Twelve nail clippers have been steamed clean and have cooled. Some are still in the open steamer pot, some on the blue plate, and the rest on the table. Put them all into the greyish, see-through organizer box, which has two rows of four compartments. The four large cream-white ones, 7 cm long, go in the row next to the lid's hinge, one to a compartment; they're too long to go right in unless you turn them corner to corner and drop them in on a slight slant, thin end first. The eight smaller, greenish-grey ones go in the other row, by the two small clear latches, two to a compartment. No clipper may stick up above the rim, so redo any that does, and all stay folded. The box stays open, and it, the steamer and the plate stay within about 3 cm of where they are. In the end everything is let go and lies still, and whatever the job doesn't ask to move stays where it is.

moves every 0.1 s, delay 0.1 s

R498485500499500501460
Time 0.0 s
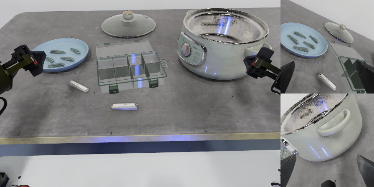C542 R570571354484534592588547498088 L434564352517524595588452496088

R496471500498501501460
R491461500496503504460
R486465499492505507472
R480482499487508510485
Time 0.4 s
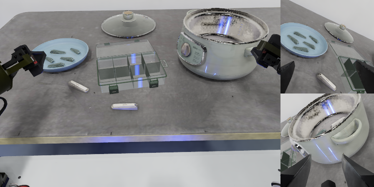C542 R564559353481539590587550497033 L434564352517524595588452496088

R477498499484511511495
R476509498484513512500
R476511498485514513500
R475512499485514512500
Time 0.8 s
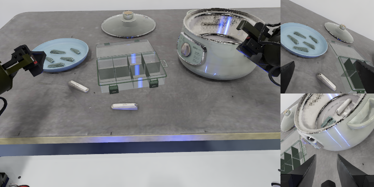C542 R554560352483555582580556479028 L434564352517524595588452496088

R474511499485514512500
R473512499485514511500
R473512499485515511500
R472513499485515510500
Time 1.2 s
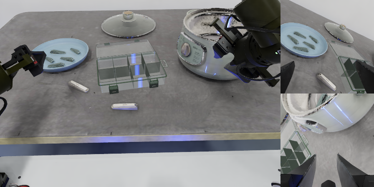C542 R541566350486571569567558453028 L434564352517524595588452496088

R471513498485515510500
R470514497484515509500
R471514497484515508500
R471515496484516507500
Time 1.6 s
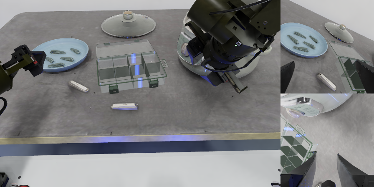C542 R529571349489583555551552432028 L434564352517524595588452496088

R471515496484516506500
R471515496484516505500
R471515496484516504500
R472516495485517503500
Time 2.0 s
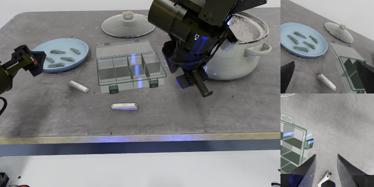C542 R516576348492592539534539414028 L434564352517524595588452496088

R472516495485517503500
R472516495484517502500
R473516495484517501500
R476515494485516499500
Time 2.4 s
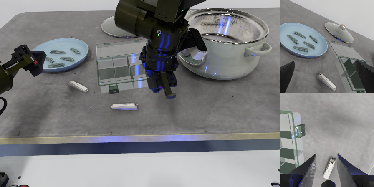C542 R503581347493597522514523404028 L434564352517524595588452496088

R481514494487514498500
R485512495489512498500
R493508496493508498500
R495507496494506497500
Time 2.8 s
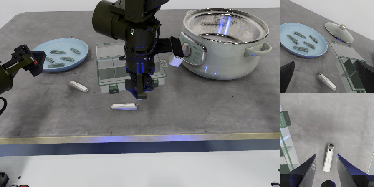C542 R496585345495599510501510401028 L434564352517524595588452496088

R495507497494506497500
R495508497494506497500
R496507497495505497500
R497507497495505497500
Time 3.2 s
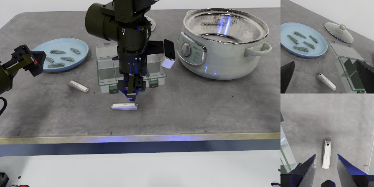C542 R492586345497600505495505400028 L434564352517524595588452496088

R497507497495505497500
R497507497495505497500
R498506497495504497500
R501505497497503497500
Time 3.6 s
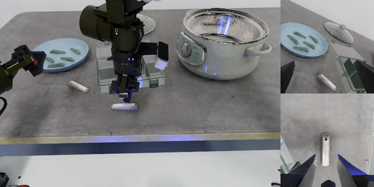C542 R490587345497600501491501400028 L434564352517524595588452496088

R504504497498502497500
R504504498498501497500
R504504498498501497500
R504504498499501498500
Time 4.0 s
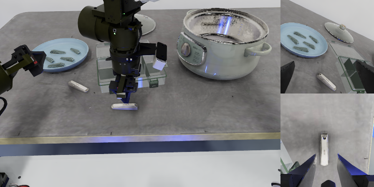C542 R490588344498600500490500400028 L434564352517524595588452496088

R504503499
R502502500
hold
hold
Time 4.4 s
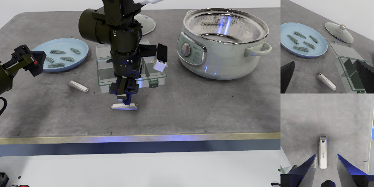C542 R490588344499600499489499401028 L434564352517524595588452496088

R501503502
R501506503500499499500
R501508504
R500505503
R499505503
R500507502
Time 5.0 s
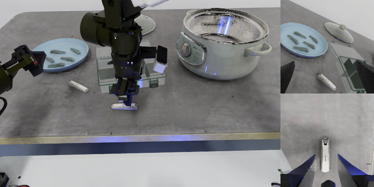C542 R491591345500600499489499401028 L434564352517524595588452496088

R500508502
R500506501
R500506501
R501508500
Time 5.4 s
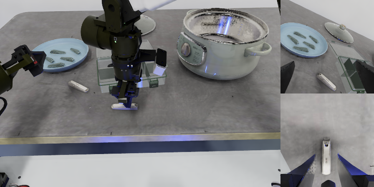C542 R490592345500600499489499401028 L434564352517524595588452496088

R501509500
R500507501
R500506501
R501506501
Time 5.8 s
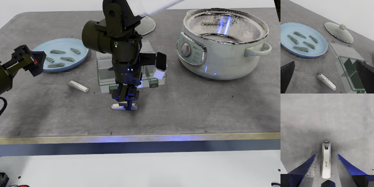C542 R490595345500600499489499401028 L434564352517524595588452496088

R501507500
R500507501
R500507501
R500507500
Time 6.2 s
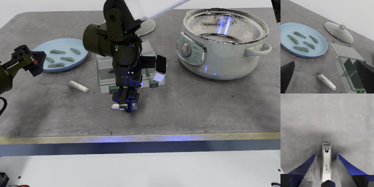C542 R490597345500600499489499401028 L434564352517524595588452496088

R501506500
R500500500500500500500
hold
hold
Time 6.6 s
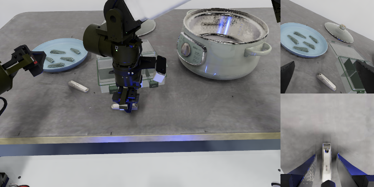C542 R490597345500600499489499401028 L434564352517524595588452496088

hold
R500500500500500500472 L502504503494500498460
R500500500500500500472 L504507505488499496460
R500500500500500500486 L505505507486498495460
R500500500500500500488 L504505508485497495472
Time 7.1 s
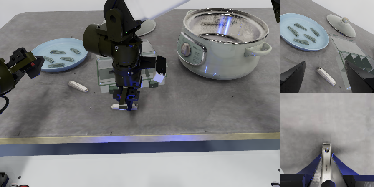C542 R490597345499600499489499401013 L436567353519534592586449501050

R500500500500500500488 L504506508485496495485
R500500500500500500488 L504507507485496495495
R500486502501499500490 L504508507484496495500
R501471503 L504508507484496495500
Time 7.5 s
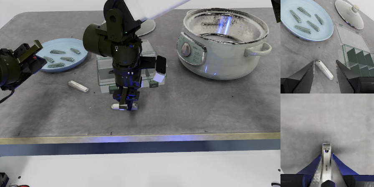C542 R490596345500600499489499401013 L438570356519553582582445517029

R505465511503491499490 L505508506484495496500
R509467519505485497490 L505509506484495496500
R513476524507481495490 L504509506483494496500
R513482524507479495490 L504509506483494497500
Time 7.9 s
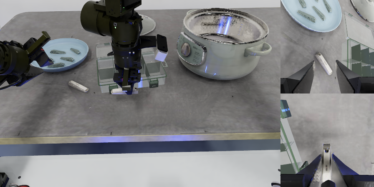C542 R492584352501600505503504400013 L440573358519569570577445533029

R512487524507478494490 L504509505484494497500
R511489525507478494490 L504510505484494497500
R511492526506478494490 L504510505483494498500
R512494527506479493490 L505510505483494498500
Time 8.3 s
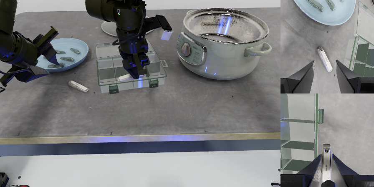C542 R496581361505599513529511405013 L443577361519581555572450549029

R511495527507479492490 L505510504483493499500
R510494527507478492490 L505510504483493499500
R510494527506478492490 L504510504483493499500
R510494528506479492490 L503511503482493499500
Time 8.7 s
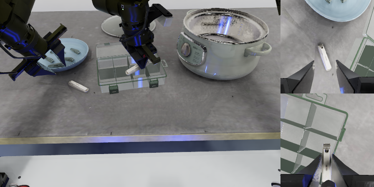C542 R500579370509597521553513416013 L445580364518591538566460564029

R510495528506479491490 L505511502482493500500
R510495528507479491490 L506510502482493500500
R510494529507479490490 L505510502482493500500
R509493529506480490490 L505510501482493500500
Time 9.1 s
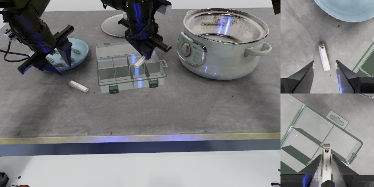C542 R504578379513595530573511433013 L447583366517597520560474576029

R508494527505481490490 L504510500483494501500
R507495524505484491490 L504509499485495501500
R506495520505487492490 L503508498487495502500
R503496513504492495490 L502505497492497501500
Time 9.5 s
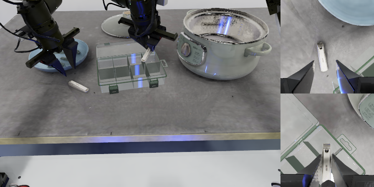C542 R506578386516592536585505448013 L448585368516599505555486583029

R502496512504493496490 L501504497493498501500
R502497512503493496490 L501504498493498501500
R503498513503494496490 L501505497492497502500
R503498512503494496490 L501505497492497502500
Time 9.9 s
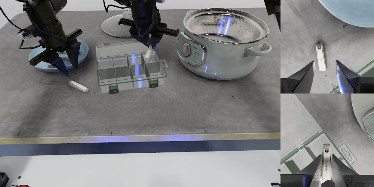C542 R508578390518590539590501456013 L449586369516599498552493585029

R502497512504494497490 L501505497493498502500
R502496512504494497490 L500505497493498501500
R502497510503495497490 L500504497494498501500
R502497507503497498490 L500503496495499501500
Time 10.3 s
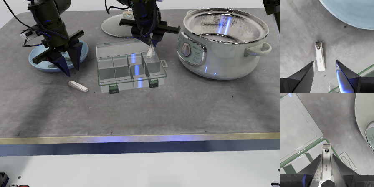C542 R508578393518589541592499462013 L450587369516599493550498586029

R501497505503499499490 L499503496497499501500
R500497504 L499503496
R500496504 L499503496
R500496504 L499502496
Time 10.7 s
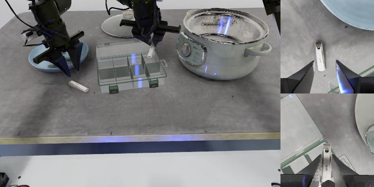C542 R509578393518589542593498463013 L450587369515599492550499587029

R500497504 L499502497
R500497503 L499502498
R500498501
hold
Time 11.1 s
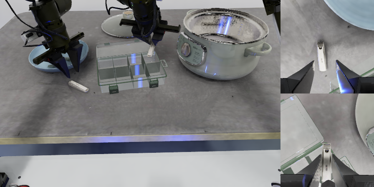C542 R509578394518588544593499463013 L450588368515598491550500587029

hold
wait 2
R498502500 L500501498
R497505500 L501503497
R496508500 L501503498
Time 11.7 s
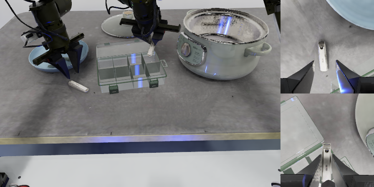C542 R508578394518588544593499463013 L450589367515598489550502587029

R497508500 L501501500
R498509500 L501501500501499500500
R499509500 L501501499
R499510499500500499490 L502502499
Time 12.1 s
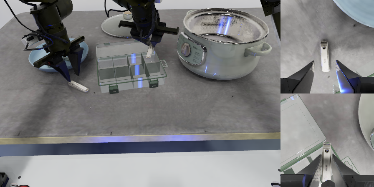C542 R508580394518588544593499463013 L450590366515598489549502587029

R499508499 L502500500
R499508499 L501501500
R499509499 L500502501
R499510498 L501503501
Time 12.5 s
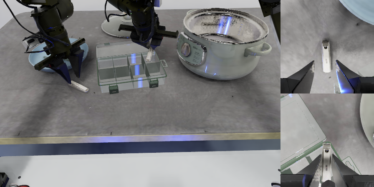C542 R508582394519588545593499463013 L450591365515598489549502587029

R499509498 L501502502
R498508499499500501490 L501502502
R498509499 L500503501
R498511497 L500505501
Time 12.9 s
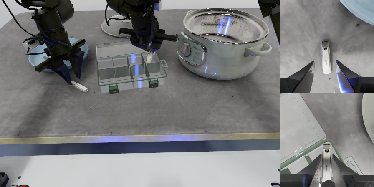C542 R507584394518588545593499464013 L451592365515598490549502587029

R498509497498500501490 L500504501
R498509498496500502490 L500504502
R498510499494500503490 L500504502
R499511500493501503490 L500505501
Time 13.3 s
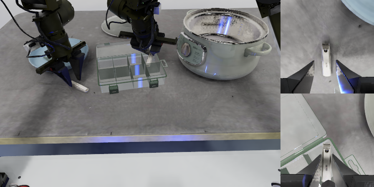C542 R507587393517589542593499464013 L451594365515598490549502587029

R499508500494500503490 L500504501
R499506498496500502490 L500504502
R499503498 L500505502
R498503498 L500506501
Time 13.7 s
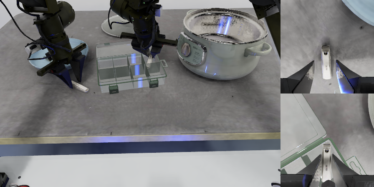C542 R507589394516591539593499463013 L451595365515598490549502587029

R499503498 L500506501
R499502499 L500506502
R499502499 L500505502
R500500500 L500500500
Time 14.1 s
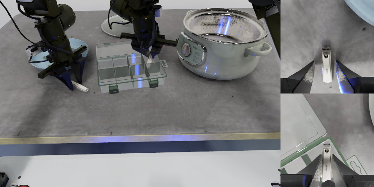C542 R507589393516591538593499463013 L451597365515598490549502587028

R500500500
hold
hold
R500500500500500500514 L500500500500500500472
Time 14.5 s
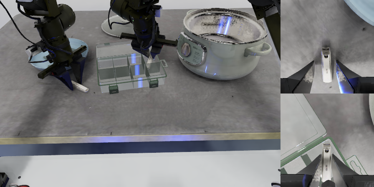C542 R507589393516591537593499463013 L451597365515598490549501587028

R500500500500500500506 L500500500500500500472
R501486500 L500500500499500500486
R502473500 L500500500499500500488
R506463499499503502500 L500500500500500500488
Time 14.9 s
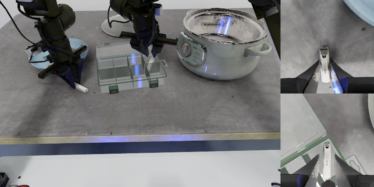C542 R507585393516591537593499463019 L451597365515598490549501587013

R511462498497505503500 L500500500500500500488
R514465497496505504500
R516467496495506504500 L500492500
R517467496494507505500 L500485500
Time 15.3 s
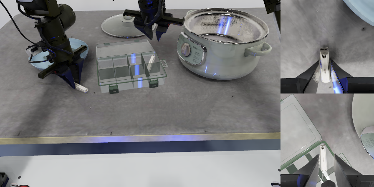C542 R511571394513593533591503458019 L451596365515598489549502587013

R518467495494508505500 L500480501
R524472494492511506500 L503472504503502502490
R529477493490513508500 L506465507504503503490
R532486494489515509500 L512468512507505506490
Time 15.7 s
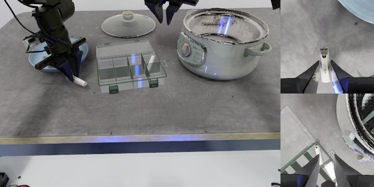C542 R518560394509596525585505448019 L451589366513599491550501587013

R532492494489516509500 L515475515509506509490
R530497493489515508500 L517484517510507510490
R530499493488515508500 L516490519510507510490
R529504494488515507500 L515494520509507511490
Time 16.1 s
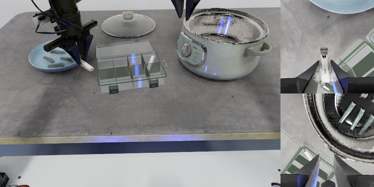C542 R532558393501600508570505429019 L458580373500600502559498581013

R530510495488515506500 L516493521510507511490
R526521495488514505500 L514494519509507510490
R523528494489512504500 L512495516508506509490
R518528496491510504500 L510496514507505508490
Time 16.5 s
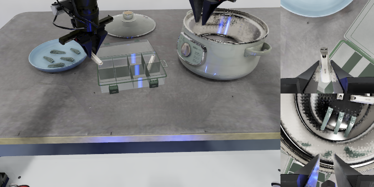C542 R543564392495600493556497417019 L464579380488598513567498575013

R509516499496506503500 L506497509504503505490
R507513499497505502500 L504498508503502504490
R507514497496504501500 L504498508504502504490
R510514498496505501500 L505498508504502504490
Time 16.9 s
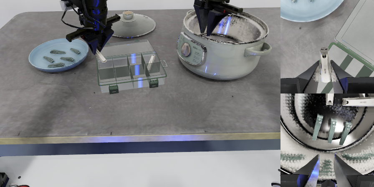C542 R546570392491599488550494414019 L466578383482597517569500572013

R508512498496505501500 L505498508503502503490
R506510498497504501500 L503498507503502503490
R504509498497503500500 L503498505503502502490
R504508498497502500500 L503498505502502502490
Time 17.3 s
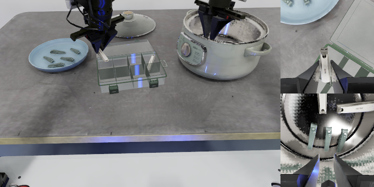C542 R549574392490598486546492411019 L467578384479596520571501571013

R504508497497502501500 L503498506502501502490
R505507497497503501500 L503498505502501502490
R505507498497502500500 L503498504502501502490
R502505498 L502498503
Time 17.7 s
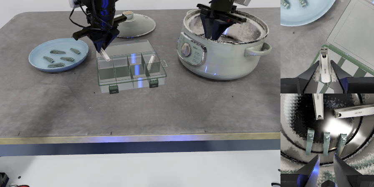C542 R551576392488598483544490411019 L468578386478595521572501570013

R501502498 L500499503
R500500498 L500498503
R500500498 L500498502
R500500497 L500498502
R500500497 L500498502
R500500498 L500498502
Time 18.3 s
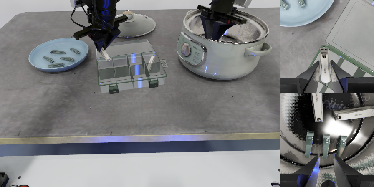C542 R551577392489598483543489411019 L468578386477595522572501570013

hold
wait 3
R500502500 L501503499
R500503500500501500500 L501506497501500500490
R500504500 L502507496
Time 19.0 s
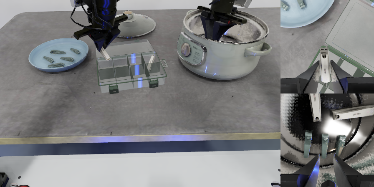C542 R551577391489598482543488410019 L468579385476595522572502569013

R500504501 L502504497502499500490
R500504501 L502503499
R500504501 L501505500
R500504501 L501506500
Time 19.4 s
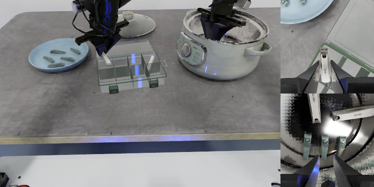C542 R551579391489598482543488410019 L469582384476594523572502570013

R500503501501501500500 L501505500
R500504501 L501506500
R500503501 L502507499
R500503501 L502508499
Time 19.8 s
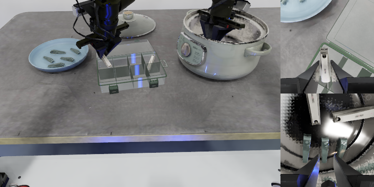C542 R551580391489598482542488410019 L469584384476594523572501570013

R500502501501501501500 L502508499
R500502501 L501508499499499499490
R500502502 L501508499
R501502502 L502509499
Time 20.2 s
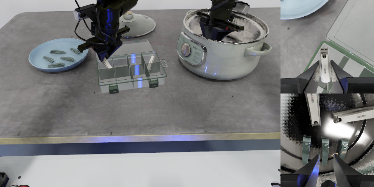C542 R551582391488598482541489410019 L469586384476594523571501570013

R501502502500501500500 L502508499
R501503501 L502508499498500497490
R501504501 L501509499496500495490
R501504501501501500500 L501510499495500494490
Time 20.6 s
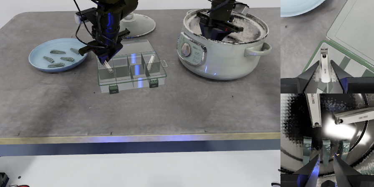C542 R551582392488598482541488409019 L470589384478595521571501570013

R501504501 L502509499495500495490
R501504501 L502506499497500497490
R500504502 L502503498
R500504501 L502501499
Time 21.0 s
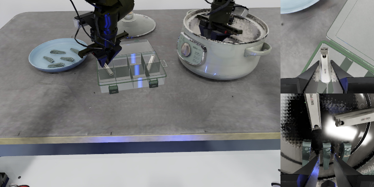C542 R551584391488598482540488409019 L469591384480596518570501571013

R501505501 L502501499
R501505501 L502501499
R500500500 L500500500500500500490
L500500500
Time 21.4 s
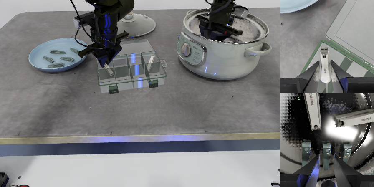C542 R551584391488598483540489409019 L469591384481597518571501571013

hold
hold
R500500501500500500481 L500500500500500500514
R500500501500500500481 L500500500500500500505
R500499501500500500490 L500494500
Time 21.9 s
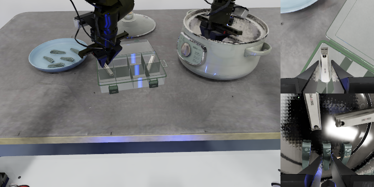C542 R551584391488598483540489409011 L469591384481597518571501571021

R500499501500500500490 L499488500
R500499500500500500490 L498483501
L497480501500499500500
R500485500502500500490 L493483504500497499500
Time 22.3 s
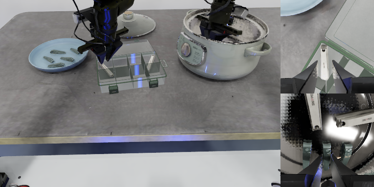C542 R551584392488598483540489409011 L469586385481596518570501571018

R500470500504500501490 L489486505499495498500
R500474500504500501490 L492491503499496498500
R499473499504499501490 L492495503499496497500
R498469499503498501490 L492497505499496497500
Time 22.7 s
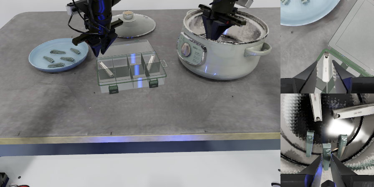C542 R551576392487598487540493409011 L466583386481597517567500574018

R497460499505497501490 L490496507500495497500
R498472498504497500490 L493497505500496497500
R495474496503494499490 L490499506499495497500
R491470496505490499490 L487500509499494496500
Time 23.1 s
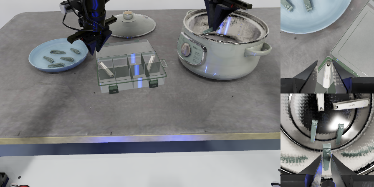C542 R549563392486599492543499410011 L462582389483597516563499578018

R492476496504491499490 L489501507499495496500
R489487495504487497490 L487502508498493496500
R485494494504483495490 L486502511498492496500
R479495493506479495490 L482504512498491496500
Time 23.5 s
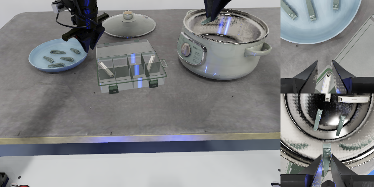C542 R544557389490599495557501418011 L457582393485598514556497583018

R479495493506478495490 L479505512498491495500
R480498495506478494490 L480504512498491495500
R480500495505478494490 L481504513497491495500
R479500495505478494490 L482504512497491496500
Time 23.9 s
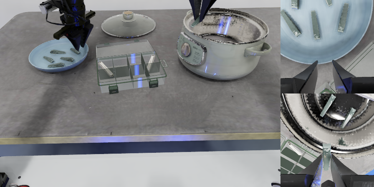C542 R535556385497600498578501437011 L447583398489599510545496589018

R479501495504478494490 L481505511497490496500
R479504495504478493490 L481504511497490496500
R480506496503478493490 L481505511497491495500
R480510496502478493490 L481505511497491496500
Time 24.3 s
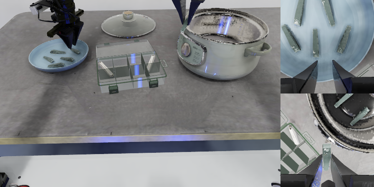C542 R527558382504600502592497461011 L439585403492599507533497594018

R480513496501478492490 L482505511497491496500
R479518496500479492490 L482505511497490496500
R479523497499479492490 L481506511497490496500
R481527498499480492490 L482506510497491496500
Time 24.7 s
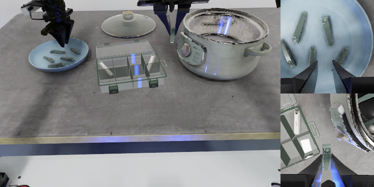C542 R519565378514599503598487487011 L431586408495600504521497598018

R484527498499483493490 L485505508497492496500
R488524499499486494490 L489504505497494497500
R491520500499489495490 L492504504497495498500
R492516501499491496490 L494504503498496498500
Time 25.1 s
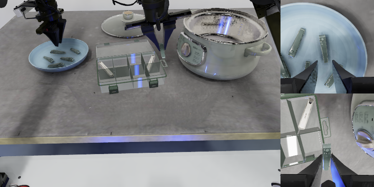C542 R513574377521598503598479506011 L426588412497600501513499599018

R494513500499493497490 L495504501498497498500
R495510501500494498490 L496503501498497498500
R496508502500495498490 L497503501498497498500
R497508501500496498490 L497503500498498498500
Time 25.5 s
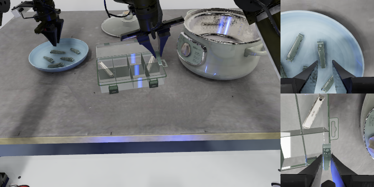C542 R511579376524597503596476513011 L424588413498600500510500600018

R497508501500496498490 L497503500
R496506501500496499490 L498503500499498498500
R496508501500496498490 L498503501499498498500
R497505502501497499490 L499502501
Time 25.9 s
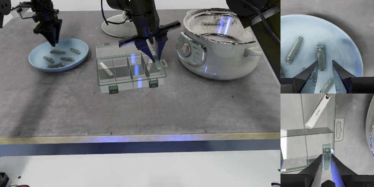C542 R510582376526597503595474517010 L422589414499600500508500600018

R499502502 L500502499
R500500503 L501502498
R500499503 L501502498
R500499503 L501502498
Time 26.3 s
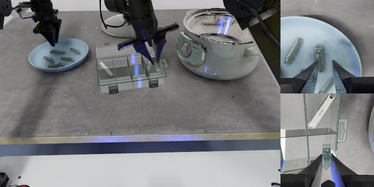C542 R510582376526596503595474518010 L422589413499600499508501600018

R500499502
R500499502
hold
hold
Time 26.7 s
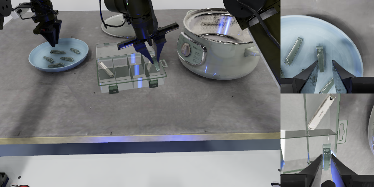C542 R510582376526596504595473518010 L422589413500600499508501600018

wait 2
R501502500 L501501499500499500507
R502505501501501500490 L502502498500498500507
R502508501 L502502497
R502508501501502500490 L503499499
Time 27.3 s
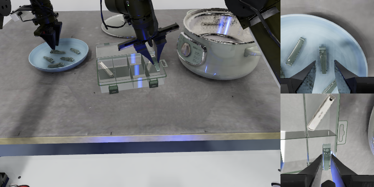C542 R510584376526596505595473518010 L423591412500600497506503600024

R502507500 L503499500502499500500
R502507500 L503501499
R501508500 L502501499501498500500
R501508500 L503501499
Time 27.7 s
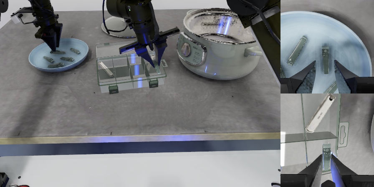C542 R511586376526596505595473517010 L423592411500600498504502600024

R501508500 L502501500
R502508500 L502502501
R502508500 L501502502
R502507500 L501502501
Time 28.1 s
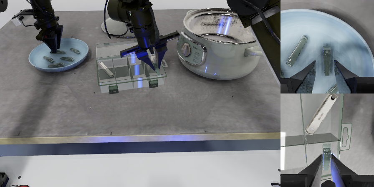C542 R511589376526596505595473517010 L423594411500600498503502600024

R501507500 L501503501
R501508500 L501503501
R502509500 L501503501
R502509500 L501503501
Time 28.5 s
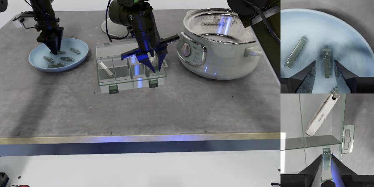C542 R511592377526596505595474517010 L423595411500600498503502600024

R501506500 L501503501
R501503499 L501505501
R501503499 L501507501
R500500500 L500500500
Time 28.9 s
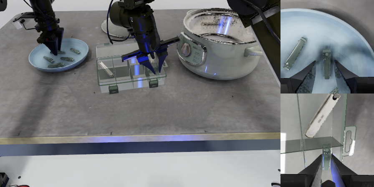C542 R512592377526596505595474516010 L423596411500600499503501600024

hold
hold
R501502499
R501504498
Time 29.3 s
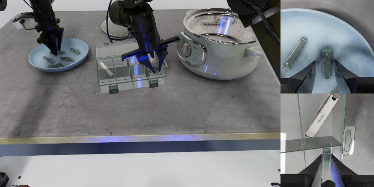C542 R511592377526596505595474516010 L423596411500600499503501600024

R502506497
R502505497
R500502498
hold
hold
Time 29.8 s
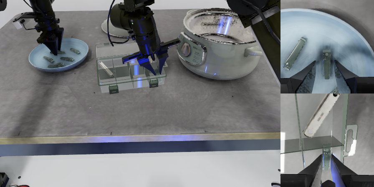C542 R512594376526596505595473517010 L423596411500600499503501600024

R500499499500500500514 L500500500500500500476
R500500499499500500505 L500500500500500500476
R500491499500500500500 L500500499499500500489
R499483499501500501500 L500500499499500500491
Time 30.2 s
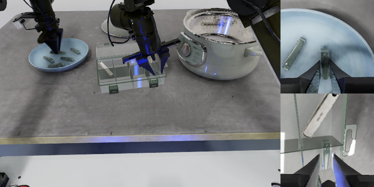C542 R512593376527596505595473517016 L423596411500600499503501600010

R499474500 L500500499500500500491
R500470500501500502500 L500500500500500500491
R506466500501500502500 L501487499
R509464500501499502500 L502473498500501500491
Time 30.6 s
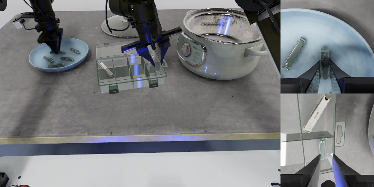C542 R512582377524597507595475516016 L423595410500600498503502600010

R514464502501498502500 L510470491500508501491
R516465502500497502500 L518472484500514502491
R520467503499496502500 L523481480500519502491
R522468503499496502500 L523489479500521503491
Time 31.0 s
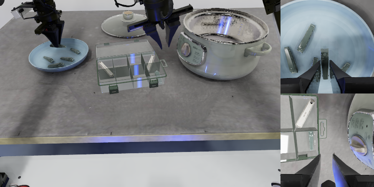C542 R518568378521597510596477518016 L430586405499600497517503598010

R526473504498495501500 L522493479501521503491
R528477504498494501500 L523493481502521503491
R532484505496493501500 L523492482502521503491
R534489505496492501500 L523492482502521503491
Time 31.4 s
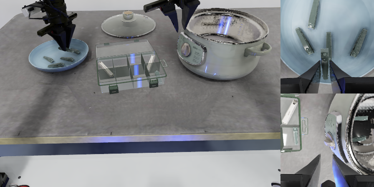C542 R529558381520598510595478524016 L439585396496600495542506590010

R522496502496494501500 L513493490502514502491
R521498502496494501500 L513493490502514502491
R527499504496493501500 L517494485501517503491
R521499504497495501500 L513494490501513502491
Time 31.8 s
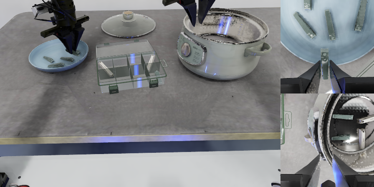C542 R540557383520598506592479532016 L446583390493600495559508580010

R521501505497494501500 L516494489501514501491
R526503504495493501500 L517493485501516502491
R533510506494494501500 L523493481500520502491
R530516506494493501500 L526494480500521502491
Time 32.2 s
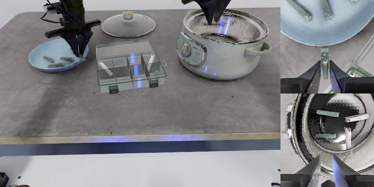C542 R552558385521598502590480538016 L454582383491599495574510566010

R524524505493493502500 L523495479500521502491
R522527505494493502500 L523495479500521502491
R512519504496496502500 L514496490501513501491
R509517504497496503500 L512497491501512501491
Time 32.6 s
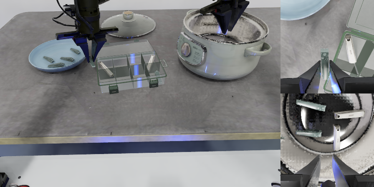C542 R561566387521598496587483546016 L463582375488599495588513546010

R510518503496496503500 L512497490500512502491
R513520503496497502500 L515496489500513501491
R506513503497498502500 L509496494501508501491
R503510502498498502500 L505499495501506501491
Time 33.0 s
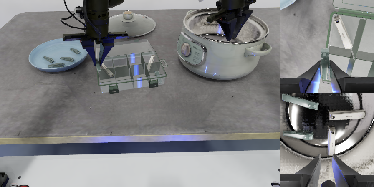C542 R565572388521597493586485549016 L468582372486599495593515534010

R504510502498498502500 L506500495501507501491
R505511502498499502500 L508501495501507500491
R504510501498499502500 L507500497501506500491
R502509501498499503500 L505500499501505500491
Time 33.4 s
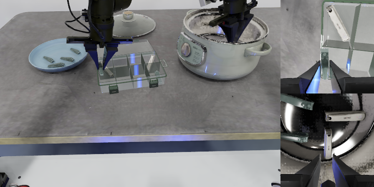C542 R568575388521597491585486551016 L470584369484599494595517527010

R502508501498499503500 L505500499502505500491
R503508501 L505501498501505500491
R502508500498499502500 L506501498501505500491
R501506500 L504499500502503500491
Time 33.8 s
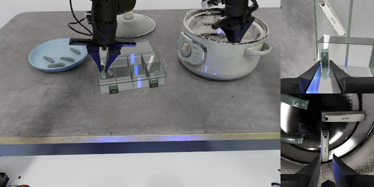C542 R570577389521597490584487552016 L472585367484599495596517521010

R499504500 L502499501
R498503500 L500498502
R498503500 L500498503
R498502500 L501497503
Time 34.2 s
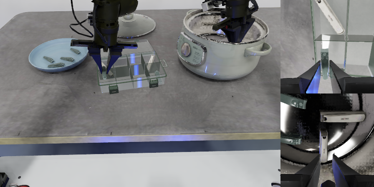C542 R570578389521597490584488552016 L472585367483598495596517520010

R498502500 L501497503
R498502500 L501497502
L501498502
hold
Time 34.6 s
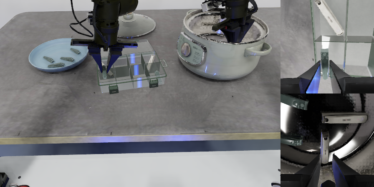C542 R569578389519598489584489552016 L472585367483599496596517520010

hold
hold
hold
R500502500500500500512 L500503501
R500503500500500500512 L500506501
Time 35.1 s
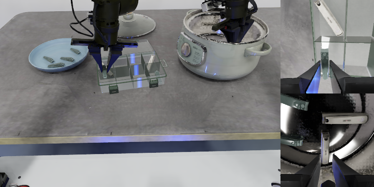C542 R569578389519598489584489552020 L472585368484599497596517520010

R500505500500500500507 L499508501499499500491
R500504499 L499507501
R500504500 L499509500
R500504500 L499510500
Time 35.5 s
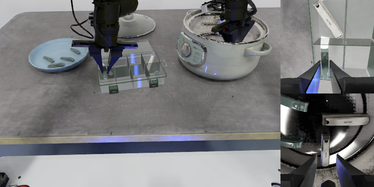C542 R569580389519598489584489552027 L472586368484599497596517521010

R500505499 L499511499
R500504499 L499510499
R500504500 L499510499
R500504500 L499510499
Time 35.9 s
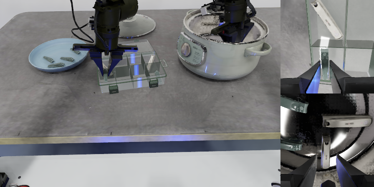C542 R569581389519598489584489552027 L472589368484599497596516521010

R500505500 L498511499
R500504499500499500500 L498510499
R500504499 L499510499
R500504500 L499510499
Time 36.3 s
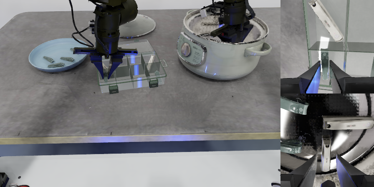C542 R569583389519598489584489553027 L472591368484599497596516521010

R500504500 L498511499
R500504500 L498509499
R500502500 L499507499
R500501499 L499504499
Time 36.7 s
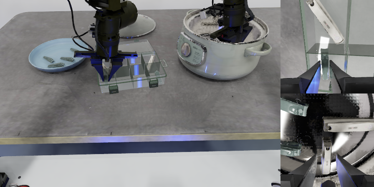C542 R569584389519598490584489553027 L472594368484599497596516521010

L499504498
L499504498
L499503498
L499502499
L499502499
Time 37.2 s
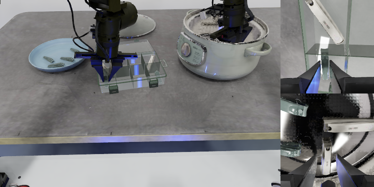C542 R569584389519598490584489553027 L472594368484599497596517521010

hold
hold
hold
hold
R500501499500500500473 L501500500500500499514
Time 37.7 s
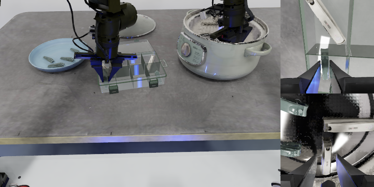C542 R569584389519598490584489553027 L472595368484599496596517521010

R501501499500500500473 L501500500500500500505
R502500500500500499486 L500492500
R501500500500500499487 L500484500
R501500500500500499487 L499477500
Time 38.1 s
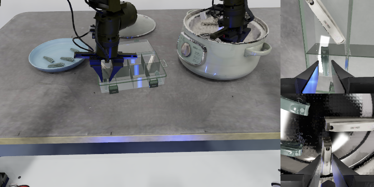C542 R569584389518598489584490553014 L472593368484599495596517521015

L499472500
R501485500501500499490 L495474502500499500500
R501470501502500500490 L491477503500497499500
R501473501 L493485502
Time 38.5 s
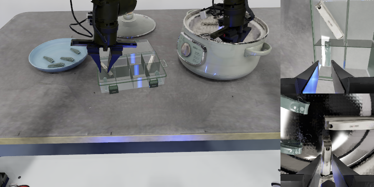C542 R569580389519598490584489553014 L471584369484599496596516522015

R501471500503500500490 L491491504501497499500
R501467499 L489495506501496499500
R500458500504500500490 L487495508501495499500
R500471499 L491496507501496499500
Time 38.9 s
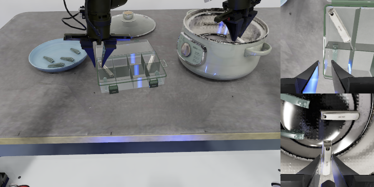C542 R569568390518598494584488553014 L466582371485599495595515528015

R495473498502502500490 L487497509502494499500
R490468500503504500490 L481497513502492498500
R490471499504504500490 L482497513502493498500
R481484499505508500490 L482498513502493498500
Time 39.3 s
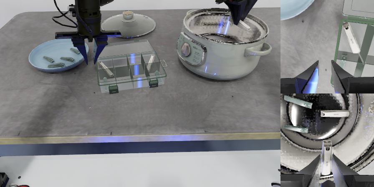C542 R566558390517598498585486550014 L459582375487599495592514537015

R470491500506512501490 L483498513502493498500
R468492502507512502490 L484498513503493498500
R467495502508513502490 L483500514503493498500
R465496503508515502490 L482501514502492498500
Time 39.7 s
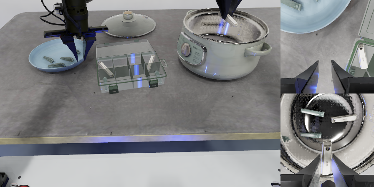C542 R555556389516599502591484538014 L452582379489599496588511545015

R465496504509514502490 L482501513501492498500
R466495504509515503490 L482502513501492498500
R465495505510516503490 L481502514502492498500
R466495505509515503490 L483502514502492498500
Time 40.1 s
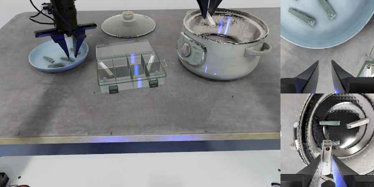C542 R540555388514599510597485520014 L444583384492600496583509555015

R467499505508515502490 L483502514502492498500
R466503505508515502490 L483502513501492498500
R465506505508515503490 L482502513501492498500
R467510505508514503490 L483502513501492498500
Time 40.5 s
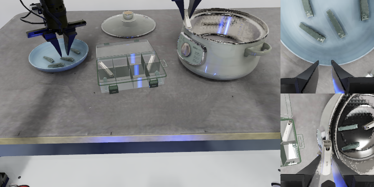C542 R526557388512598515599487503014 L437584388494600497577506563015

R469515506508514502490 L483503512501493498500
R469518506507514502490 L484503512501493498500
R479514505505511502490 L489502509501495499500
R480513505506510502490 L489502510501494499500
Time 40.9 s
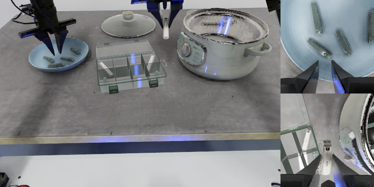C542 R515564389512597519599490489014 L430585392496600497572504570015

R476515506507511502490 L486503511501493499500
R471521505507511502490 L484505511501493498500
R478516504505509501490 L487504508501494499500
R483511506506509501490 L491503508501496499500
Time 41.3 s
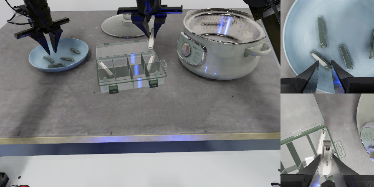C542 R505571389512597523597494477014 L424587395498600498566503575015

R486509506505508501490 L493503508501496499500
R486509505505507501490 L493504507500496499500
R489507504504506501490 L494504505500497499500
R491505504504505501490 L495503504500497499500
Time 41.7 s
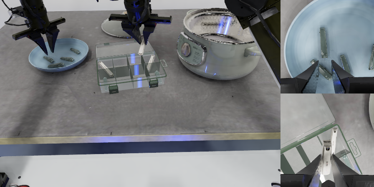C542 R500575389512596525595496469014 L422588398499600498563502578015

R493504504504504500490 L496502504
R494503505504503500490 L497501503
R495503504503503500490 L497501502500498500500
R495502504503503500490 L497502503
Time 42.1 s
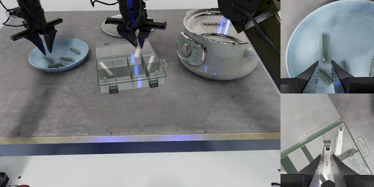C542 R497578389512596526594497466014 L420589399500600499561501579015

R494502504503503500490 L497502503
R496501504503502500490 L498501502500498500500
R499500503
R500499504
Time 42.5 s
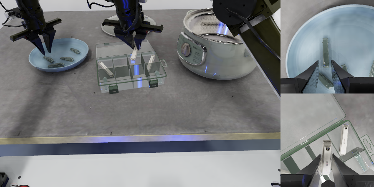C542 R495579389512596527593498465014 L419589399500600499560501580015

R501498503
R501498503
R501498503
R501498503
R500498502
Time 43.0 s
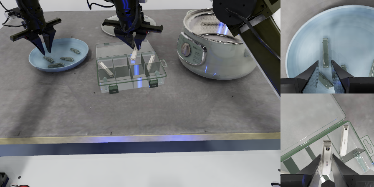C542 R496579390513595528593498464014 L419589399500600499559501580015

R500498501
hold
hold
hold
R499503501 L500502500500500500510
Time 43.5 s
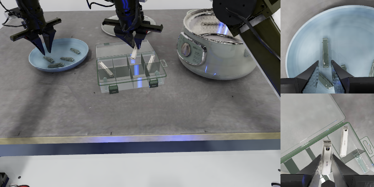C542 R496579390513595529593498464014 L419589399500600499559501581015

R499506501501499499490 L500503500500500500510
R499508501 L500504500500500500506
R499507500 L500504500
R499507500 L500504501
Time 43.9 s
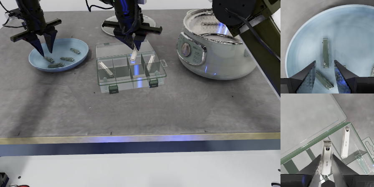C542 R495580390513595530593499464014 L419590399500600498559502581024

R500509500 L500504501
R500510499 L500504501
R500508499 L500503501
R500507499 L500504500
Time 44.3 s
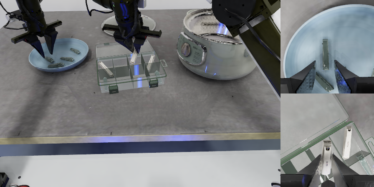C542 R495583390513595530593498464014 L419591399500600498559502581024

R499507499 L500505500
R500508498 L500505501
R500506499 L499503501
R499505499499500500490 L499503501
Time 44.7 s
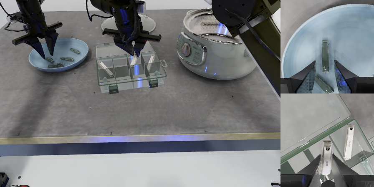C542 R495586390514595529593498465014 L419593399500600498559502581024

R499505499 L500504501
R499508498 L500505500
R499508498498499501490 L500504500
R499508498496499502490 L500503501
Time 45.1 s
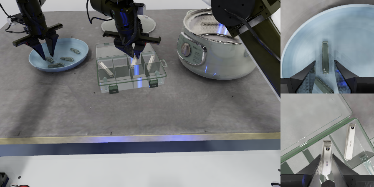C542 R495588390513595529593498464014 L419594399500600498559502581024

R500509499494499503490 L500504501
R501510500493500503490 L500505501
R500508499494500502490 L500504501
R500504498496499501490
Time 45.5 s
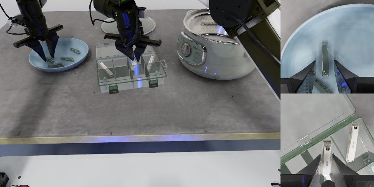C542 R495590390511597524593498464014 L419595399500600498559502581024

R500502498
hold
hold
hold
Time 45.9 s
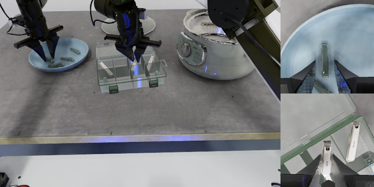C542 R495591390511597523594498465013 L419595400500600498559502581024

hold
hold
hold
hold
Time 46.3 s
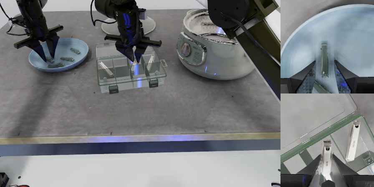C542 R495591389510597522594498465013 L419595400500600499559501581024

R500500500500500500514 L500500500500500500476
R500500500500500500506 L500500500500500500476
L500499500500500500489
L500499500500500500491
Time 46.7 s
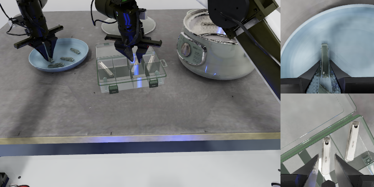C542 R495591389511597522594498465020 L419595400500600499559501581010

L500500500500500500491
L500500500500500500491
hold
R501487500
R502473500500501501500
R511466500499505503500
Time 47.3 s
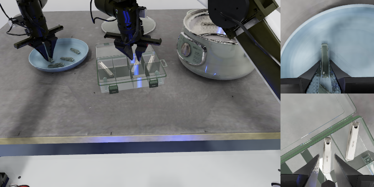C542 R495587390509597522594499465020 L419595400500600498559501581010

R520466500499509504500
R523470502499511504500
R528470503498514506500 L500486499
R534468502496516508500 L501471499
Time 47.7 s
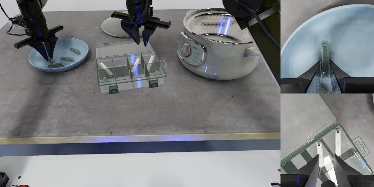C542 R502574391506598520589504454020 L419595400500600498559502581010

R536468503497517508500 L510470493500504499491
R532472501497515507500 L518475487501507499491
R524479499496512506500 L521484486500508499491
R523484499496511506500 L525490484500510499491
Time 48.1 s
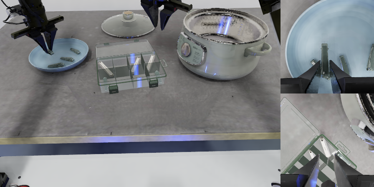C542 R514563393499599516577510438020 L425585397500600499564501577010

R524486500497512505500 L528494481500511499491
R525487501497512505500 L533494481501513499491
R516492499498509504500 L522495489502509499491
R516496499497509504500 L521495489502509499491
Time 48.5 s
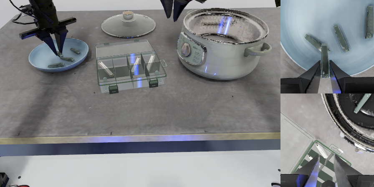C542 R522558395495599513567513427020 L436584390501600498574501567010

R518498500497510505500 L526496485502511499491
R525498502497512505500 L532494481502513499491
R517497502498508503500 L523495488502509499491
R515502501498508504500 L521495488501508499491
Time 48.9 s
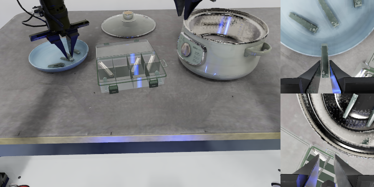C542 R530557396491599511557514419020 L446583384502600498582500557010

R518507500497510505500 L526496485501510499491
R525509503496512505500 L533495481502513499491
R516505503498509503500 L522496488502509499491
R514513501498508503500 L521496488502509498491
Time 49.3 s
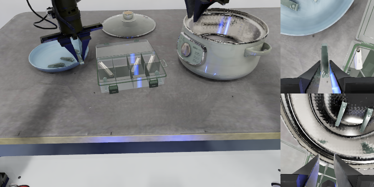C542 R537561397488599507547512412020 L456583378502600499589499545010

R515522500498509504500 L525496484502511498491
R520526503497510505500 L531496482502512498491
R514517504499507504500 L523496488501509499491
R510513503499506503500 L517499491501507499491
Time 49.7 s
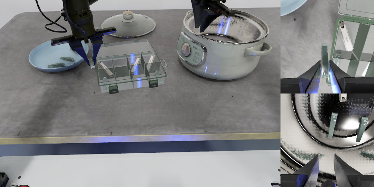C542 R543569397484599505537511408020 L465582372503600499594497534010

R508513501499505502500 L516501491501506499491
R509514500499505502500 L516502491501506499491
R508512500499505502500 L513500493502505499491
R506508501499504501500 L510499495502504499491
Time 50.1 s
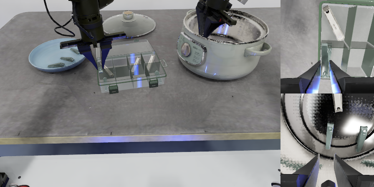C542 R546575398482598504532510406020 L470584369503600499596497527010

R505506501499503501500 L509499496501504499491
R504507500499503501500 L508499497501503499491
R505508499499503501500 L507500497501503499491
R505507499499503501500 L507500496501503499491
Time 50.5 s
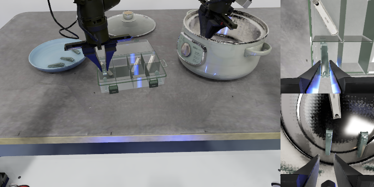C542 R547577398481598504529510405020 L473584368504600499597497524010

R505506500499503501500 L507500496501503499491
R503504500 L505499498
R501503499 L503498500
R500502498 L502497501
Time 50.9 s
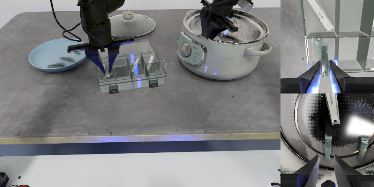C542 R549578399480598505527510404020 L475585367504600499598496522010

R501501498 L501498501
L501498500
R500501498 L501498500
L501498500
hold
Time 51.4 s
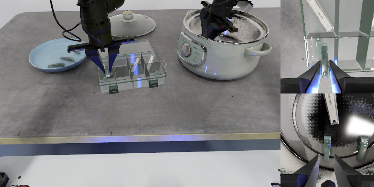C542 R549579398480598504526509404020 L475584367504600500598496521010

hold
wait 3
R500502500500500500505 L500503500
R500504500500499500505 L500506500
R500505501 L501507501500501500491
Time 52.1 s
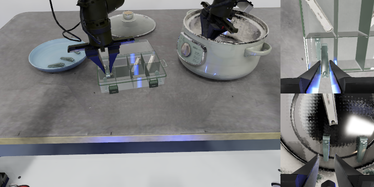C542 R549579398480598504526509404023 L475585367505600500598495521010

R500505502 L501507501
R500506501 L500509500
R500507501 L500510500500501501491
R500507501 L500510500
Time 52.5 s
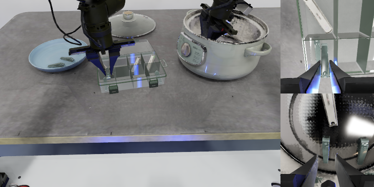C542 R549581398480598504526509404024 L475587367505600500598495520010

R500507501 L500509501
R500507501 L500509501500501501491
R500507502 L499509501
R500507502 L499510501500501501491
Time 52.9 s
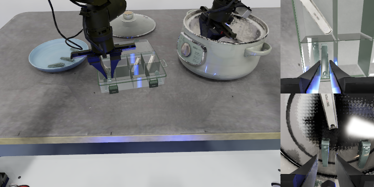C542 R549583398480598504526509404024 L476590367505600500598495519010

R500507501 L499509501
R500504501 L499506501
R500502501 L499503501
L499503501
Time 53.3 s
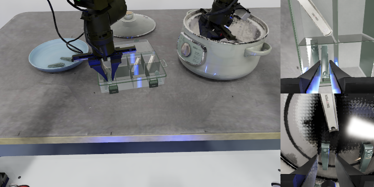C542 R549584398480598504526509404024 L476592367505600501598495518010

L498503501
L499502501
hold
hold
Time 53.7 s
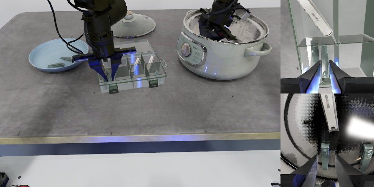C542 R549584398480598504526509404024 L475592367504600500598496518010

hold
hold
hold
R500501500500500500476 L499499500500500500514
R501501499500500500476 L500499500500500500506
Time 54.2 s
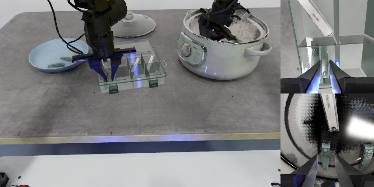C542 R548584398480598504527509404012 L475592367504600500598496518012

R501501499500500500489 L500492500
R501501499500500499490 L501485500
R501500499500500499490 L499480499
R501500499500500499490 L497477499499499500500
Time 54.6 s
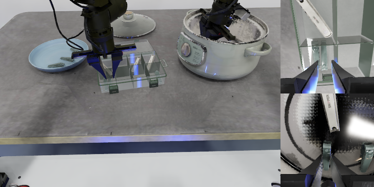C542 R548584399480598504527509404010 L475588368504600501598496518016

R501486499 L492480503498495500500
R501471499 L488484506498492500500
R499459498500499499490 L488491506498491500500
R497457496500498499490 L489495506499491500500
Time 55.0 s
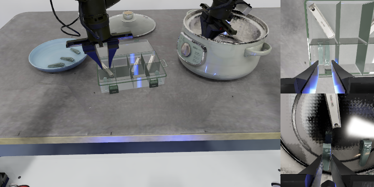C542 R549577399480598505527510404010 L472582371504600501597496526016

R496458494500497499490 L491498506499492500500
R498473494 L494499503499495500500
R496473493499495498490 L492500504498494500500
R493467493500492497490 L490500506498492500500
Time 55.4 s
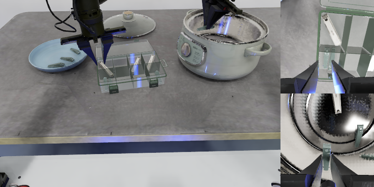C542 R547565399481598505531510405010 L469581373503600501594497533016

R493469492500492498490 L491500506498492500500
R490481489500488496490 L489501507499491500500
R485489487501483494490 L488501509498490500500
R480492486502480494490 L486501511498488500500
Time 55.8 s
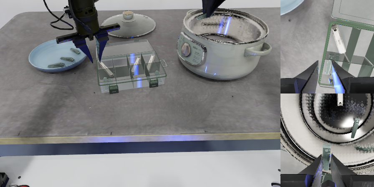C542 R543557396485599504546510412010 L465581377503600501590497544016

R480493487502479494490 L485501511498487500500
R482494488502480494490 L485501510498487501500
R482495489502479494490 L485501510499488501500
R482497488501479494490 L485501510499488501500
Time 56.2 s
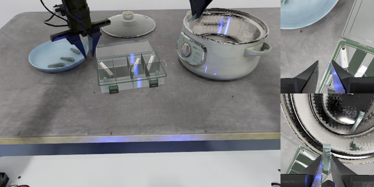C542 R535556391491600503569508428010 L458582382503600500582498558016

R482498488501479493490 L484501511499488501500
R481499488500479493490 L484502511498488501500
R482501489500479494490 L483503511498488501500
R482503489500479494490 L483503511498487501500
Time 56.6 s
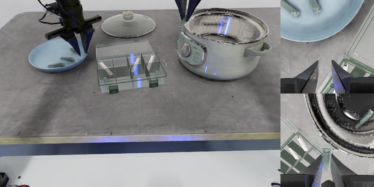C542 R527557387498600502586502449010 L452582387502600500572498570016

R482505489500479494490 L484503511499487501500
R482509489499479494490 L484504510499488501500
R482513489499480494490 L484504510499488501500
R482519489499480494490 L484505511498488501500
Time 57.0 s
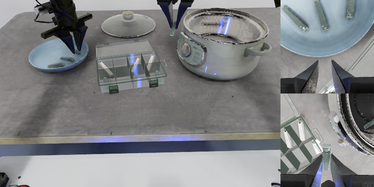C542 R520562382506600501596495474010 L446583392502600501560498580016

R481523489499479495490 L484505511498487502500
R482526491499480495490 L485507509498488502500
R484524494499483496490 L487507507499490501500
R487519495499486497490 L489506506499492501500
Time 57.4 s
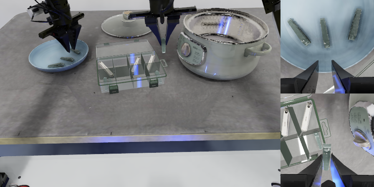C542 R513572378512599501599488499010 L441585396501600500548500588016

R491515496499489498490 L491506506499493501500
R493512497499492498490 L493507504499494501500
R494509497500494498490 L494507502499496501500
R495507497500495498490 L495506502499497501500
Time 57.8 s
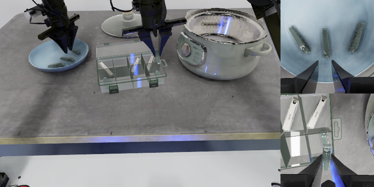C542 R510578377515599501598485511010 L438587398500600499542500591016

R495505498500495499490 L496505502499497501500
R496505498500496499490 L496505501499497500500
R497504498500496499490 L496504501
R497504498499496499490 L497504501499497500500
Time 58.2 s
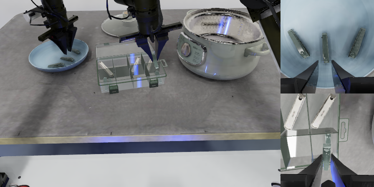C542 R509581376516599502597484516010 L437588399500600499539501592016

R497504498499497499490 L497504501
R498501499 L499503500
R498497499 L499502499
R499496500 L500502499
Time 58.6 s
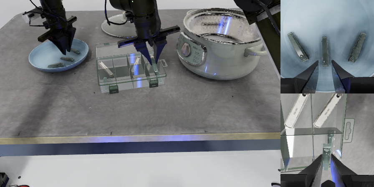C542 R508583375517598501597483519010 L436589399500600499538501593016

R499496500 L500502499
R499496500 L500502498
R499496501 L500501498
R499497500
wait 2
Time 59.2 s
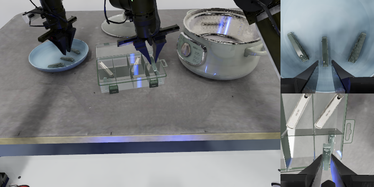C542 R508582375517599501597483519010 L436589399500600499537501593016

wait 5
R501503501500499500490 L499502501500499500509
R502506501 L499504501500499500509
R502508502501497501490 L498505502500499500505
R501505503 L499503502
R500504504 L499503502
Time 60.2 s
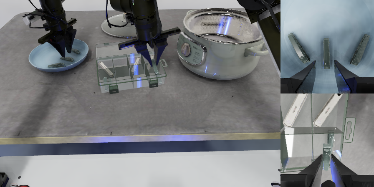C542 R509584375517599502596483521010 L436591399500600498536502593024

R500506503 L499504502
R501508502 L499505502
R501506502 L500503502
R501505502 L500503502
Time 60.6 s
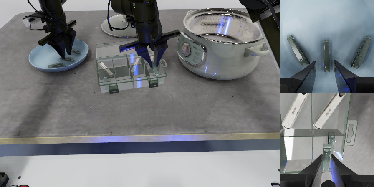C542 R509587375517599502596483522010 L435592399500600498536502593024

R500506502 L500504502
R500508502 L500505502
R500506502 L500504502
R501506502 L500504501
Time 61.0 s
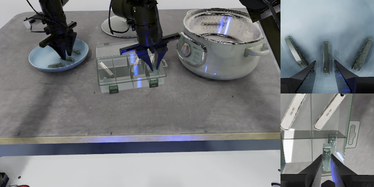C542 R509589375516599502596483521010 L435594399500600498536502593024

R501508502 L500504501
R501509502 L500505502
R500506502 L500503502
R500504502 L500501501
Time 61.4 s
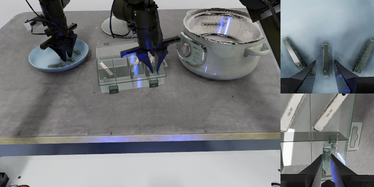C542 R509591375516599502596484521010 L435595399500600498536502593024

R500503502
R501503502
R501503502 L500499502
R501503501
hold
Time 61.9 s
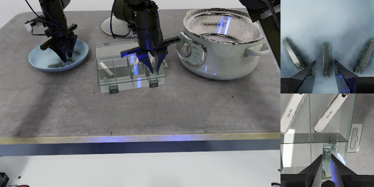C542 R510591376516599502596484522010 L435595399500600498536502593024

hold
hold
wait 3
R500500500500500500514 L500500500501500500477
R500500500500500500506 L500500500500500500477
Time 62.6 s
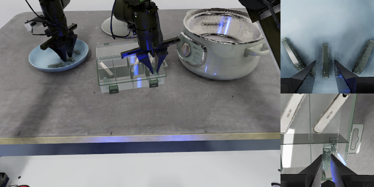C542 R510591376516599502596484522011 L435595400500600498536501593018

L500500500500500500490
L500500500500500500491
L500500499500500500491
L500500499500500500491
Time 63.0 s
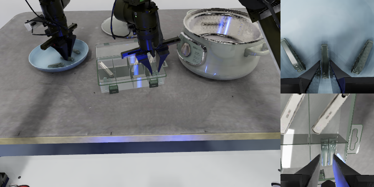C542 R510591376516599503596483522016 L435596400500600499536501593010

hold
R500485500501501501500
R500471500
R505460501502506503500
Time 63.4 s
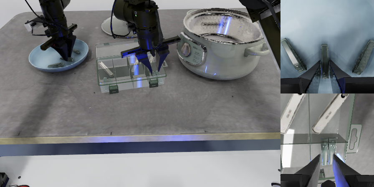C542 R509587376516599503596484522016 L435596400500600499536501593010

R511459501502511504500
R513466501501512504500
R516467502500515504500 L501489499
R519464502500518505500 L503478499500501501491
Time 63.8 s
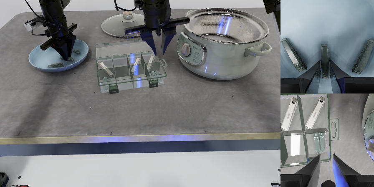C542 R513575377512599504599488510016 L435595400500600499536501593010

R523464502500521506500 L510472493500506501491
R523467502500522506500 L517473487499510502491
R522475502499522505500 L523482482498514503491
R522479502499522505500 L525489480498517504491
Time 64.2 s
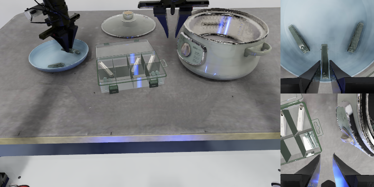C542 R522562379505600501598496482016 L442584397499600499545501589010

R522485502498522505500 L526494479498518504491
R522488503498522505500 L526495480499518504491
R522492502498522504500 L525496481499518504491
R522494502498522504500 L525496481499518504491
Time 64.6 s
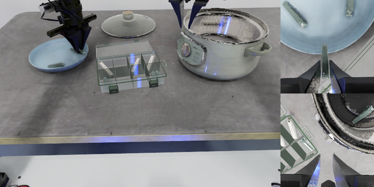C542 R530558381499600498590500456016 L453582389495600498564504577010

R522496502497522503500 L525498481498518504491
R523497503497522503500 L526499481498518504491
R523499501496521503500 L525500481498517503491
R523500501496521503500 L525499480498517503491
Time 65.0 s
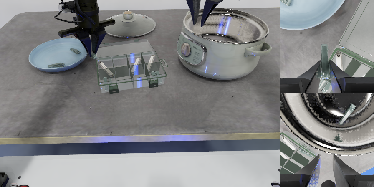C542 R539558383494600495574501433016 L464582382492600497580508560010

R522510501493521501500 L525499481498518504491
R520518501491520500500 L526499481498518504491
R518527501490518499500 L523500482498516503491
R515527501491515499500 L519502485498514503491
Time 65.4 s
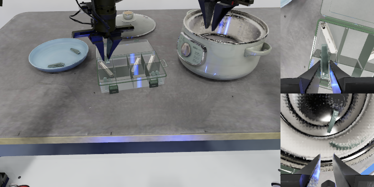C542 R547564384492599486556493417016 L475581376489599497591511541010

R511523501492512499500 L515502489498511503491
R506512500495507499500 L508502494498507503491
R505510499496506499500 L506504495499506503491
R506510499496506499500 L506505494499506502491
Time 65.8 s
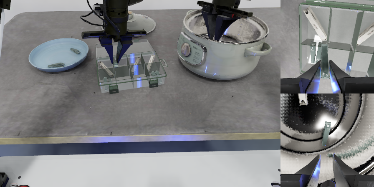C542 R550571385491598480547486413016 L479581373487599497594514531010

R507512500496507499500 L507506494499506502491
R506510500497506499500 L506506495499505502491
R504507499497505499500 L505505496499504502491
R504506499497504499500 L505504497499504501491
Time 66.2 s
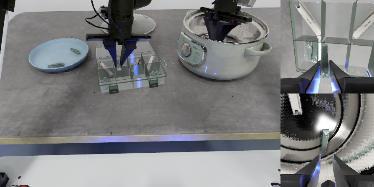C542 R552575385491597477541482410016 L482582370485599496596515525010

R504506499497504499500 L504504498499504501491
R504506499497504499500 L504504497499504501491
R503505499498504499500 L505504497500504501491
R502502499499503500500 L503503498
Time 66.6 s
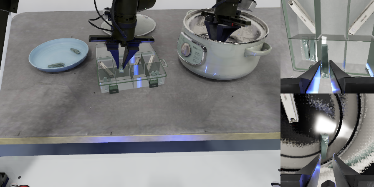C542 R553578385491596474537479410016 L484583369485599496596515521010

L501503499
R501499499 L499502501
R501499498 L499502501
R501499498 L499502501
L499502501
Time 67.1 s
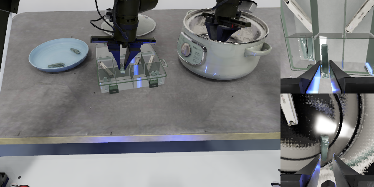C542 R554578385491596474536479409016 L484583369485599497597515520010

hold
hold
hold
hold
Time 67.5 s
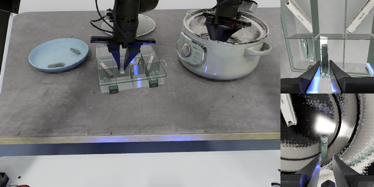C542 R554578385491596474536479409016 L484584369484599497597516520010

hold
R500502500499500500508 L500503500
R500503500499500500508 L500506500
R500505500500500500505 L500508500
R499505501 L499507500
R499505501 L499506500
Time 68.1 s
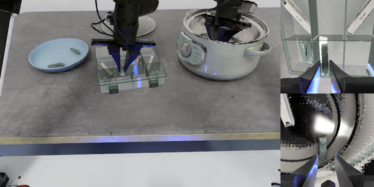C542 R554579385491596473535478409023 L484586369484599497597516520010

R499504501 L499507500
R499505501 L499508500
R499504502501501500500 L499507500
R499504502 L499507500
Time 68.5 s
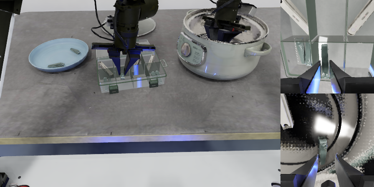C542 R554581384491596473535478409023 L484589369484599497597516520010

R499504501 L499507500
R499505501 L499508500
R499504501 L499506501
R499504502 L499506501
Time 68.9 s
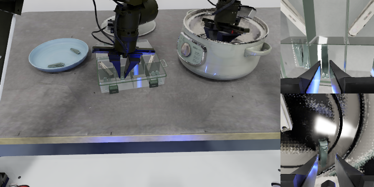C542 R554582384490596473534478409023 L484591369484599497597516520010

R499504501 L498507500
R499505501 L498509500
R499504501 L499507500
R499503502 L499504501
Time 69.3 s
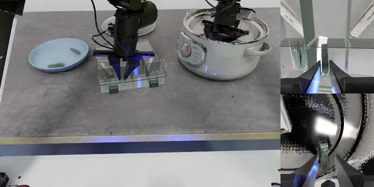C542 R554584384490596473534478409023 L484594369484599497597516520010

R499502501
hold
hold
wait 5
R500501500500500500477 L500500500500500501514
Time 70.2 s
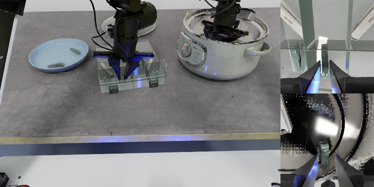C542 R554584384490596474534478409023 L483594369484599497597516520010

R501501498500500500477 L500500500500500501505
R502500497499500500489 L500493499
R502500498499500500489 L500486499
R502500498499500499489 L500479500
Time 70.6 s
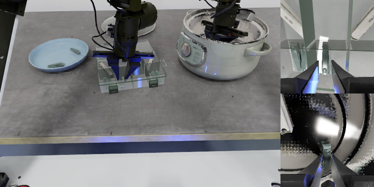C542 R553584385490596475535479408011 L483593369483598496597517520015

R502500498 L500475500
R502485499502500500490 L498475501500499499500
R502471499504500501490 L496477502
R501460500507500501490 L494483505500497499500
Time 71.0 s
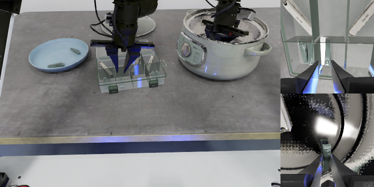C542 R554582384490596475535480408011 L483586370484599497597517520015

R501458501508500502490 L492489507500496499500
R501459500507500502490 L492492507500496499500
R501474500504500501490 L496494504
R497474499505497501490 L493496508501496498500
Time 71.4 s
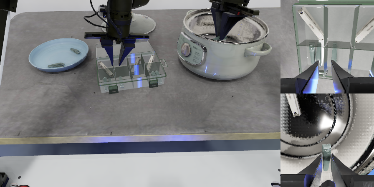C542 R554566385488598485534490407011 L479582373484599496595516525015

R494468499507495501490 L488497514501494497500
R494468500507495501490 L489497514501494497500
R487480498506489501490 L488497516502493497500
R479491496505483500490 L487498518502493497500
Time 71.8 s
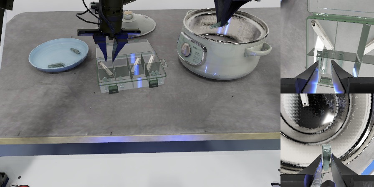C542 R551557384487599491541497409011 L474581378485599497594515532015

R473494497506479499490 L483499522501491496500
R473495498507479499490 L481500523501490496500
R474496499506479498490 L481501522501491497500
R473497499506478498490 L483501522501491497500
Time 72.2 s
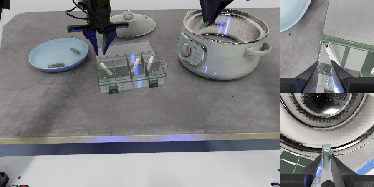C542 R540556381489599493564501423011 L465581386488599497589511544015

R474499499505478498490 L483501521501491496500
R474500499505478498490 L482501521501491496500
R474501499505479497490 L482501522501491496500
R473503499505478497490 L483502522500490497500
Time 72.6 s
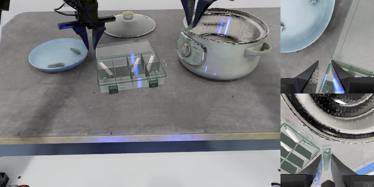C542 R529557379493600494582502443011 L457582395492600499584507554015

R473510499504478497490 L482503520500490497500
R473515500503478496490 L482504519500490497500
R473519500503479496490 L482504520500491496500
R474521500504479496490 L482505521500491496500
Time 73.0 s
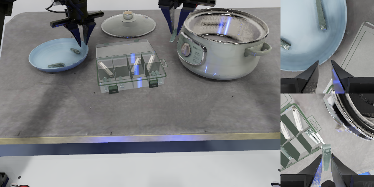C542 R519563377500600495595499468011 L449583403495600499576505564015

R473521500504478497490 L483507520500491496500
R473523500503478496490 L484509519499491497500
R475522500502480496490 L487512516499492497500
R478517502502482497490 L490514511499494497500
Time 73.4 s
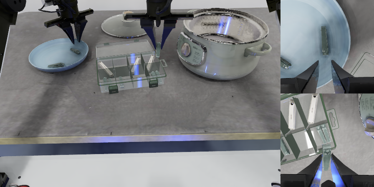C542 R509573374506600497600494494011 L441586411497600499569503573015

R482512503502486498490 L493513508500495497500
R486510503502489498490 L498507505500497498500
R489509502502491498490 L502502503
R491507503502492499490 L504501501
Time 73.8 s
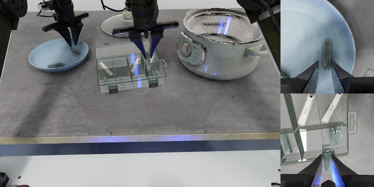C542 R503578373510599498599490509011 L438589413498600499566502575015

R492505503502493499490 L503501500
R493504503502495500490 L504501500
R493504503502495500490 L504501500
R494504503501495500490 L503500500
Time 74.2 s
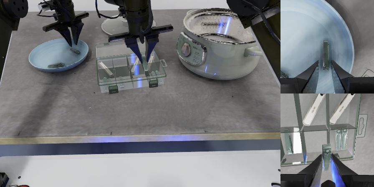C542 R501581373511599499598489516011 L439590413499600499566502575015

R494504503501495499490
R495502503502496499490
R497500502
R498499503
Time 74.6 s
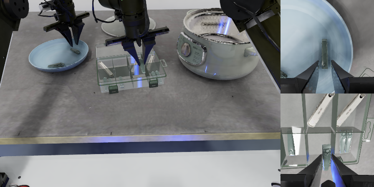C542 R500582373512599500597488520011 L439590413499600499566501576015

R499499503
R499499503
R499499503
R499499503
R499499502
R499499502
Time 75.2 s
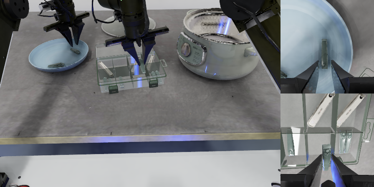C542 R500582373512599501597488520011 L439589413500600499566501576015

hold
hold
hold
hold
R499503501 L500502500500500500510
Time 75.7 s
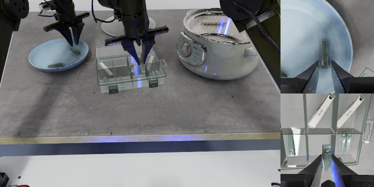C542 R500582374512599501597488520011 L439589413500600499566501576015

R499506502 L500504500500500500510
R499507502 L500505499500501500506
R499506502 L500504500
R500507501 L500502501
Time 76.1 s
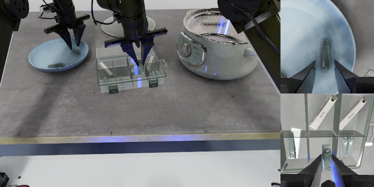C542 R499584375512599501597488521011 L439592412499600497566503575024

R501508500 L500500502
R502509500 L500500502
R502508500 L500500502
R501507500 L500501502
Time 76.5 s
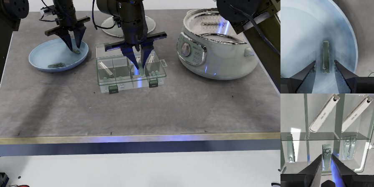C542 R499587374512599501597488521011 L439593412499600497566502575024

R501507500 L500501501
R502508500 L500501501
R502507501 L500500502
R501506501 L500500502
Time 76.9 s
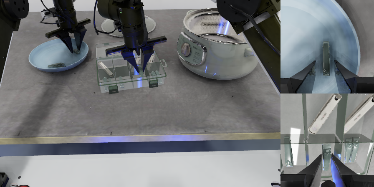C542 R499590374512599501597488521011 L439595412499600497566503575024

R501507500 L500500501
R502509500 L500500501
R502508500 L500501501
R502505500
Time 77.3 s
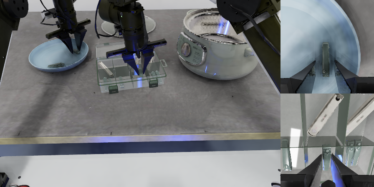C542 R499592375512599501597488521011 L439595412500600498566502576024

R501502500
hold
hold
hold
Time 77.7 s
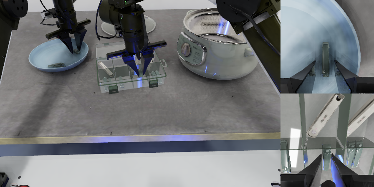C542 R499593375512599501597488521011 L439595412500600498566502575024

hold
R501500500500500500514 L500501501501501500476
R501500500500500500505 L500500501501501500476
L498500498499500501489
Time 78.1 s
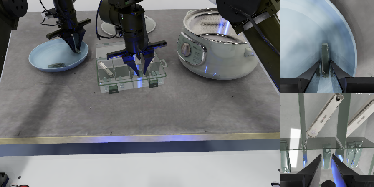C542 R499593375512599501597488520019 L440595413500600500566500575010

L498501498499500501491
L498500498499500501491
L499500499499500500491
hold
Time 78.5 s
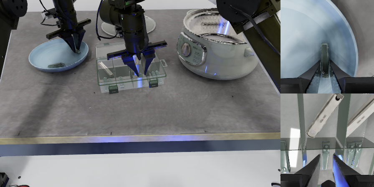C542 R499593375512599501597488521016 L439595413500600499566501575010

R500485500
R500471500501500501500
R507463503501495501500
R514464504501490501500
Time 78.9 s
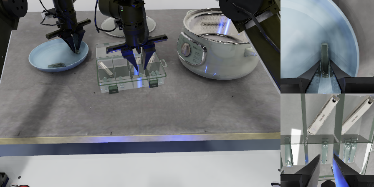C542 R499586375511599502597489521016 L439595413500600499566501575010

R514474504500490500500
R517477506500486499500 L500493500
R521477507499481499500 L500486500
R526474509500479499500 L501480500
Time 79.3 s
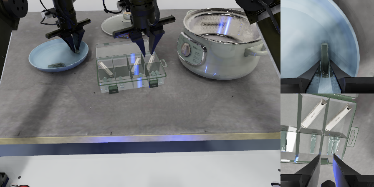C542 R507575378510599504592489539016 L439594413500600498566502575010

R526473510500478499500 L503478499
R525475508500478499500 L507479494500502500491
R525476508500477498500 L511482490500504500491
R525477509500477498500 L517484486501506499491
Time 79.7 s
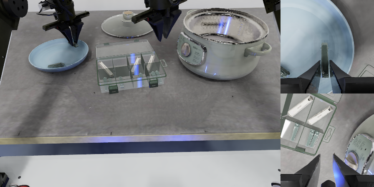C542 R517564382510599508578487561016 L440587411500600497568503574010

R524479509500478498500 L519486485502507499491
R524485508499478498500 L522489484503509499491
R524489508499478498500 L525490482503510498491
R524494509498477498500 L526490482503510498491
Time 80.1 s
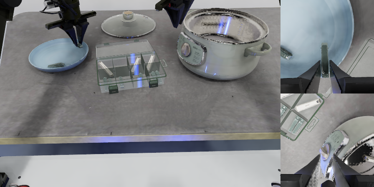C542 R527558387511599510558485580016 L448584403499600496575503566010

R523496509497477497500 L526491482503509498491
R523498509497478497500 L526493481503509498491
R523499508497478497500 L527493481503509497491
R523501508497478498500 L526493481503509497491
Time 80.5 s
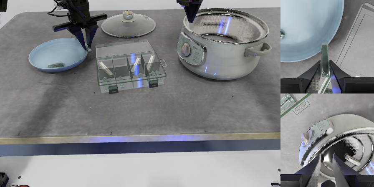C542 R538557391514599510534486593016 L457583394500600497583502556010

R522503509497478498500 L526494481502510497491
R522508509497478498500 L527495481502510498491
R522512509496477498500 L527495480502509497491
R521517510496477499500 L527495479503509497491
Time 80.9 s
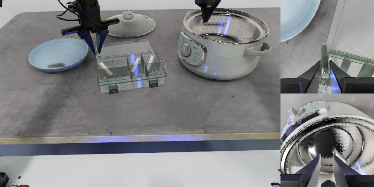C542 R548560395516598510507489599016 L466583386501600497589501545010

R521520510497478499500 L526494480503509497491
R521521510497478499500 L527495481503510497491
R521520511497478499500 L526495480502509497491
R520519510497479499500 L525496481502509497491
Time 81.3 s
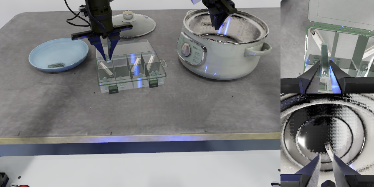C542 R557568399517598509481494598016 L475583378502600498594499534010

R517518509497481500500 L522496483502508497491
R512516507497485500500 L518496487502506498491
R508514505497488501500 L515497491502504498491
R505513503497490501500 L512498494502503498491
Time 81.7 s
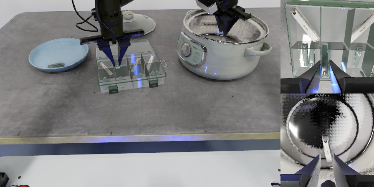C542 R564573402518598510462498593016 L482583372502600498597499526010

R504511502498492501500 L510499495502502498491
R502510502498494502500 L508498496502502498491
R501508502498495502500 L508497497502502498491
R501508501498495502500 L507497498502501497491
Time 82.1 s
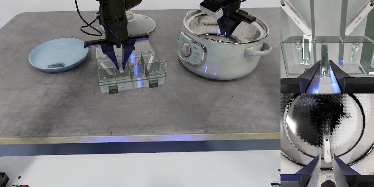C542 R567576403518598510455499589016 L484584370502600498597498523010

R501508501498495502500 L507497497502501498491
R501509501498495502500 L508497497502502498491
R499507500498497502500 L507497498502501498491
R497505499 L504496500
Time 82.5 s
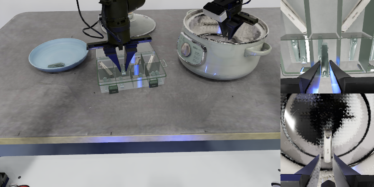C542 R568578404518598510451501587016 L486585369502600499598498521010

R496503499 L503495501
R496503499 L503495501
R496502499 L503495501
R496502499 L503495501
R497502499 L503497501
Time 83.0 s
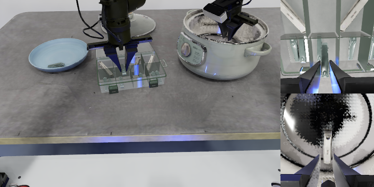C542 R568579404517598509450501587016 L486584369503600500598497521010

R498501499 L502498500
hold
hold
hold
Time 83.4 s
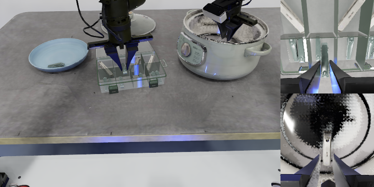C542 R567579404516598509450501587016 L486584369504600501598496521010

hold
R500502500500500500511 L501503500
R500504500500500500511 L501506500500501499491
R500506500500500500507 L500508500
R500506500 L500508500500501498491
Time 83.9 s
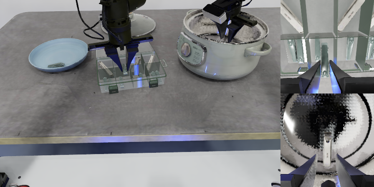C542 R568580403516598508450501587027 L487586369505600501598495521010

R500506501 L500508501
R500506501 L500508502
R500506500 L501508502501501498491
R500505500501499500500 L500509501
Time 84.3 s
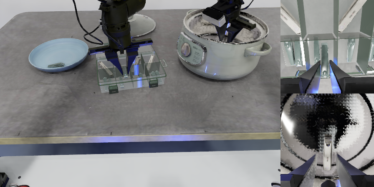C542 R568582403516598508450501587027 L487588369507600501598493520010

R500505501 L500508501
R500504502 L500508502501501498491
R500504502 L500509501
R500505501 L500508501
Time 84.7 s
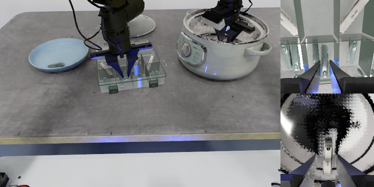C542 R567584403516598509449501586027 L487591369508600502598492520010

R501503500 L501505501
R500500500 L500500500
L500500500
hold
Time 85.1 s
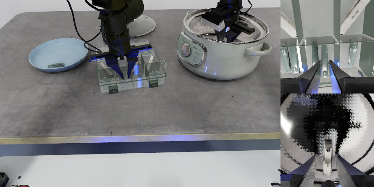C542 R568585403516598509449500586027 L487592369509600502598491520010

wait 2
R500500501500500500473 L500501500500500500514
R500499501500500500473 L500501500500500500505
R500499500500500500486 L499489500
R500499500500500500488 L499477500
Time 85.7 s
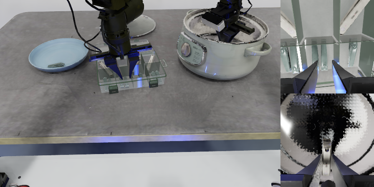C542 R567585403516598509449500586013 L487591369509600502598491520016

R500499500500500500488 L492472503499494500500
R500499500500500500488 L484474505499489501500
R499484500 L476485507498484501500
R498469500500501500490 L473493509498482501500
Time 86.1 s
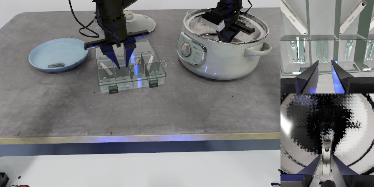C542 R567583403516598509449501586013 L483582371509600502595491529015

R498476500 L483498506498488501500
R489478496501505502490 L486499504499490501500
R480476495502509503490 L486499504499489501500
R474470496503511504490 L483499507499487501500
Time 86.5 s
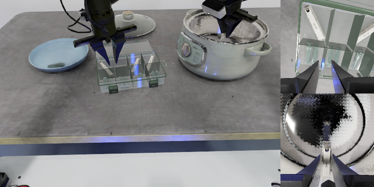C542 R564573403515598509453499589013 L477581373508600501590492543015

R473471496503512505490 L481499507499487501500
R472474494503514505490 L481499507499487501500
R470475494503515506490 L482499506499487501500
R481485496502510504490 L488500503499491501500
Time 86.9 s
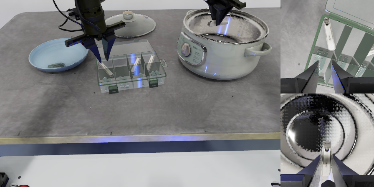C542 R553562401510599512468492594013 L470581376507600501581494558015

R480488496502511504490 L487500504499490501500
R474485496502514505490 L483500506499488502500
R469483497503514506490 L482500506499487502500
R467489495502515506490 L480500507499486502500
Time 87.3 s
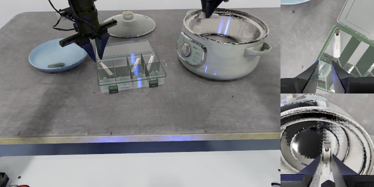C542 R545558400506599513479488597013 L466581377506600501575495566015

R466492495502517506490 L478501508499485502500
R471495496502514506490 L481501507500488502500
R470495497502515507490 L481502507499487502500
R467495498502517507490 L479503507499485502500
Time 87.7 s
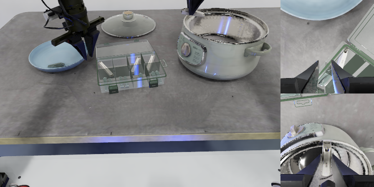C542 R533555397501599514500486599013 L458581380506600501561496579015

R470496497502514506490 L482502506499488502500
R469499496501515507490 L481502506499487502500
R467501498502517507490 L478503507499485503500
R470501498502514507490 L481503506499488503500
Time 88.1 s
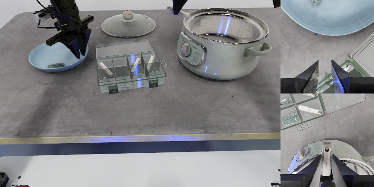C542 R521554395497599515519485597013 L452582383505600501547497588015

R469507499502514507490 L481503506499488503500
R468512500502516507490 L480503506499487502500
R468514500502515507490 L481503506499487502500
R468516500502514508490 L481503506499487502500
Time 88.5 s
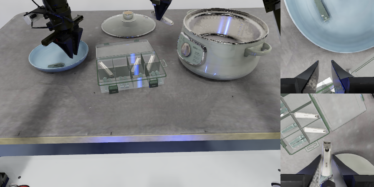C542 R509559392492598517535487593013 L445583385504600501533498594015

R469518501502515508490 L480503506499486503500
R468518501502515508490 L480503506498487503500
R466518500502515508490 L480504506498487503500
R467520501502515508490 L479505505499487503500
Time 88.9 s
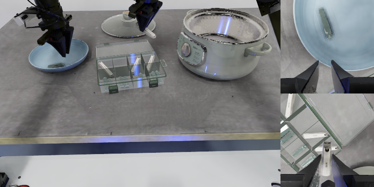C542 R499566390487597518551491585013 L439584388503600500518499598015

R468518501502514508490 L480505504499487502500
R479510503502510506490 L487503503499491502500
R483508503501508505490 L490506503499493502500
R484509503501508504490 L490508503500494502500
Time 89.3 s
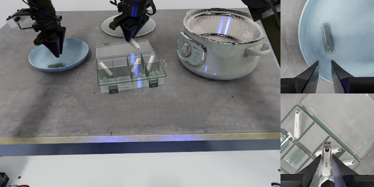C542 R490572389483596520562495578013 L435585389502600499506500600015

R483511501501507504490 L489508503500494502500
R485508502502506504490 L489507503500494502500
R488506503502506504490 L491507501499495502500
R490506503502505503490 L493506501499496502500
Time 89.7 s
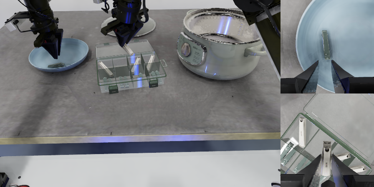C542 R486576388481596521568498573013 L432587390502600500500500600015

R491505503502504502490 L493505500499496502500
R491504503502503502490 L493504501499496502500
R491504503501503502490 L493504501500496502500
R491504503502504502490 L493505500499497502500
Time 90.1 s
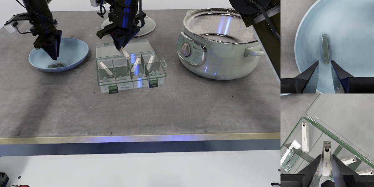C542 R483578388480596521570499571013 L431588391502600500496501600015

R494502503502503502490 L494504500499498502500
R495499504502502502490 L495502499
R498498504 L496501499
R498498505 L496501499
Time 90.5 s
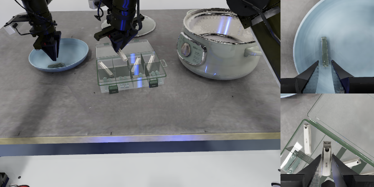C542 R482579387480596521571500570013 L430589391502600499495501600015

R498498505 L496501499
R498498505 L496501499
R499498504 L497501499
R499499503
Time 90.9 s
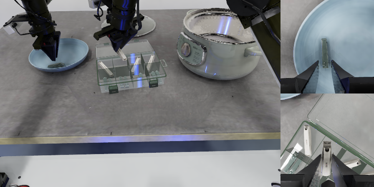C542 R482579388479595522572500570013 L429589391500600499495501600015

hold
hold
hold
hold
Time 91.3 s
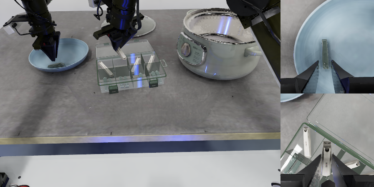C542 R481578388479595522572500569013 L429589391500600499495501600015

hold
R500503500 L500501500500500500510
R500506499 L500503500500499500510
R501509499 L500504500500499500506
R501506499 L500503501
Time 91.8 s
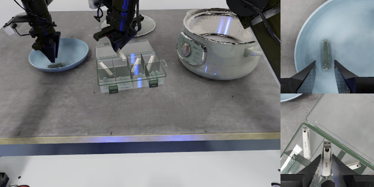C542 R481580388479595522572500569013 L429590390500600498494502600024

R500505500 L500503501
R501507499 L500503501
R501508499 L500503502
R501505499 L500502502
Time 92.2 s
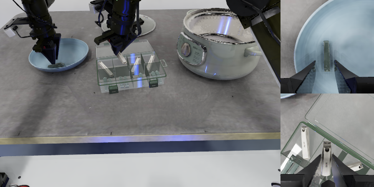C542 R482583388479595522572500569013 L429591390500600498494502600024

R501504500 L500503502
R502507499 L500503501
R502507499 L500504501
R502504499 L500503502
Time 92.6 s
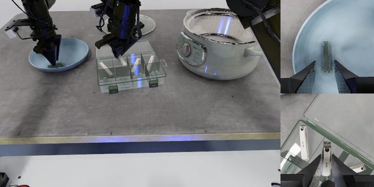C542 R482586388479595522572500569013 L429592390500600498494502600024

R501503499 L500503502
R501504499500500499490 L500503501
R502506499 L500504501
R502506498 L500503501
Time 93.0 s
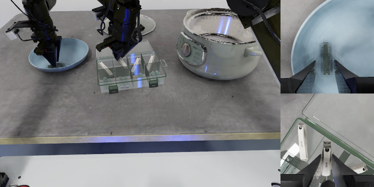C542 R482587388479595523572499569013 L429594390500600498494502600024

R501507498497500498490 L500502502
R500507499496500497490 L500503502501499500500
R501509498494500496490 L500504502
R502507498495500496490 L500503501
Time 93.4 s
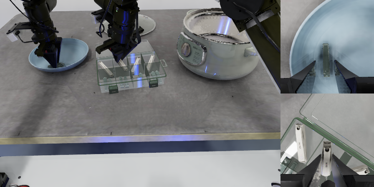C542 R482589388482596520572499569013 L429595390500600498493502600024

R502506498497500498490
R500500500500500500490 L500500500
L500500500
hold
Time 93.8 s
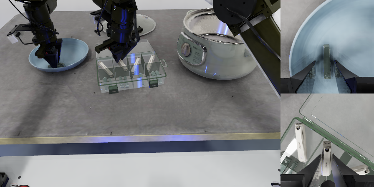C542 R482589388484597519572499569013 L429596390500600498493502600024

hold
hold
R501501498 L500498502
R503501496 L501497504
R503502496498500499490 L501497503
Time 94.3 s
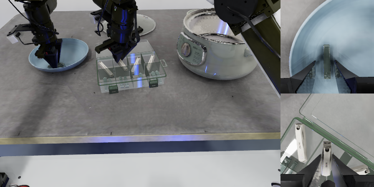C542 R482589388483597519572499569013 L429595391500600499493501600024

R502504497496500497490
R501504498497500498490
R502505497
R501502498
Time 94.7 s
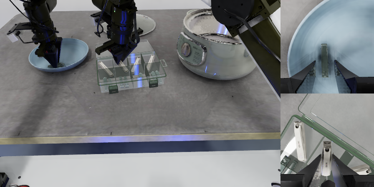C542 R482591388485597517572499569013 L429595391500600499493501600024

hold
hold
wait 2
R501500499499499500514 L500500500500500500476
R501500499499499500505 L500500500500500500476
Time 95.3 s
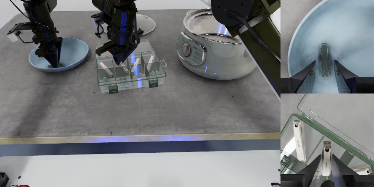C542 R482591387485597517572499569015 L429595391500600499493501600012

L500500500500500500489
L500500500500500500492
L500500501500500500492
L500500501500500500492
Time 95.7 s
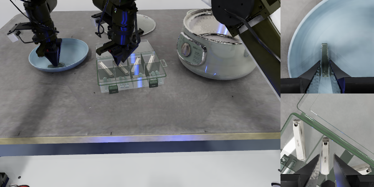C542 R483591387485598516572499569018 L429595391500600499493501600010

hold
R500492499
R500483499
R504476497500502500500
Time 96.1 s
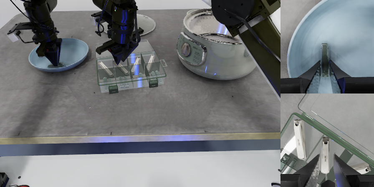C542 R483588387485598516572499570018 L429595391500600499493501600010

R508474495499503500500
R517476491498506500500 L500485499
R525479488497508500500 L501470499
R518488492498506500500 L501475499
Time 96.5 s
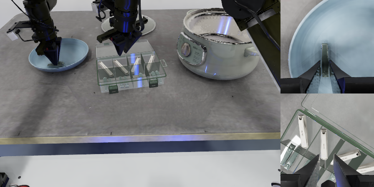C542 R488579384486598515575501566018 L429590391500600499493501600010

R519490491498507500500 L511480495500507501492
R526490485497509499500 L521481490499514501492
R520490491498508500500 L519483493500512500492
R521489491499508500500 L520489493501513500492
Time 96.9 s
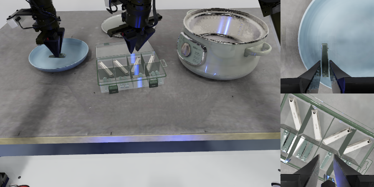C542 R495576381488598513580502560018 L434584390499600498502502600010

R527489486498509499500 L525495491500517500492
R520489490499507500500 L521495493500514500492
R521489491499508500500 L522495492500515500492
R527490486497509499500 L526495490500518500492
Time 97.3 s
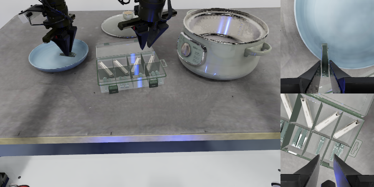C542 R504572377489599512585503552018 L443583387498600498522502598010

R521490490498508500500 L520495493500514500492
R521489490498508500500 L522496492500514500492
R526489485497509499500 L525495491500517500492
R522490489498507499500 L521495493501514500492
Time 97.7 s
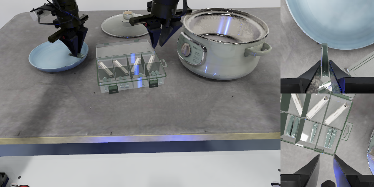C542 R513567372491599510590504543018 L453582384497600498541503591010

R523490489499508499500 L522496493501515500492
R527490485498509499500 L526496492500517500491
R522490489498508499500 L521497493500514500491
R522491489498508499500 L522499492500515500491
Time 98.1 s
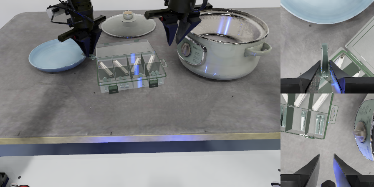C542 R521563369492599509593504535018 L461581382497600499556503583010

R528491485497509499500 L525500491499517500491
R523491488499507499500 L521500493499514500491
R522498488499508499500 L523500492499515500491
R527504485498509498500 L527499491499518500491
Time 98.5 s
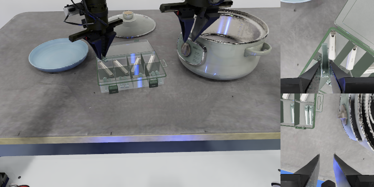C542 R530561364494600507596504526018 L470581379496600498572504569010

R531511485498511498500 L534499489499522500491
R529518486499510499500 L535499488499523500491
R517513493500506499500 L520500493500514500491
R514512495500505500500 L517500494500512501491
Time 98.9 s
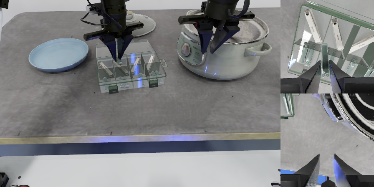C542 R541566359497600504599502515018 L483581375496600498587505549010

R515515494500506500500 L519500495500513501491
R517516492500506499500 L521501493499514500491
R509508496501504500500 L513500495499509500491
R508506497501503500500 L509501497499507500491
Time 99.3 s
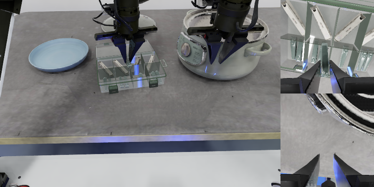C542 R545571357498600503599502510018 L489581374494600499593506536010

R509507497501504500500 L510503497499507500491
R509508496500504499500 L512504496499508500491
R507506497500503499500 L510503496500507499491
R507505498 L507502498500505499491
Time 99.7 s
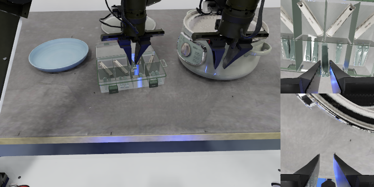C542 R548574355498600503600502507018 L493582372493600498596507528010

R507505498501503500500 L507502499500505499491
R507505497 L508502499500505499491
R506505497 L509502498500505499491
R504503498500502499500 L507502499500504499491
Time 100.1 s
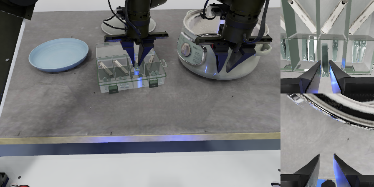C542 R550576355498600503600502504018 L495583372493600498597507523010

R502501499 L504501500
R502500500 L502500501
R502499500 L502500501
R502499500 L502500501
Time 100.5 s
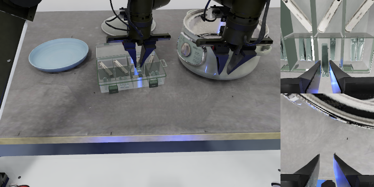C542 R551577354498600502600502504018 L496583372493600498598507521010

R502499500
hold
hold
hold
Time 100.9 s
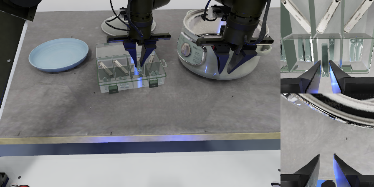C542 R551576354499600503600501503018 L496583372494600499598506521010

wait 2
L500503500
L499506500
L499508500
L499505500
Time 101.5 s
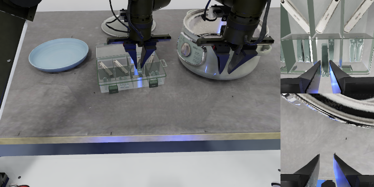C542 R551576354499600503600501503018 L496585372494600498598506521010

L500505500
L499506500
L499508500
L499506500
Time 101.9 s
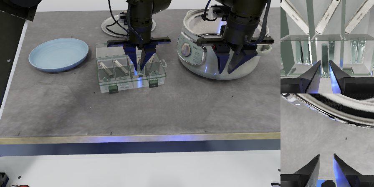C542 R551576354499600503600501503018 L496587372494600499598506521010

L499506500
L499507500
L499508499
L500506500
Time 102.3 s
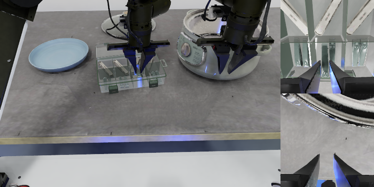C542 R551576354499600503600501503018 L496589371494600498598506521010

L500506500
L499507500
L499508499
L499506500
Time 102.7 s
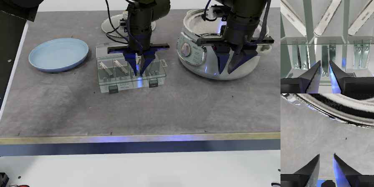C542 R551576354499600503600501503018 L496591371494600498598506521010

L499503500
hold
hold
hold
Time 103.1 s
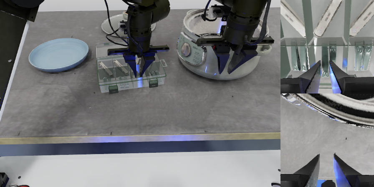C542 R551576354499600503600501503018 L496592371494600499598506521010

L500500500499500501514
L500500500499500501506
hold
hold
hold
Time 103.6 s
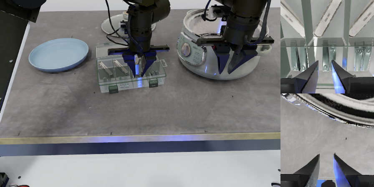C542 R551576354499600503600501503018 L496592372494600498598506521016

hold
hold
L500487500
L500473499
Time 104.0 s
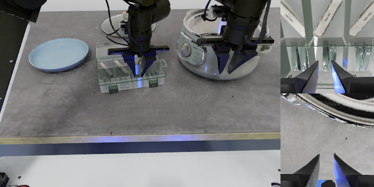C542 R551576354499600503600501503018 L496591372494600498598507520016

L495458494501500498500
L491449489502500496500
L487446485504500493500
L483449481504500492500
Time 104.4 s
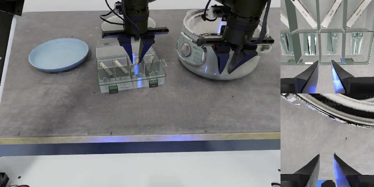C542 R551576354499600503600501503018 L494576369497600500598503521016

L489469488503500495500
L497489495
hold
hold
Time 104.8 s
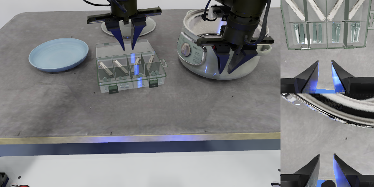C542 R551576354499600503600501503018 L490566365502600503598497521016

hold
hold
hold
hold
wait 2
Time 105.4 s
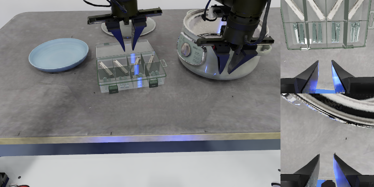C542 R551576354499600503600501503018 L491566365502600503598497521016

hold
hold
hold
hold
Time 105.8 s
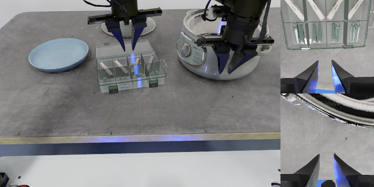C542 R551576354499600503600501503018 L491566365502600503598497521016

hold
hold
hold
hold
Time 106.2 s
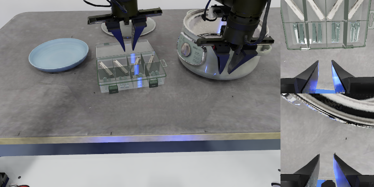C542 R551576354499600503600501503018 L491566365502600503598497521016

hold
hold
hold
hold
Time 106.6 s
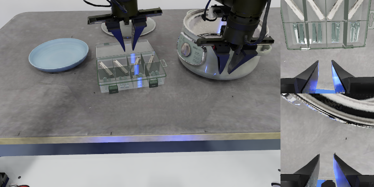C542 R551576354499600503600501503018 L491566365502600503598497521016

done
